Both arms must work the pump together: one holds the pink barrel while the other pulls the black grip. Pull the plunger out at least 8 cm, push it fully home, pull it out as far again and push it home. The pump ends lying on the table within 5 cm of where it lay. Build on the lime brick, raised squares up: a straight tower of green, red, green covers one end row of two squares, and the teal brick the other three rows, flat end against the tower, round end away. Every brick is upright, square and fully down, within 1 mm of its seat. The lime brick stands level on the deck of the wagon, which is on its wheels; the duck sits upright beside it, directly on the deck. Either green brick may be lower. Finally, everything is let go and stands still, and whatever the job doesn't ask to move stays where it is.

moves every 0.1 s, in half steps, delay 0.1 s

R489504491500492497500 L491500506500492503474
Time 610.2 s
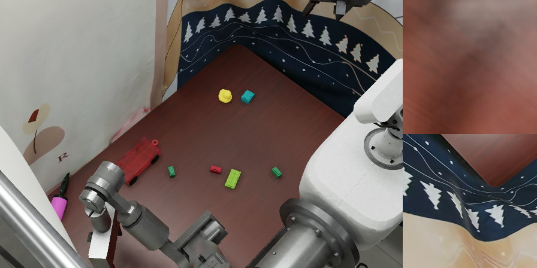C560 R582764501477595520403479491094e637634441 L436838354501600495509505600094e488812344

R476508479497482494500 L484500515503482506474
R454516459496464487500 L466502531506466511491
R433524440494450483500 L450504541508450517500
R421528432493444482500 L440504550508440520500
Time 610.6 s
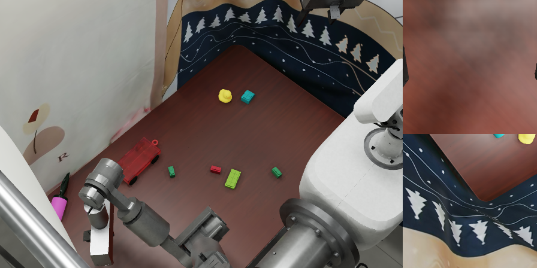C560 R573767493481597513406486468094e631636445 L429839359493600497484502599070e489811346

R417530427492438477500 L436504555508434523500e504488518
R418530429492438477500 L435504556508434523500e494492508
R418530429493440479500 L432504553508434523500
R420532427493440479500e416552549 L435504553507436521500
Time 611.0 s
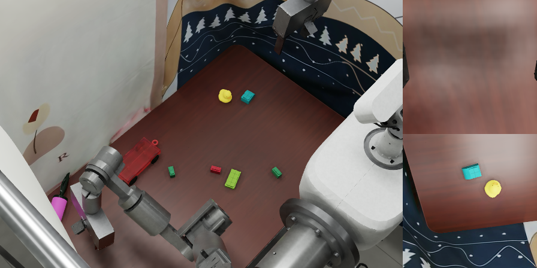C560 R558772480493600502425496434094e618642453 L417841369480598495443492581069e490808350

R419532426492438477500e409566553 L435502556508434523500e483478520
R418532429492438477500 L435502553508436523500e469480511
R421532429493440479500 L437502548507440521500
R431528436493448482500 L446498542507450518500
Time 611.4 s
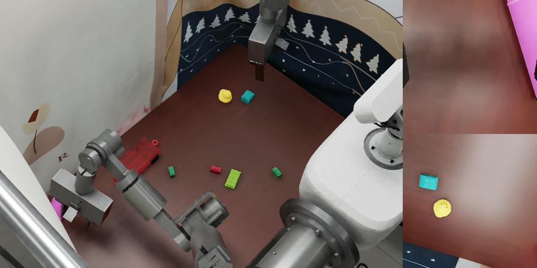C560 R540778465510599497463501407094e598655460 L403842379468594487413477544069e487803355

R444524446494458486500e426578516 L457498536506460514500e459476507
R465516464496472490500e455560525 L473500524503474509500e456488493
R479510479497484494500 L483498511501486504500
R490504490500492497500 L491498506503492503500
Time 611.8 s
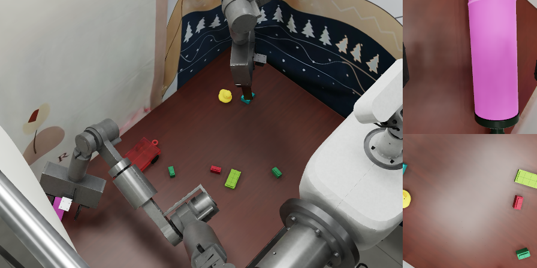C560 R530782456521598498490500400094e583669462 L394843385463591479407467519069e480799357

R496502496e497508508 L497496506e493500496
Re500506511 L500496503e493502496
hold
hold
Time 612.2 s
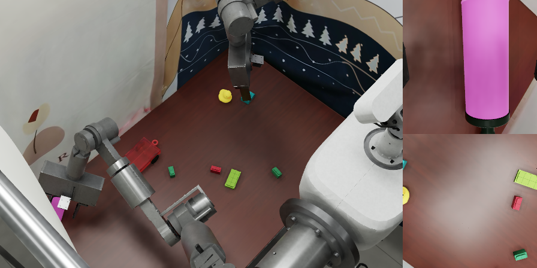C560 R529783455521598499492500400094e582671463 L394842386463590479408466518069e479799356

L501498504
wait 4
L494508508507502501500
L489518517517504503500
L479538527528508503500e492540452
L470554535537512503500e489552432
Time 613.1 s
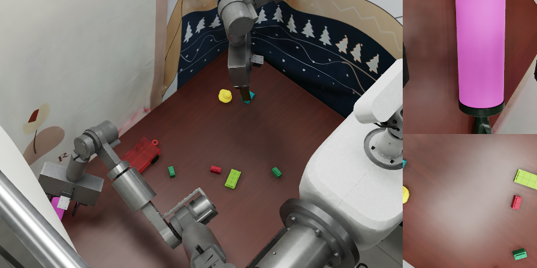C560 R529783455521598499492500400094e582671463 L391846390461592493409462516069e480802353

L472560520524508502500
L476556507510502501500
L483542503
L489530500e475508472
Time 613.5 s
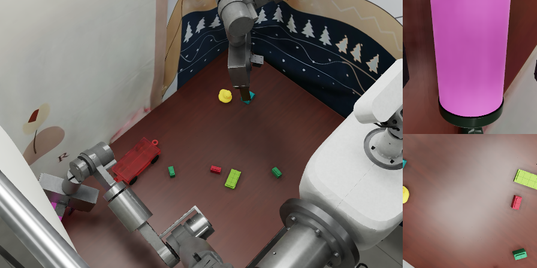C560 R529783455521598499492500400094e582671463 L387856394459591506410459515069e478807345

L493514501e476504476
L497506497
hold
hold
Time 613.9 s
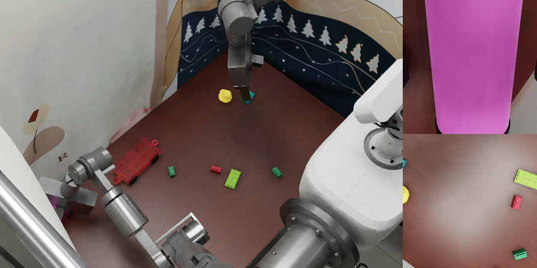C560 R529783455521598499492500400094e582671463 L385859393460591506410459514069e475808341

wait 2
R487508496497496506460 L500500500500500500461
R475516491496492510460 L500500500500500500461
R448538481494484520475 L500500500500500500480
R424554474491478531491e494534542 L500500500500500500488e482502484
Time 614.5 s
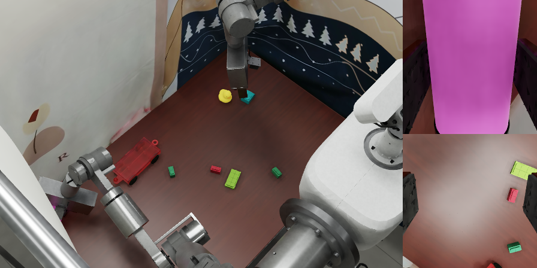C560 R522787453512599497498497400055e582674465 L385859393460591506410459514043e475809341

R411564470490474538500e491546554 L516492502500500500488e489506483
R405566470490474538500 L530482502500500500488
R404570465490472538500 L568470509500502500490
R401568465488472540500 L600462513500504500490
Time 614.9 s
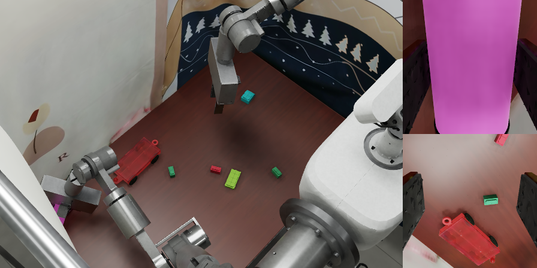C560 R501801446484598489520492402052e579684474 L392855394459591506410459514043e477811339

R407572465488472537500e478586547 L606450528503524497490e528524486
R406572464490472538500e477600548 L597440539506542494490e499516476
R407570463488472540500 L592450542509550494490
R410566465488472537500 L593462546510552496490
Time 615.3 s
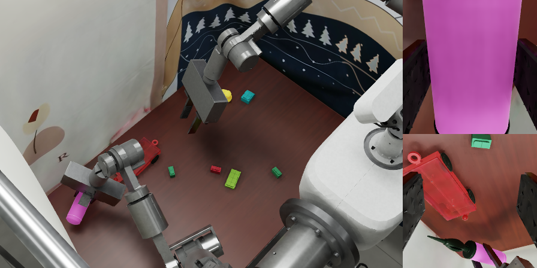C560 R481816438461589476544495410052e574702481 L413843402465592520416460536043e482814338

R425558473490476530500 L597474545509554494490
R439550476491482525500 L597480545507556493490e486510474
R458534483494490517500 L586484539506548494490e478506474
R476522490496494510500 L571488529506540497490
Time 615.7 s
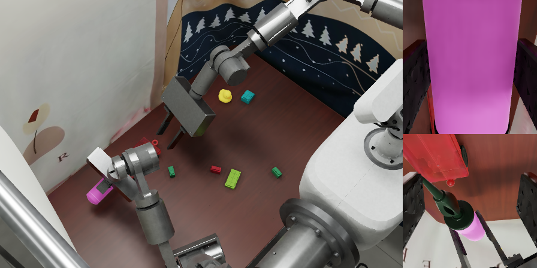C560 R468826433449578464557499418052e572722486 L433838411480591536434460563043e483816335

R489508494499496504500e504536510 L549494519503526497490
R499504499 L531498512501516499490
L517500506501508499490e485500487
L508500500e483500489
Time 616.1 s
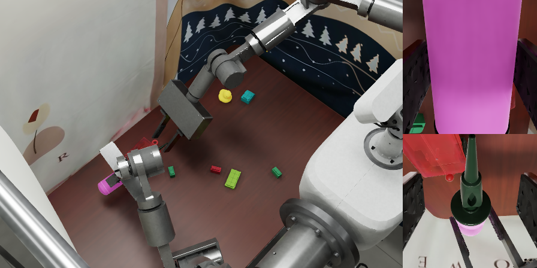C560 R466827432448577463558500419052e572728487 L439837414486591540442460571043e481817334

L504502499
L504502499
L504502499
L506504500
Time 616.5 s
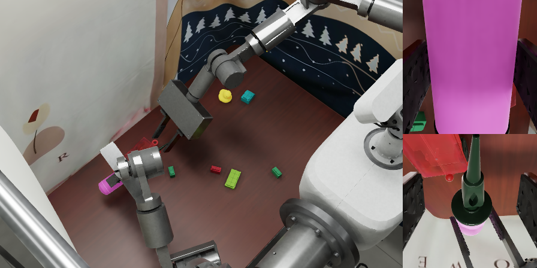C560 R466827432448577463558500419052e572728487 L439837414487591540442460571043e480817333

hold
hold
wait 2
R489508491501500499500
R480516483503500497500
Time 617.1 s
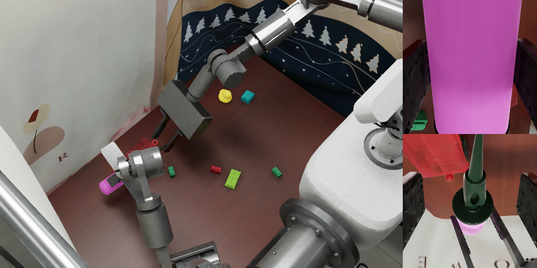C560 R465828433448578464558500418052e571729485 L440837414487591540442460571043e480817333

R475526472503500497500
R471532470503500497500
R475526474
R482520481e492542480
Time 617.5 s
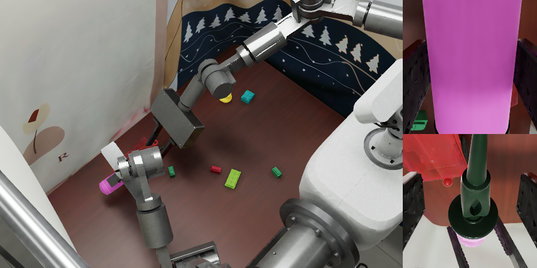C560 R460832428450579465558501418052e567734479 L440837414487591540442460571043e480817333

R492510491e499528493
R500504497
hold
hold
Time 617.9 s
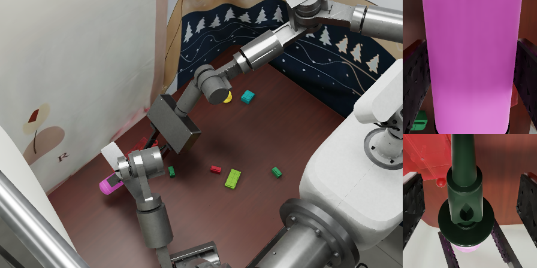C560 R458834425450579464558500419052e566739476 L440837414487591540442460571043e480817332

hold
R490504499500500500460
R482508496500500500460
R489506494499500499477
R497502497499500499488
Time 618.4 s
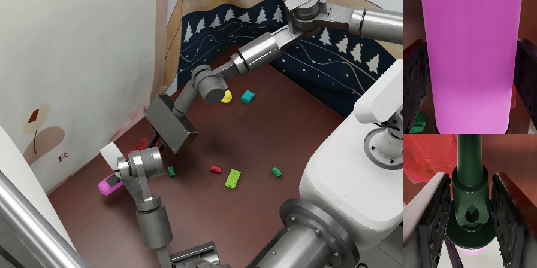C560 R456835426450579465558500419022e565740474 L439838413486591540442460571043e479817332

R500500500500502500489
R499500499500500500489
R518496513
R537492526
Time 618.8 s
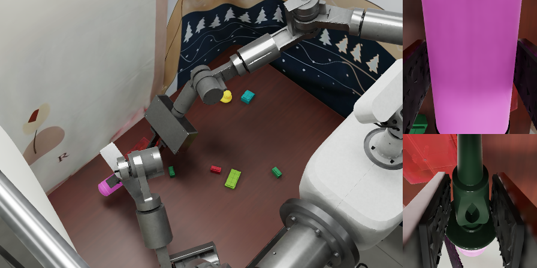C560 R458835426451579464558499418022e567739477 L440838414487591540443460572043e479817332

R558488544
R577484559e555462589
R569486556e552468575
R551490543
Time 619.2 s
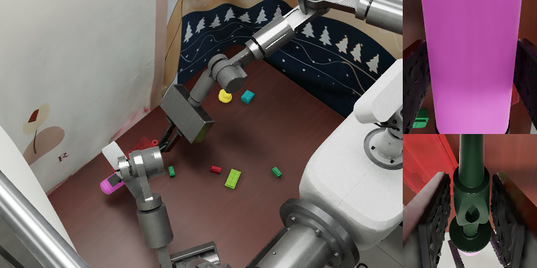C560 R471833436450579464558499419022e574733489 L440837414487591540443460571043e480817333

R530494524
R511496511
R483504489
R461508471
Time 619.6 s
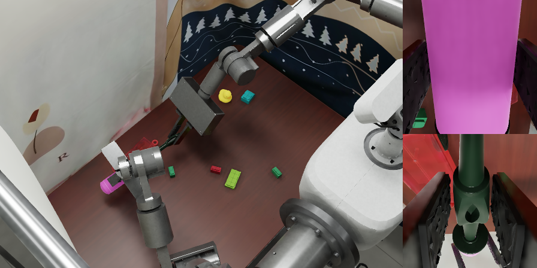C560 R474832438450579465558500419022e576732492 L440837414486590540442460571043e480817332

R440512453
R420514441
R430514446
R448512450
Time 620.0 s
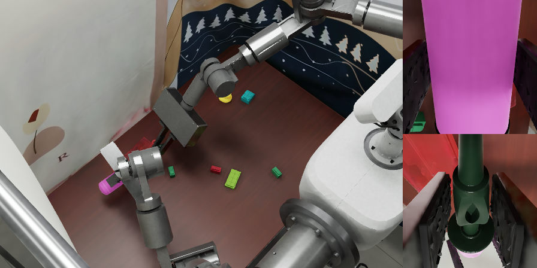C560 R460835428451579465558500419021e569739480 L439837414486591540442460571043e479817332

R469508469
R486504480e494526483
R492500491e501518496
R496500499
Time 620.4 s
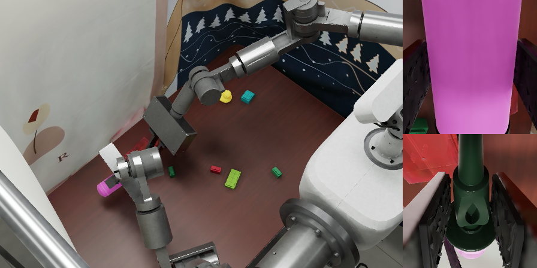C560 R456836425451580465559500419021e566743474 L438838412485591539442460571043e479817332

R517494514 L504498501
R537490526 L504498501
R565488546 L504498504
R582484563
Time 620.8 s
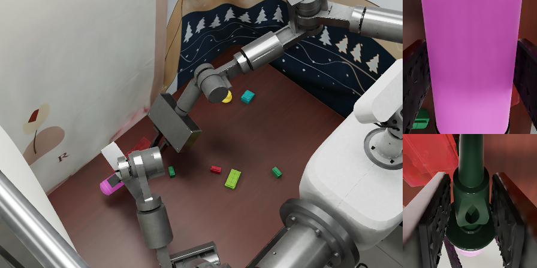C560 R463834429450579464558500419021e570741482 L441837414487591540443460572043e480817332

R570486563
R555490550
R532494527
R513498513
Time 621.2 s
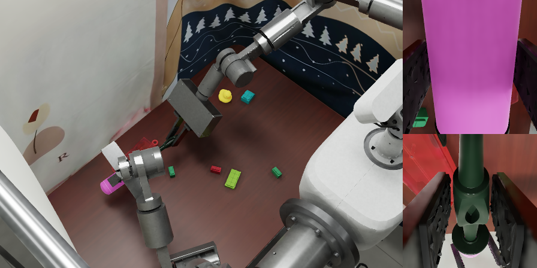C560 R475832438450579464558500419021e577735494 L440837414487591541442460571043e480817332

R485502490
R462506473
R435512451
R417516439
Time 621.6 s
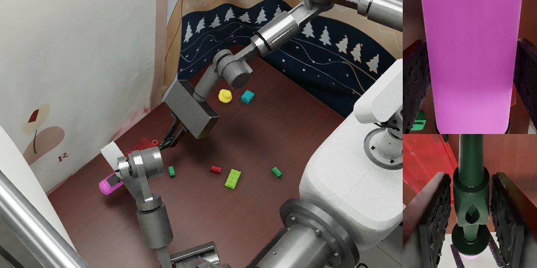C560 R468833434451579465559501419021e574737488 L439837414486590540442460571043e480817332

R427514443
R444510449
R471508470
R487502487
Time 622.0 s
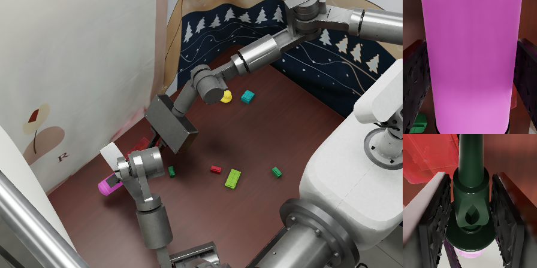C560 R456836425451580465559500419022e566744475 L438838413485591539442460571043e479817332

R494500497e503516500
R496498499e504514504 L503500503
L504500504
L504500504
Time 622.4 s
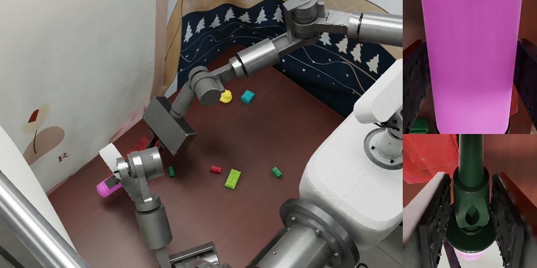C560 R456836425451580465559500419021e566746473 L438838412485591539442460571043e479817332

L503500503
L504498504
R497498497 L504498504
L504500501
R497498500499502501525 L506500503
R497498500499502501525 L504498504
R499498499500500500510
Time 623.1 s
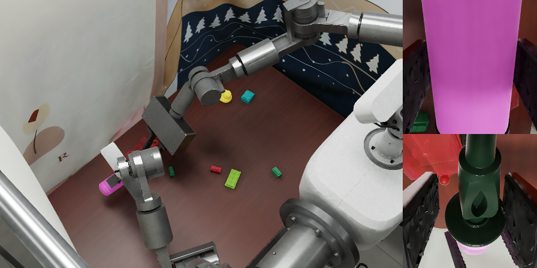C560 R454835425450579465558500418045e566746473 L440837414487591540443460572043e480817332

hold
hold
hold
R508486506
R518474513
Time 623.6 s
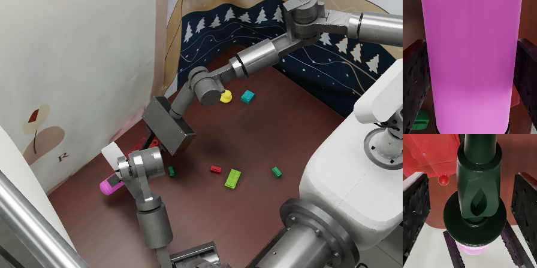C560 R456835424451579464558499419045e567744476 L440837414487591540443460572043e479817332

R539454526500506500500 L486504494499492501490
R561442530500510497500 L473506487497484503490e485498490
R582472526501526493500 L442512473494468503490e483498491
R599504509500542489500 L415518460493454504490
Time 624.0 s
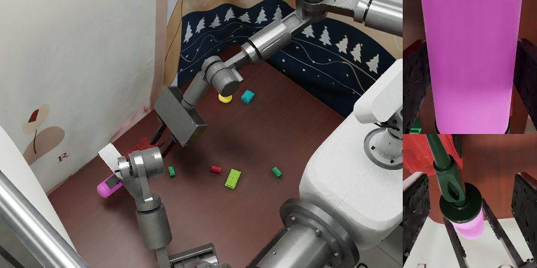C560 R467826429449580469548497412045e572734486 L434839411481591536434461564043e478816332

R617526497500546483500e522466531 L406520455491444506490
R626534497499554482500e521502530 L404522454491442506490
R624534495500556483500 L403534455491444506490
R620532491499554484500 L407550457491448506490
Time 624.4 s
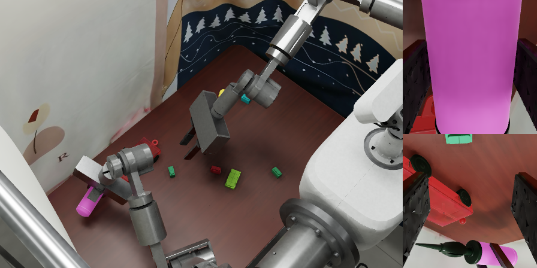C560 R491832428452587487511491401045e575729490 L413845401465592518414461533043e476815333

R612530491496550484500 L411556461493460504490
R612530491497548483500 L415556465494472503490
R610532492497550483500 L429542477497486503490
R612534488497550483500 L444532485
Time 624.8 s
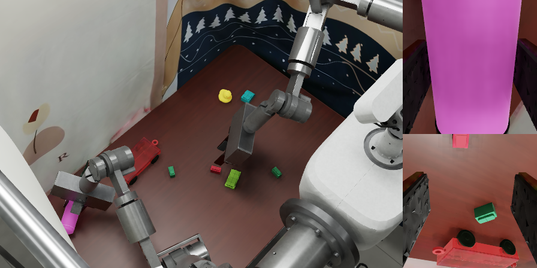C560 R513839427460591501475490404045e575734491 L397855394460591506410459515043e473813333

R613534490497550483500 L465522493
R609530491497550483500 L482514496e482494490
R609530491497548483500 L492506497e486496491
R608532489497548483500e503566486 L497502497
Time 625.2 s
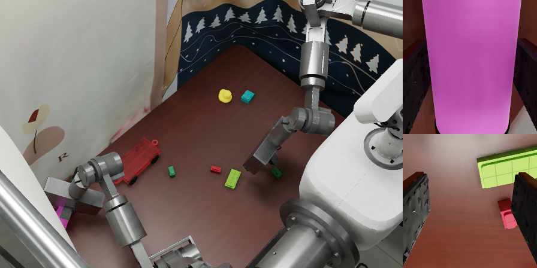C560 R540846425476596513436494424045e574746487 L390859393459591506410459515043e469812331

R591528492497540486500e507564490
R578522491499532487500
R550514493499522493500
R531510497499512496500
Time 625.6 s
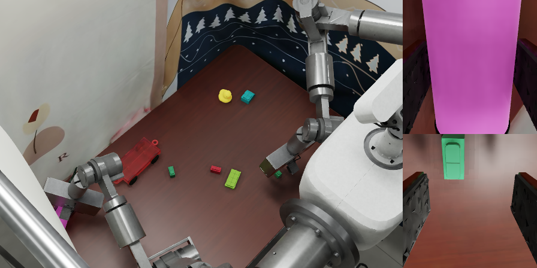C560 R555850424487598517419499441045e574755485 L390859393459591506410459515043e468812330

R513504499500506497500
Re506516500
Re506512503
hold
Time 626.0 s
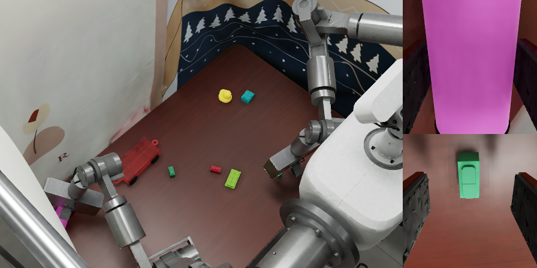C560 R558851423490598517417501445045e575758485 L390859393459591506410459515043e468812330

hold
hold
R499514504500498500495 L500500500500500500523
R497528506500496500495 L500500500500500500523
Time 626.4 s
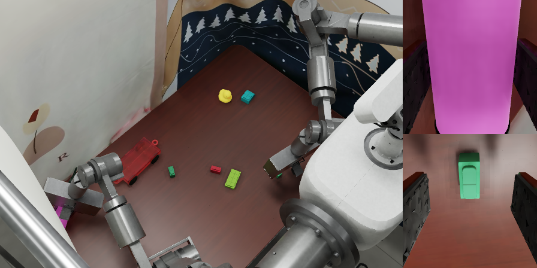C560 R558852423490598516417500444044e575759485 L390859393459591506410459515049e468812330

R496540510 L507482499500500500510
R493548513500496500500 L513466499
R494538511 L535448502499506499500
R494526508e517528506 L555434505499510496500
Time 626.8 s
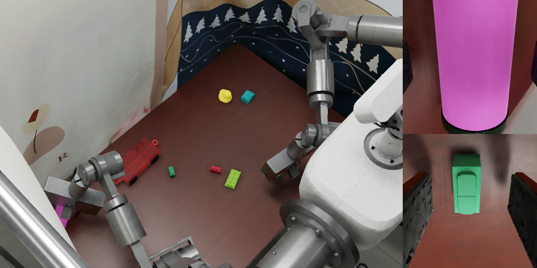C560 R557861425489598516419500442042e578763486 L394853392460591506410460516065e469812331

R499512504e514524506 L580462519496526493500
R503504503 L600490530492542489500
L613504535492548486500
L614506539493550487500
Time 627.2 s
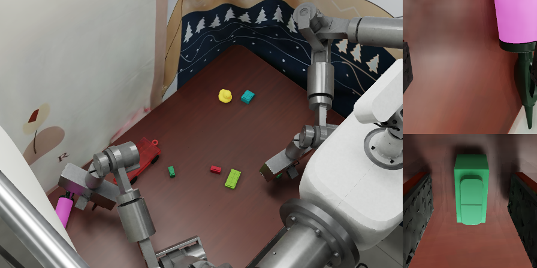C560 R557863426489598516418501442042e580766487 L413847398469594511415467542065e473813334

L616508540492552486500
Re510516501 L614506539490550487500
Re510518501 L611506536492548489500
L613506538493550487500
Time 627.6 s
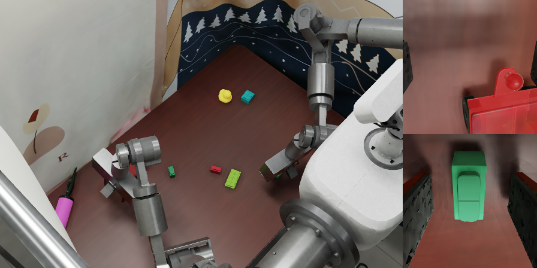C560 R556863426489598516419501442042e580767487 L438849406483598514435478573065e477813337

L614506539492550486500
L613506538492550486500
L613506538493550487500e501484527
L613504538492550489500e497480528
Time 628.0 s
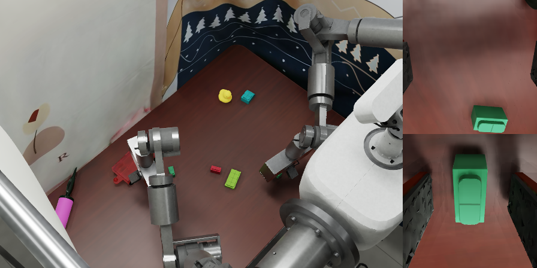C560 R556863426489598516418501442042e581768487 L463851414499599511465489593065e480811343

Re510516501 L611504536492550489500
Re510518501 L613502540492550486500
L609504536492548486500
L610502538493550487500e505462551
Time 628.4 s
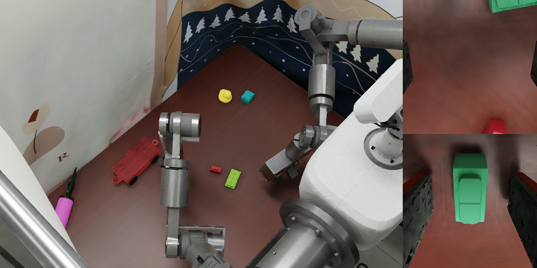C560 R556863426489598516418501442042e582770487 L486852422512599502502498600065e482806351

L593502532493542490500e495460544
L573500526496534493500
L549500519497522494500
L531500512497512497500
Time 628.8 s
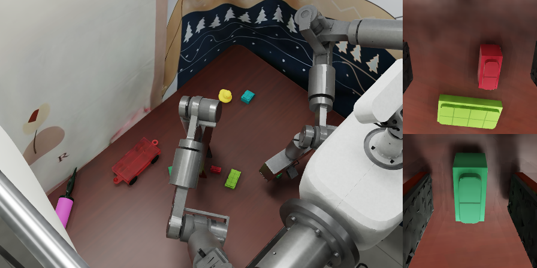C560 R556863426489598516418501442042e582770487 L503853428518598495527500596065e483800358

Re507512501 L514498506e482484507
Re507512501 L504498501e476488501
L494500500
hold
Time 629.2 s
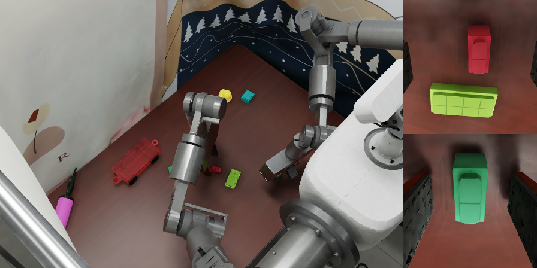C560 R556863426489598516419501442042e582772487 L504853428518598493529501596065e482798360

hold
hold
R500500500500500500466 L506512503500500500475
R500500500500500500466 L511524503500502500475
R500500500500500500485 L516536502500502500491
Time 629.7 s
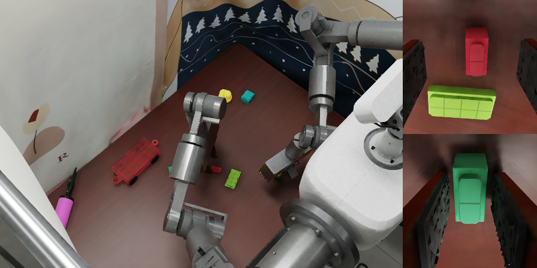C560 R556862426489598516419501442015e583772487 L505855429518598494530501595043e482798360

R500500500500500500494 L518546499e500510492
R500486500500500500494 L516536496e496508490
R500472500500500500494 L510524496
R482466496501490499490 L504512499
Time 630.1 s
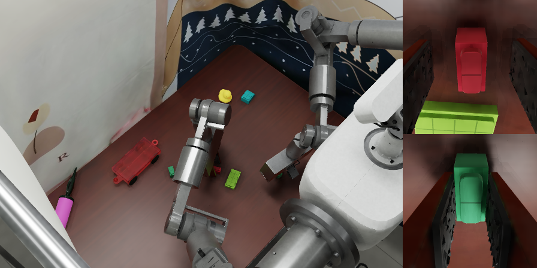C560 R557860426489598516419501442015e581770486 L508862428518598494530501595041e483800359

R465466490506480497490 L501504499
R441474483510464496490
R418482477513452493490
R408484472513448493490
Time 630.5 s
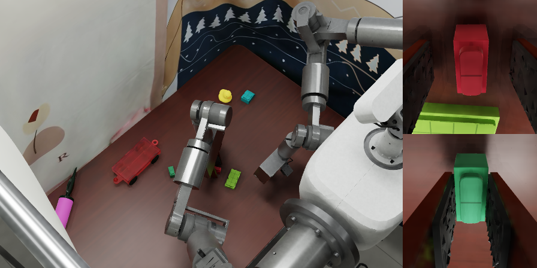C560 R547855424489598519433507426015e575764482 L509862428518598493530501595041e483800359

R405484470513446493490e457472436
R418490474511456494490e469486446
R431494475507464496490
R453504484497482500490 Le489496500
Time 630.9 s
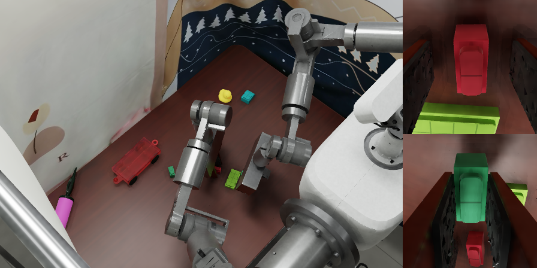C560 R527852418486596523468517407015e567758471 L509862428518598493530501595041e483800359

R470514490489500503490 Le489496500
R483516497490504501490e518540513
R492512497493504501490e520546509
R494510494493506501490
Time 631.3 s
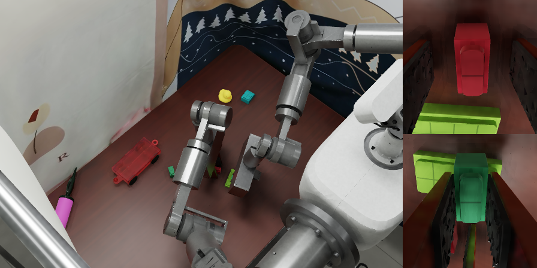C560 R523855416485597516467510406015e568761470 L509863428518598493530501595041e482800359

R492510497493504501490
R496506499
Re504512501
Re504510499
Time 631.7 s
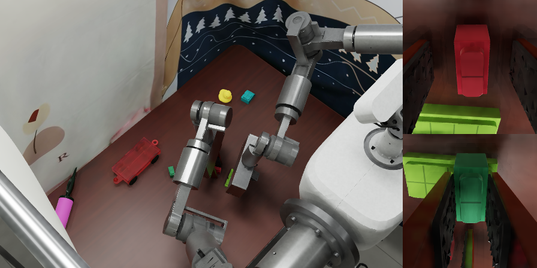C560 R521856416484598514465507407015e570764472 L509863428518598493530501595041e482800359

hold
hold
hold
R497502500499502504490
R493504501497504508490
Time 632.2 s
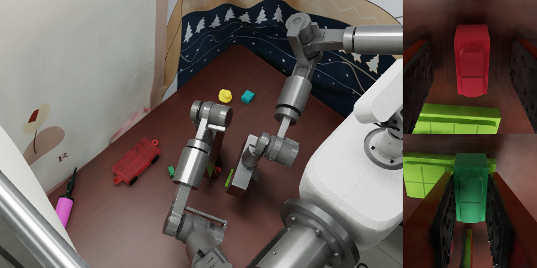C560 R521856416483598513464507407015e571766472 L509863428518598493530501595041e482800359

R493508501494504506490
R494510500493504501490e516528507
R494508497494504500490e516530504
R494510497494504500490
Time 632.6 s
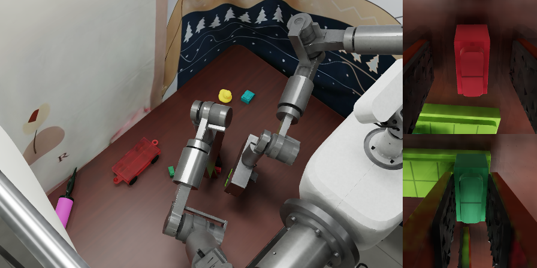C560 R520858415481598510462502408015e573769474 L509863428518598493530501595041e482800359

R496510499
R500510500
R500506500
Re506512500
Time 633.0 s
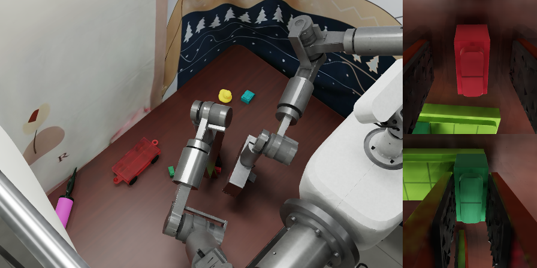C560 R519859415480598508461500408015e574771474 L509863428518598493530501595041e482800359

Re506512500
hold
hold
hold
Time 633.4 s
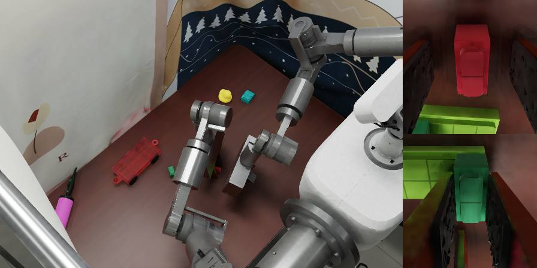C560 R519859415480598508461500408015e575773474 L509863428518598493530501595041e482800359

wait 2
R500504500
R500508500
R500504500
hold
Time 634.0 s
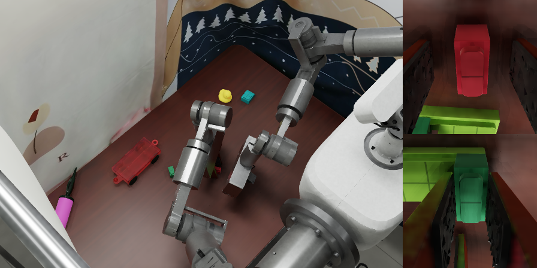C560 R519860415480598508461500408015e575773473 L509863428518598493530501595041e482800359

hold
hold
R500498500500500500540 L500500500500500500467
R500494500500500500540 L500500500500500500467
R500480500500500500527 L500500500500500500486
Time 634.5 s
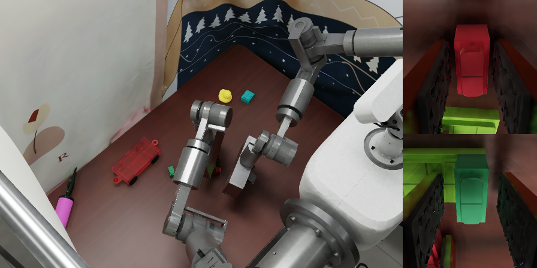C560 R519860415481598508461500408052e575772474 L509863428518598494530501595014e482800359

R503466500500500500505 L500500500500500500494
R531440512499494499500e507476533 L500486500500500500494
R556422523499488496500e514460554 L500472500500500500494
R580416539497484491500 L507444490500504500490
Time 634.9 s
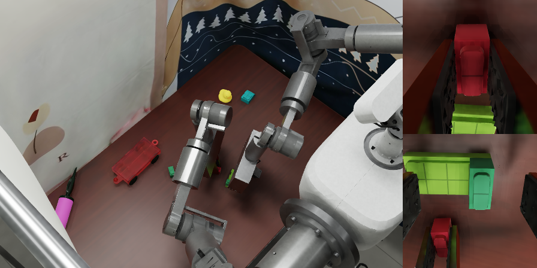C560 R526849417482598507465500406056e576767480 L509860428517598493530501595014e482799359

R596414546499482490500 L513422482501508501490
R600414550499482490500 L529440466501514504490
R599414549499480490500e535402578 L541464451503520506490
R585426543497484491500e532398567 L543486447490522510490
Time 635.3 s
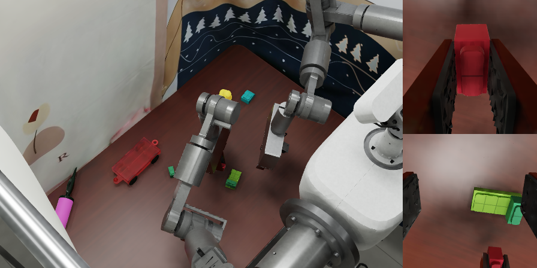C560 R545833425489599503478500403056e581754493 L513848423515599494537500593014e482798360

R569436539499486493500 L537498452477520514490
R546458524500490494500 L523508472486508508490
R524470524e502262456 L510516490499498499490e520522486
R507484510e500358460 L503516497504494496490e513526479
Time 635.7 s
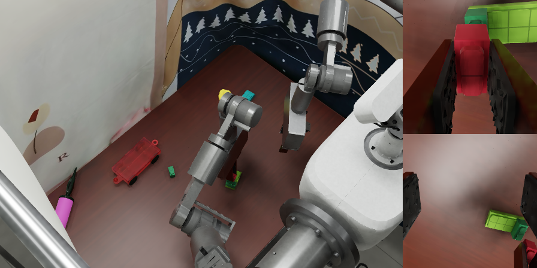C560 R558822431494600500486499401056e585719501 L519848415508598483546512588014e487798362

R499492510 L500516497504494496490
L500510500504496496490
L499510499504496496490
L499506499
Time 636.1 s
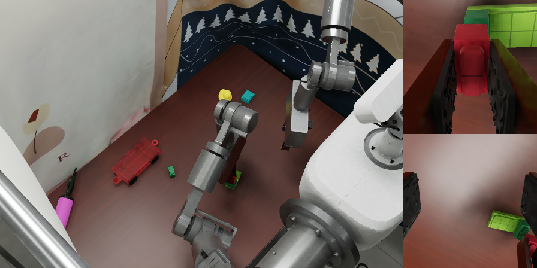C560 R559820432493600501486500401056e585703496 L520851414512598487543507590014e488802358

Re500488494
Re500488494
hold
hold
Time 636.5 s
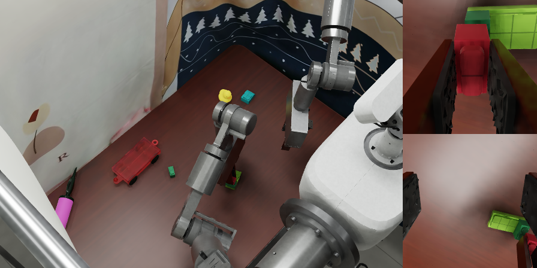C560 R559820432493600501486500401056e585702495 L520851414512598487543507590014e487803357

hold
L504504501501500496490
L507508501503498494490
L503510500503496494490
L501510499503496494490
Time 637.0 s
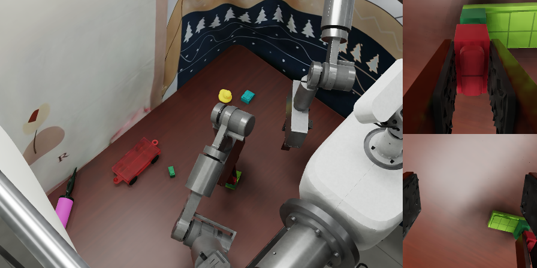C560 R559820432493600501486500401056e585702495 L520853414515598489541504591014e487805356

L499510499503496497490
L500510500504496496490
L500510500
L500510500
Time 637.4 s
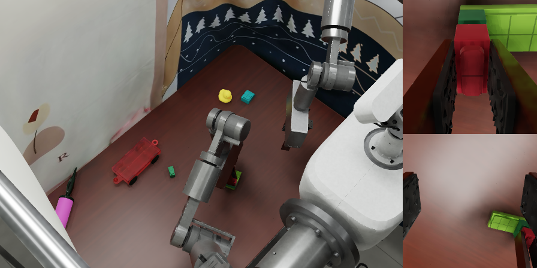C560 R559821432493600501486500401056e585702495 L520855414519598492539500592014e486807353

L500506500
hold
hold
hold
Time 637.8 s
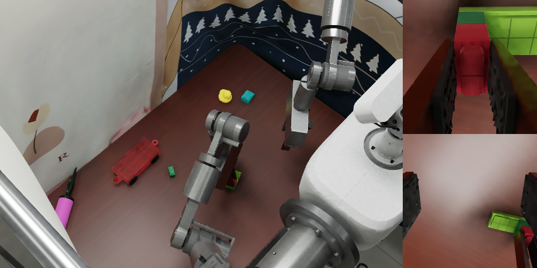C560 R559821432493600501487500401056e585702495 L520855414519598492539500592014e486807353

hold
R500500500500498500500e501500501
R503504503500496497500e501500501
R506508506500496494500e501500501
R510510507500494494500e501500501
R514514511499492493500e501500501
R514516514499490490500e501500501
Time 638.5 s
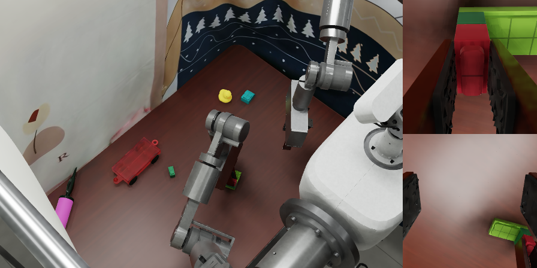C560 R561823434498600501492500400056e585702495 L520855414519598492539500592014e486807353

R515518516500490489500e499500499
R520520517500488489500e499500499
R521522519499486487500e500500500
R521524519497486486500e500502500
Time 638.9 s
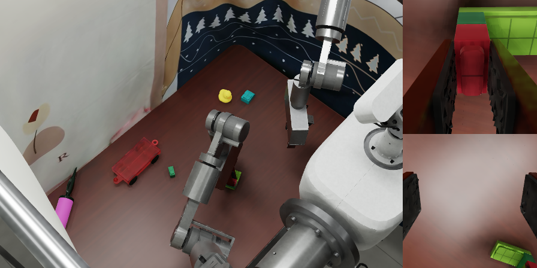C560 R564827438507600501501500400056e585702495 L520855414519598492539500592014e486807353

R521524519494486486500e500500500
R521524521492486486500e501500501
R520524523493486487500e501500501
R518524524492486489500e499500499
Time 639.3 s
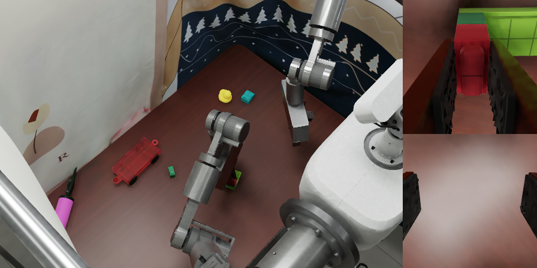C560 R569832442517598497512495401056e585702495 L520855414519598492539500592014e486807353

R517524523489484489500e500500500
R513522524490484490500e499502499
R510522524489484491500e499500499
R507522527486486494500e500500500
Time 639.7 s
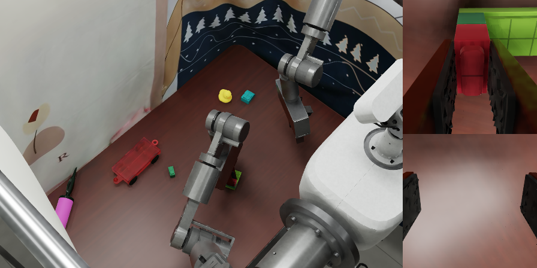C560 R571836447524597492522486403056e585702495 L520855414519598492539500592014e486807353

R501520527487486498500e500500500
R496520530487486498500e499500499
R493520532487486501500e497502497
R490520532489488503500e499500499
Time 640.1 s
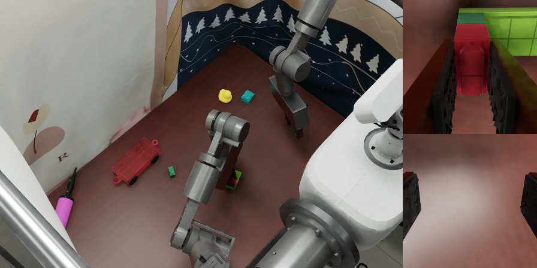C560 R571841453527595485533476409056e584702495 L520855414519598492539500592014e486807353

R484520538489486506500e499500499
R480518539489486508500e499500499
R477516539491488508500e499500499
R473516544494486511500e499500499
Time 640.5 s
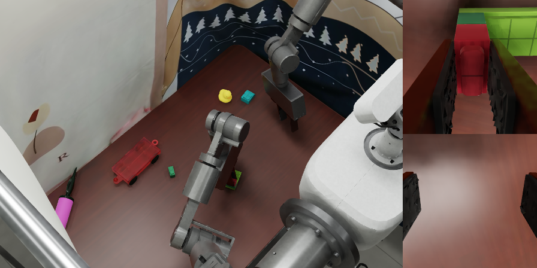C560 R566845462524595480545471416056e584701495 L520855414519598492539500592014e486807353

R470514549494486514500e499498499
R467512549494486514500e499498499
R466512553497486514500e497500497
R466510553498486516500e497500497
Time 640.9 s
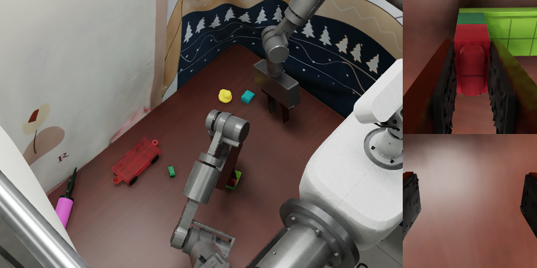C560 R559848473516596478558473423056e584701495 L520855414519598492539500592014e486807353

R464506555500486517500e499498499
R464504555501486516500e499498499
R466502556504486516500e499500499
R466502556506486514500e499500499
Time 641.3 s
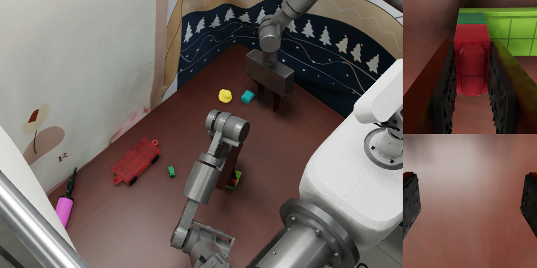C560 R552849485506598481569482430056e583701494 L520855414519598492539500592014e486807353

R467500552506486514500e499500499
R470498549504488513500e499498499
R473496544506488511500e499500499
R476496541506490511500e499498499
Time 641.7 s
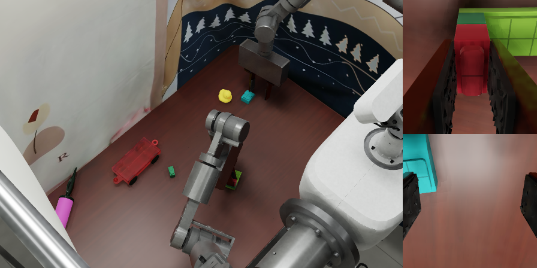C560 R545849496498599485577492437056e583701494 L520855414519598492539500592014e486807353

R479496535506492509500e499500499
R481496530504492507500e499500499
R486496525503492506500e500500500
R491498517503496503500e500500500
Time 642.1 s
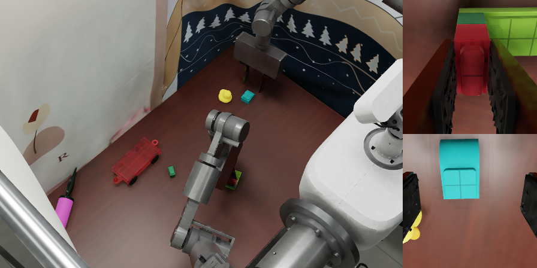C560 R541848502493599487581498441056e583700494 L520855414519598492539500592014e486807353

R494500508e500500500
Re500500500
hold
hold
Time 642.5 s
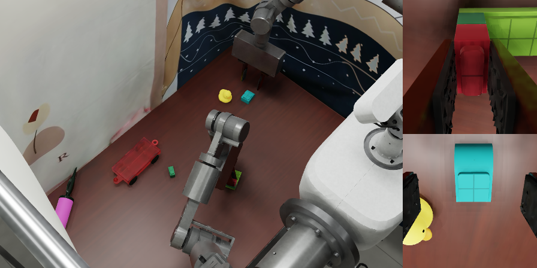C560 R540847503492599488581499442056e582702494 L520855414519598492539500592014e486807353

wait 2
R500518497 L500496500500500500527
R497538491501498501500 L500492500500500500527
R496558484 L500482500500500500513
R492570483 L499472501
R493556484 L479468510500512500500
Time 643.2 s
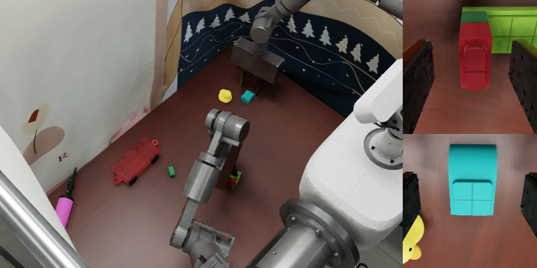C560 R539858501492599489582500443056e579708493 L520853414518598492539501592040e485805354

R494534489 L460470514500522500500
R499516496e504516510 L431486524501536501500
R500504497e510506513 L406502533501550501500
R500500500 L396506537500552503500
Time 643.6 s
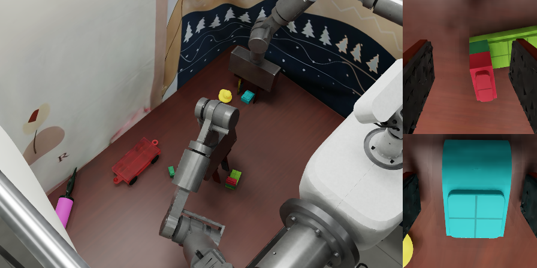C560 R538863500492599489582501443056e578714493 L507850419516598487564500577040e477797359

L392506539500554503500e460438531
L394508537501554501500e473442530
L396508537500554500500
L415506530500544500500
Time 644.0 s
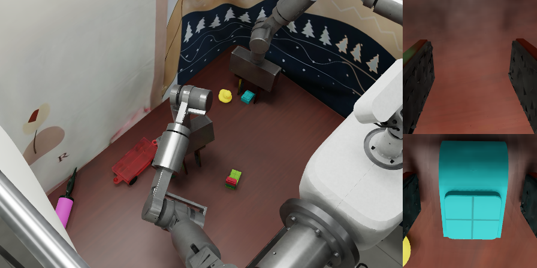C560 R538863500492599489582500443056e578714494 L483852426509598482590500544040e469784364

L428502526501536501500
L453502518501524501500
L473500510500512500500e510492510
L489500506500506500500e511500506
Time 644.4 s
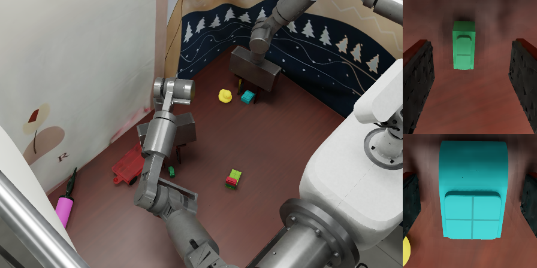C560 R538863500492599489582500443056e579714494 L473852431505598481597500525040e467777368

Re508502509
Re508502509
hold
hold
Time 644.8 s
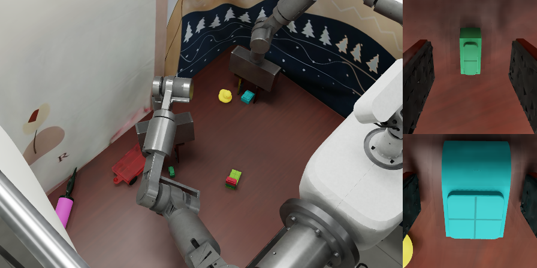C560 R538863500492599489582501443056e579714495 L472852431504598481597500525040e468776369

hold
hold
hold
hold
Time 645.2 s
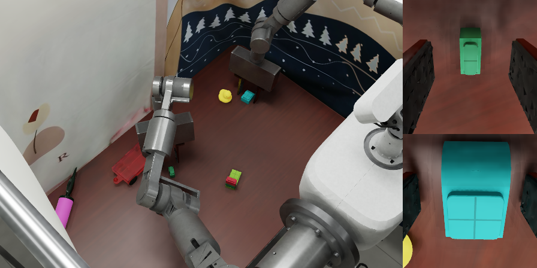C560 R538863500492599489582501443056e579714495 L472852431504598481597500525040e468776369

hold
hold
R500500500499500501464 L500512494
R500500500499500501464 L503526489
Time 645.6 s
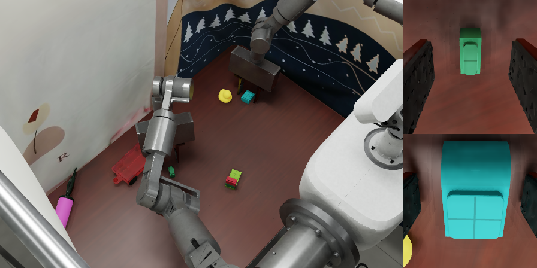C560 R538863500492599489582500443038e579714495 L472853431505598481597500525040e468778368

R501500501500500500483 L504540482
R500500500500500500490 L504548479500502500500
R500484500500500500490 L503538483
R501470499500500500490 L503524489e514524492
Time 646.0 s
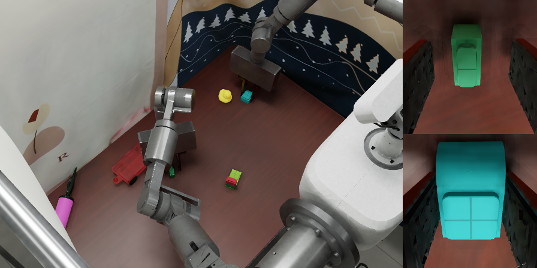C560 R539862500492599489582500443031e579712495 L474861427505598481597500524040e468783365

R494466480503498500490 L501512496e514518497
R490468456 L501506499
R484480421506496500490e464466438 L500500500
R477490391508496500490
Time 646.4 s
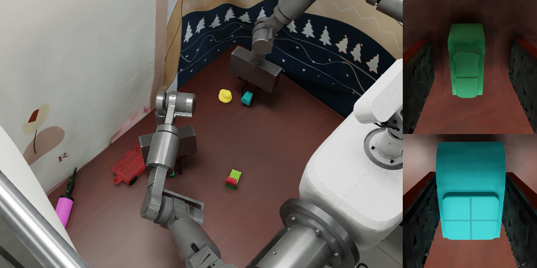C560 R537856491493599492582501443031e575706486 L474863426504598481597500524040e470785364

R475490378508492500490
R474490374507492499490
R475492373507492499490
R475492373508490500490
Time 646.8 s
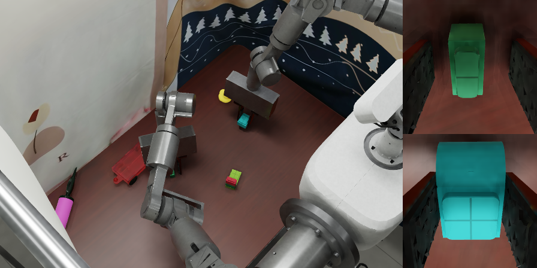C560 R532855464494600497584503446031e566703470 L474863426505598481597500524040e470785364

R474490368508490500490
R474490377508490500490e493550510
R480494385506492500490e491564511
R481496398506494500490
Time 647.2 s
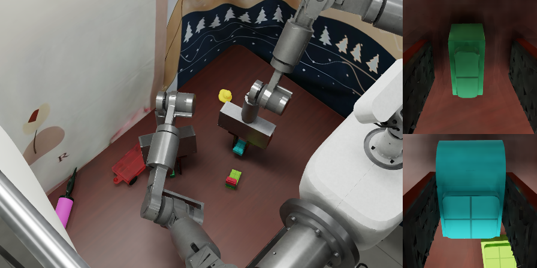C560 R527853437494600502587506451031e565710470 L474863426505598481597500524040e470785364

R482506428497492500490
R488518453489490500490e504564530
R493518479492494500490e511562543
R499512490493496499490
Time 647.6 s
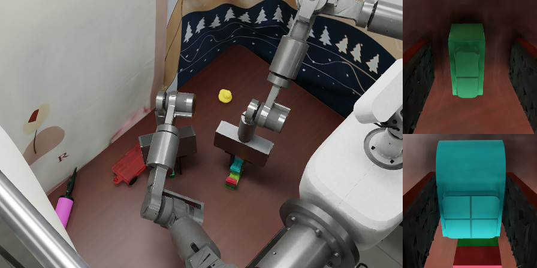C560 R525856427495600499590504456031e564722473 L474863426505598481597500524040e470785364

R497510491494498500490
R496510493494498500490e513544527
R497506494e511538526
hold
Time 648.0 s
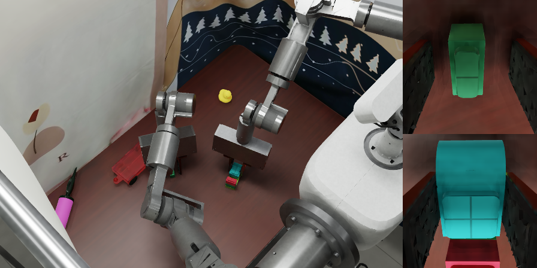C560 R524857425495600495591502458031e566729477 L474863426505598481597500524040e470785364

hold
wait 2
R497496494497502500490
R494494489
R497500489497500500490e510532516
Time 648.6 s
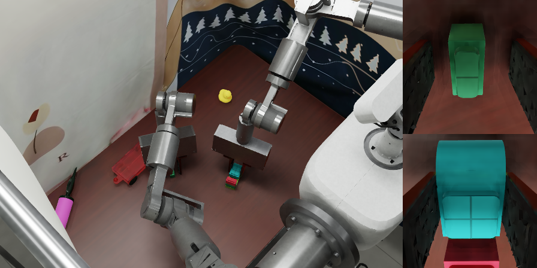C560 R523857424495600493590502457031e567732479 L474863426505598481597500524040e470785364

R501506490496498501490e515544524
R503510492494498500490
R500510494496498499490
R496510493494498500490
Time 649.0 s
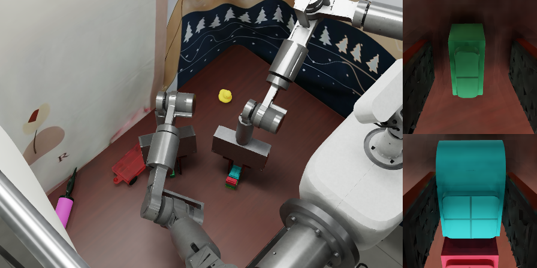C560 R523858422495599491591501458031e569738482 L474863426505598481597500524040e470785364

R496510490494496500490e514542517
R499510496e515546516
R503510500
R501506499
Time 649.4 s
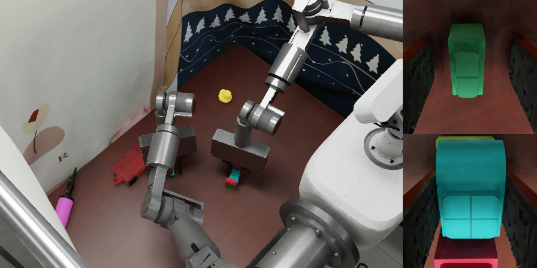C560 R523860420495599487592500460031e570743483 L474863426505598481597500524040e470785364

hold
hold
hold
hold
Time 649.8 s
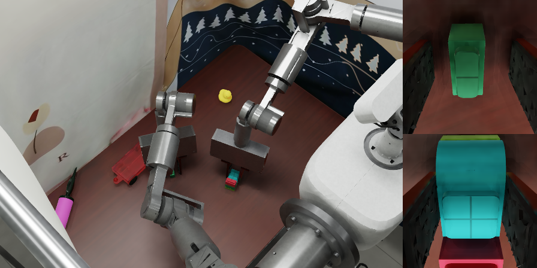C560 R522860420495599487592500460031e570743483 L474863426505598481597500524040e470785364

R500504500
R500508500
R500506500
Re504514504
Re504514504
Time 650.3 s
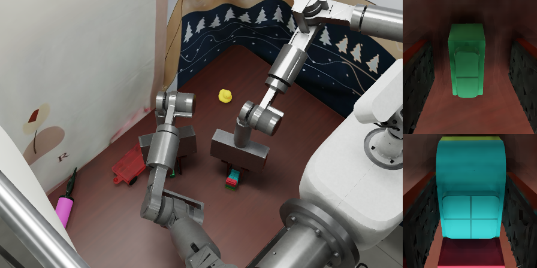C560 R522861420495599487592500460031e571744483 L474863426505598481597500524040e470785364

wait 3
R500502500
R500504500
hold
Re504514504
Re504512504
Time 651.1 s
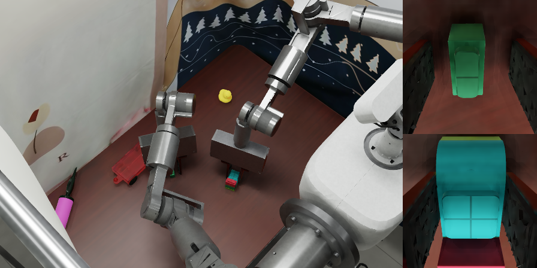C560 R522861420495599488592500460031e571746483 L474863426505598481597500524040e470785364

hold
hold
hold
R500498500500498500540 L500500500500500500467
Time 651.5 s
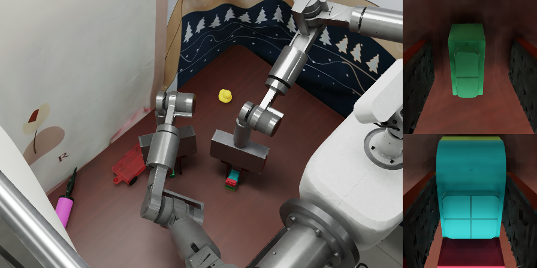C560 R522861420495599487592500460031e571747484 L474863426505598481597500524040e470785364

R500494500500498500540 L501500501500500500467
R500482500500500500525 L500500500500500500486
R500472500e508498511 L500500500500500500494
R497444508499514496500e510484518 L500500500500500500494
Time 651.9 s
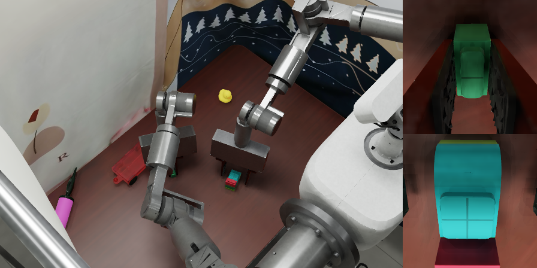C560 R523858421495599488592500461072e572745485 L474863426505598481597500524015e470785364

R493422516496528493500 L500500500500500500494
R484428527494556486500
R480444537493580479500
R480452539493584479500
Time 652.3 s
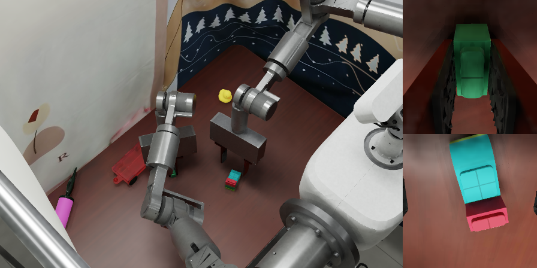C560 R521846424500599485574490434072e573741488 L474863426505598481597500524015e470785364

R481452538493584479500
R483460542496582484500
R484466549500582492500
R491486562511580509500
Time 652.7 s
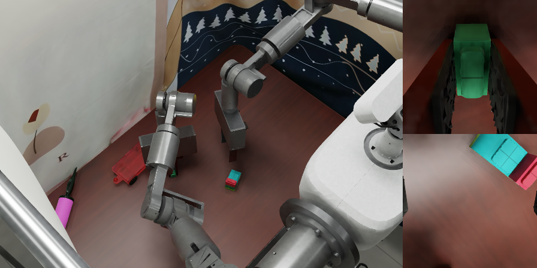C560 R517836435501598481508481402072e577734493 L474863426505598481597500524015e470785364

R497502574524576521500e528438531
R501508581528572526500e514440514 L500484500
R499508579530570527500 L503470500
R502514582531568526500 L521462496499488501490
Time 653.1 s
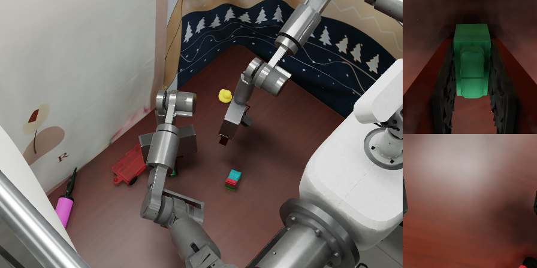C560 R517837449481598502459494409072e580726497 L474861426504598481597500523015e470785364

R504518583531564526500 L540460489496478501490
R506528592530550521500 L568466481494466500490
R509538600528538520500 L595470477494456500490
R513544608527532519500 L605472472494452500490
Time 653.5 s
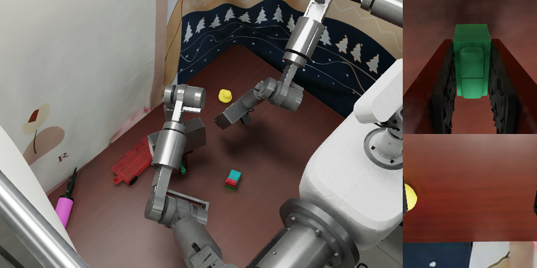C560 R518842472471588538422501438072e578731495 L487852423508597479588503548014e475789364

R515546606525528517500 L603472474492452500490
R511538588521524516500e514568509 L602472472492452500490
R511532574517520511500e513562507 L603470474494452500490
R508522548510514507500 L586478477494460500490e537522495
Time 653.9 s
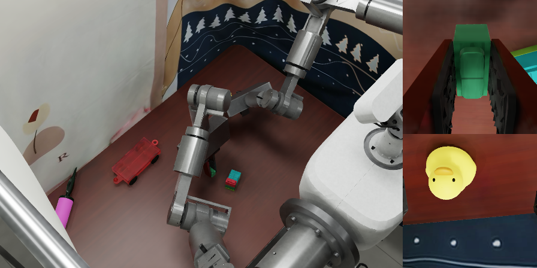C560 R520850491471577557411500454072e580742496 L509846417515596479563507577014e486796363

R504514530507508504500 L575480479494466500490e523514497
R501506513 L544498488501476501490
R501502504 L525514495507484501490
L510518496506488503490
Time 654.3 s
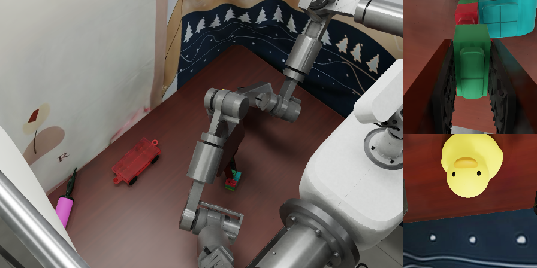C560 R521852496471574561410500457072e581747496 L520844415519597483546507588014e491801361

Re508512506 L503514497504494501490e475508486
Re508514506 L499512499504496501490e468502487
L496510499504496501490
L500506500
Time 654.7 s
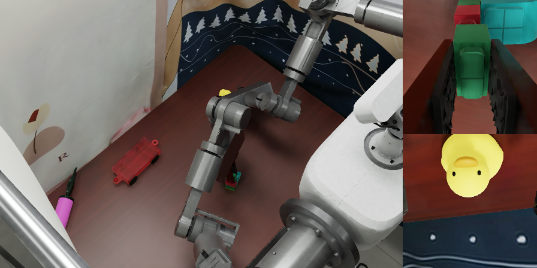C560 R521852496471574561410500457072e581748497 L520847414518597486543505590014e489803358

hold
hold
hold
R497512506 L499504493501500501490
R493524513 L496510487504498501490
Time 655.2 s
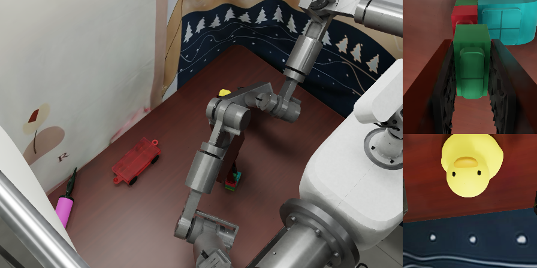C560 R520853496471574561410500457072e582749497 L520847414518598488542504590014e489804357

R491534520 L497512491
R489538525 L500510497504496501490
R491530520 L501510499504496501490
R496520513 L500510497504496501490
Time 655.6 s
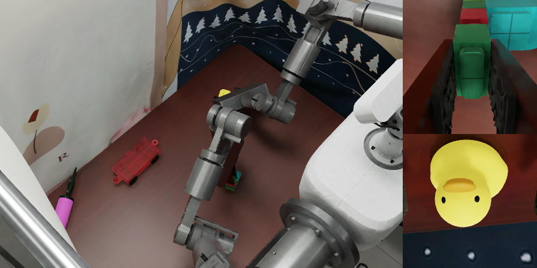C560 R518860500471574561410500457072e582753496 L520850413517598491540501592014e488806354

R499510507 L500510500
L500510500
L500506500
hold
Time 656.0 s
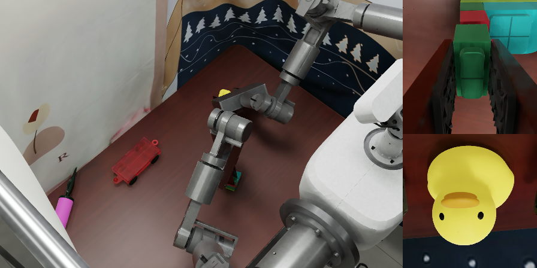C560 R518861501471574561410500457072e583754496 L520850413517598493539499592014e488808353

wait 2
L501498501
L501496501
L501498501
L503500503
L504500504
L503500503
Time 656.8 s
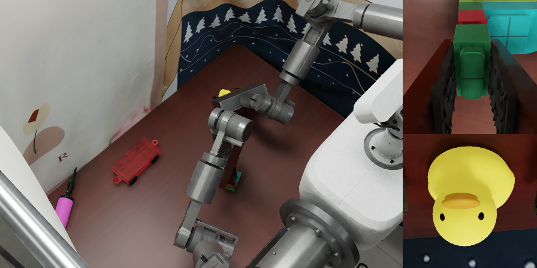C560 R518861501471574561410500457072e583754496 L521851413517598493539500592014e489807353

L500504500
L500508500
L500506500
hold
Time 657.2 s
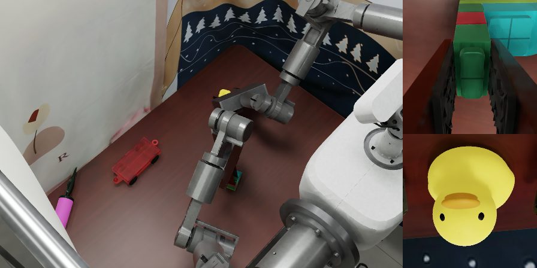C560 R518861501471574561410500457072e583754496 L521851414517598493539500592014e489807353

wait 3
L500502500
hold
hold
L500490500
L500478500
L490468501500502500490
L480462503
L450470504500506500490
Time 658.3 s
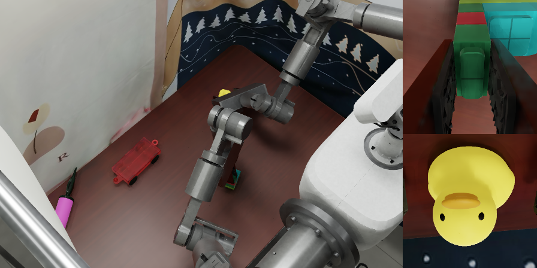C560 R518861501471574561410500457072e583754496 L519847414517598493539500592014e487806354

L425480507500508500490
L409484508499508501490
L398482508499510501490
L395480508500510500490e422456495
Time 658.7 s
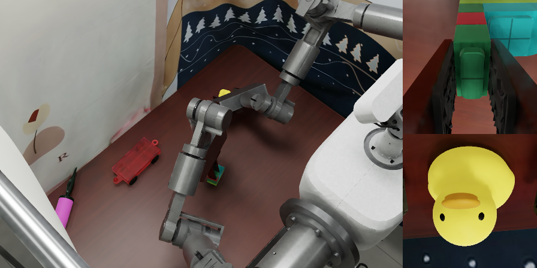C560 R518861501471574561410500457072e583754496 L503843415516598491546501589014e477800355

L400482509500510500490e424454494
L398482508500510500490
L395480508500508500490
L395480508500508500490
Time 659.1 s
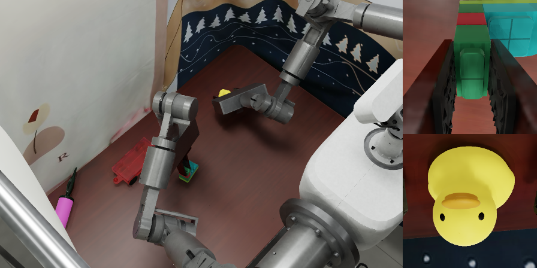C560 R518861501471574561410500457072e583754496 L482839416516598489553501585014e463791355

L397480509501510501490
L398482508501510501490
L394480509500508500490
L404480508500508500490
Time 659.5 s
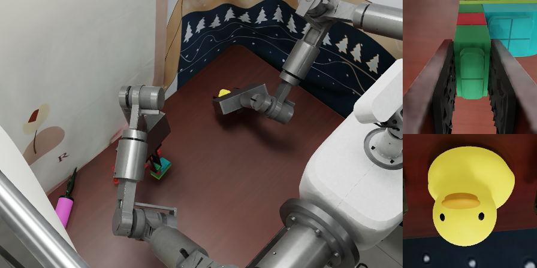C560 R518861501471574561410500457072e583754496 L457835418515598488560501580014e452779354

L409482508499508501490
L425488507499506501490
L442494504500504500490
L466506505
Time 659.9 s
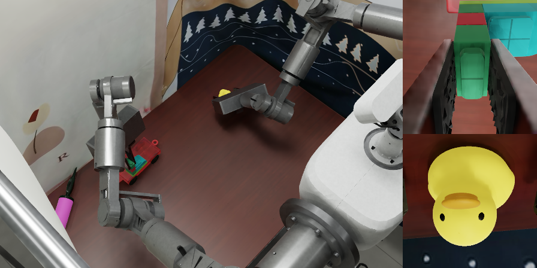C560 R518861501471574561410500457072e583754496 L441833419514598487565501576014e447770356

L483520503
L494522500
L500516500
L501508501
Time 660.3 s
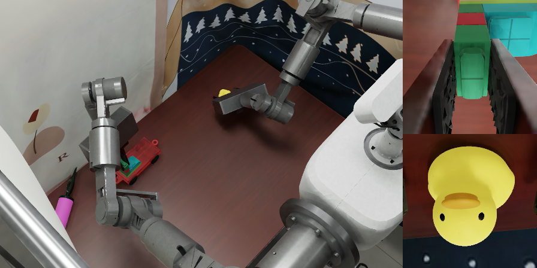C560 R518861501471574561410500457072e583754496 L438836420515598487564500577014e446768356

hold
hold
hold
L497504506500502500490
L491508511
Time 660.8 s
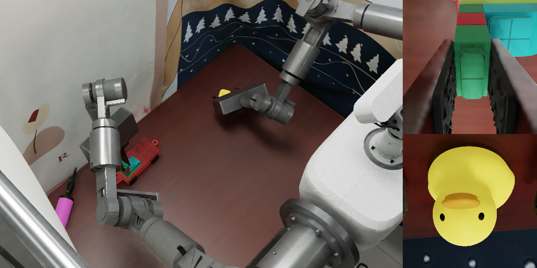C560 R518861501471574561410500457072e583754496 L438838420515598487565500576014e447768357

L493512510500502497490
L496514510
L499514507
L500510503
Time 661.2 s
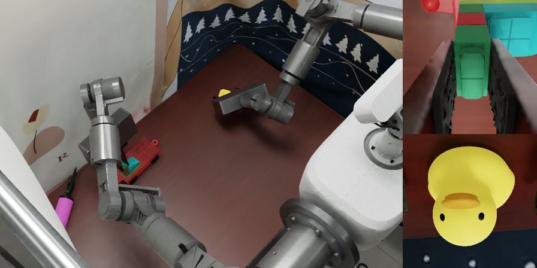C560 R518861501471574561410500457072e583754496 L437840422516598487566500575014e448766359

L500504500
hold
hold
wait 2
R499500499500500500460 L501502501500500500521
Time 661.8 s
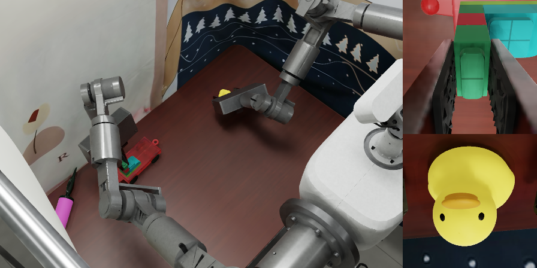C560 R518861501471574561410500457072e583754496 L437840422516598487566500575014e448766359

R500500500500500500460 L501502501500500500521
R500500500500500500473 L500500500500500500509
R500500500500500500489
R500500500500500500491
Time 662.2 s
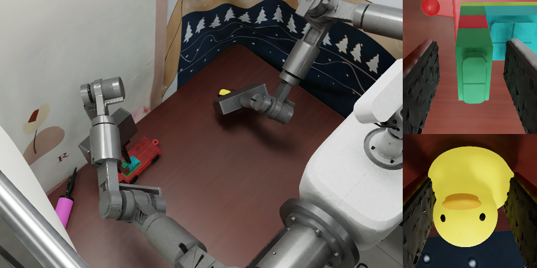C560 R518861501471574561410500457037e583754496 L437841422516598487566500575034e448766359

R500500500500500500491
R500500500500500500491
R499482499 L499484501
R499466499 L499470501
R477462483500490500490 L494448503
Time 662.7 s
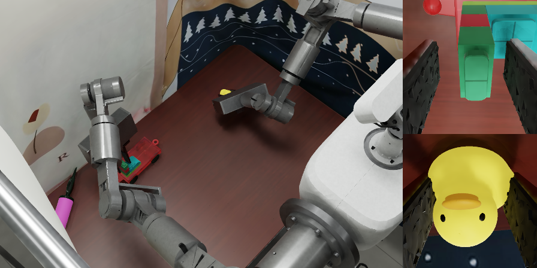C560 R518858501471574561410500457037e582752496 L437838422515598487566500575034e448764359

R458466466500478500490 L491432506
R434474442500466500490 L493448507
R413478423501458501490 L494466506
R404480414501454501490 L497484503
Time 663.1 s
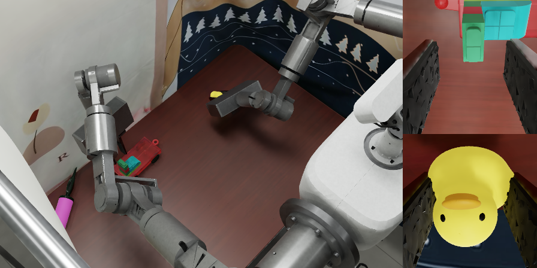C560 R505853489458574552422500437037e579747494 L435828423515598487566500575034e447759361

R407480417500454500490 L499496501
R407478414499454501490e483492480
R409480416500456500490e486500480
R407480414500456500490
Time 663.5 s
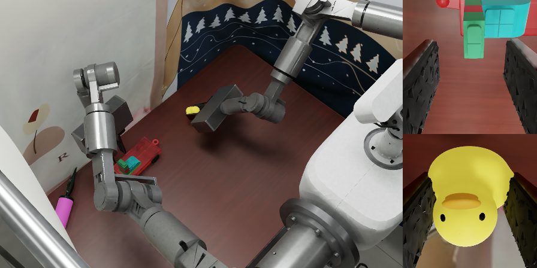C560 R484848472443574535449501414037e574744489 L435827423515598487566500575034e447758361

R409480416499454501490
R409480413499454501490
R407478414500456500490
R417480419500460500490e482512465 Le506508503
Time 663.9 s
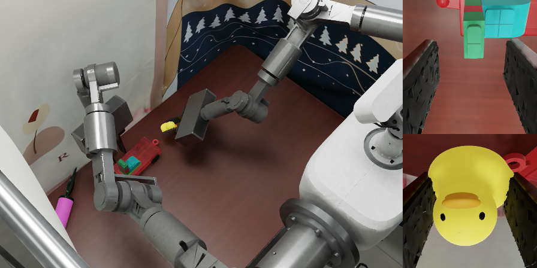C560 R464844453434574513481501402036e570742482 L435827423515598487566500575034e447759361

R428484427497464500490e486520469 Le506508503
R449504460497478500490
R466520488499490501490
R483524497
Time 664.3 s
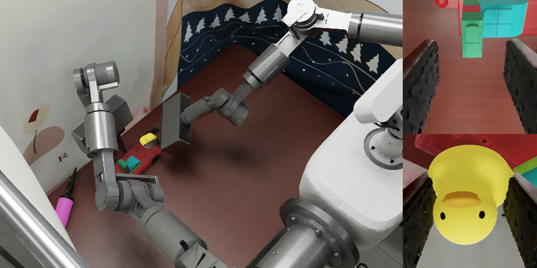C560 R452844444432574500500501400036e566745476 L435827423515598487566500575034e448759361

R491520503e506538497
R497510500e507530501
R500504500
hold
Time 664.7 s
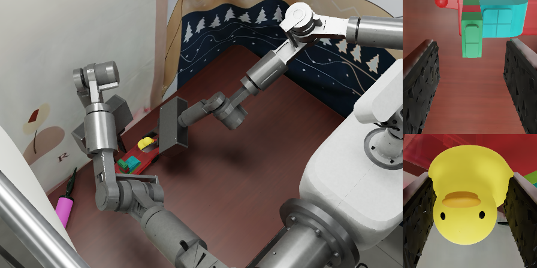C560 R452847444433574499501500400036e567750474 L435827424515598487566500575034e448759361

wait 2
R497506497
R492510494
R493514493
R494516491
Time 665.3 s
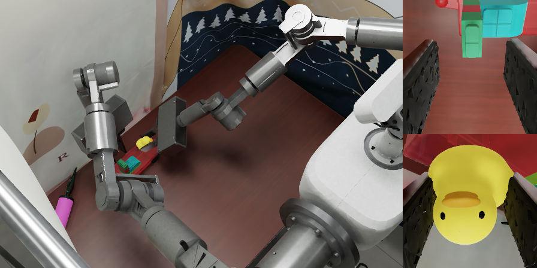C560 R450848443432574500501500400036e567752473 L435827423515598487566500575034e448759361

R497516494e507536496
R499512499e513538502
R503508500
hold
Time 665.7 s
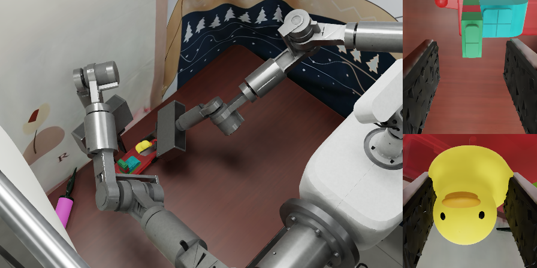C560 R450850443432574500501501400036e567757472 L435827423515598487566500575034e448759361

hold
hold
hold
R500500500500500500514
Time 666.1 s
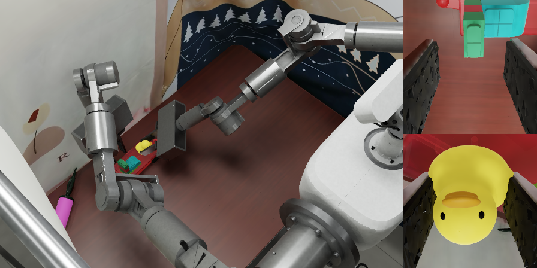C560 R450850443432574500501501400036e567757472 L435827423515598487566500575034e448759361

R500500500500500500514
R500500500500500500506
hold
hold
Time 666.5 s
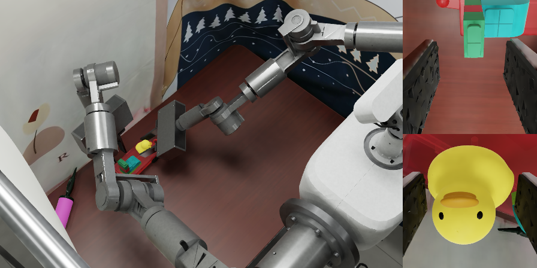C560 R450850443432574500501501400049e568757473 L435827423515598487566500575034e448759361

hold
R517490500
R534478500
R537454503
R538432505
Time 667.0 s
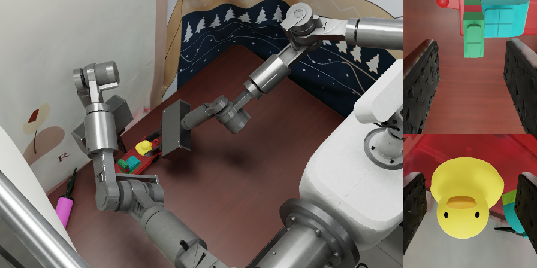C560 R456846442433574499501500400049e570754478 L435827423515598487566500575034e448759361

R520440506e517476537
R503458506e510494518
R500482503
hold
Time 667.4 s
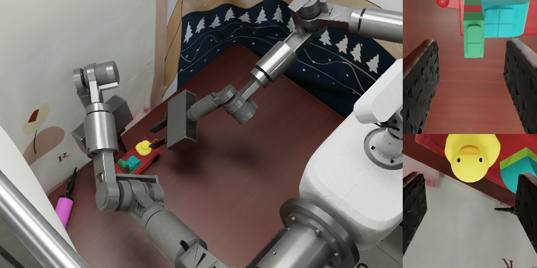C560 R458837443433574500501500400049e572750484 L435827423515598487566500575034e448759361

hold
hold
hold
hold
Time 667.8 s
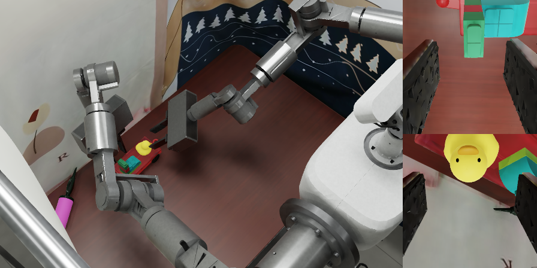C560 R458837443433574500501500400049e572749484 L435827423515598487566500575034e448759361

hold
hold
hold
hold
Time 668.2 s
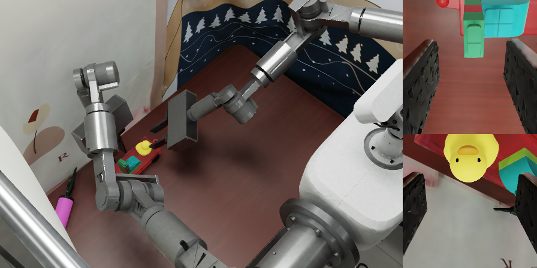C560 R458837443433574500501500400049e572749484 L435827423515598487566500575034e448759361

hold
hold
hold
hold
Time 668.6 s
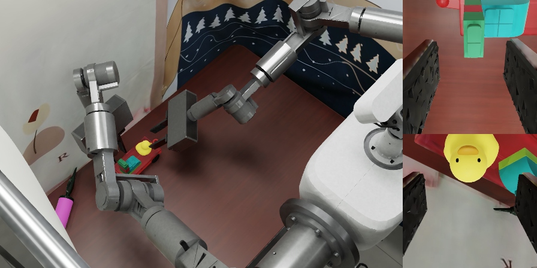C560 R458837443433574500501500400049e572749484 L435827423515598487566500575034e448759361

done
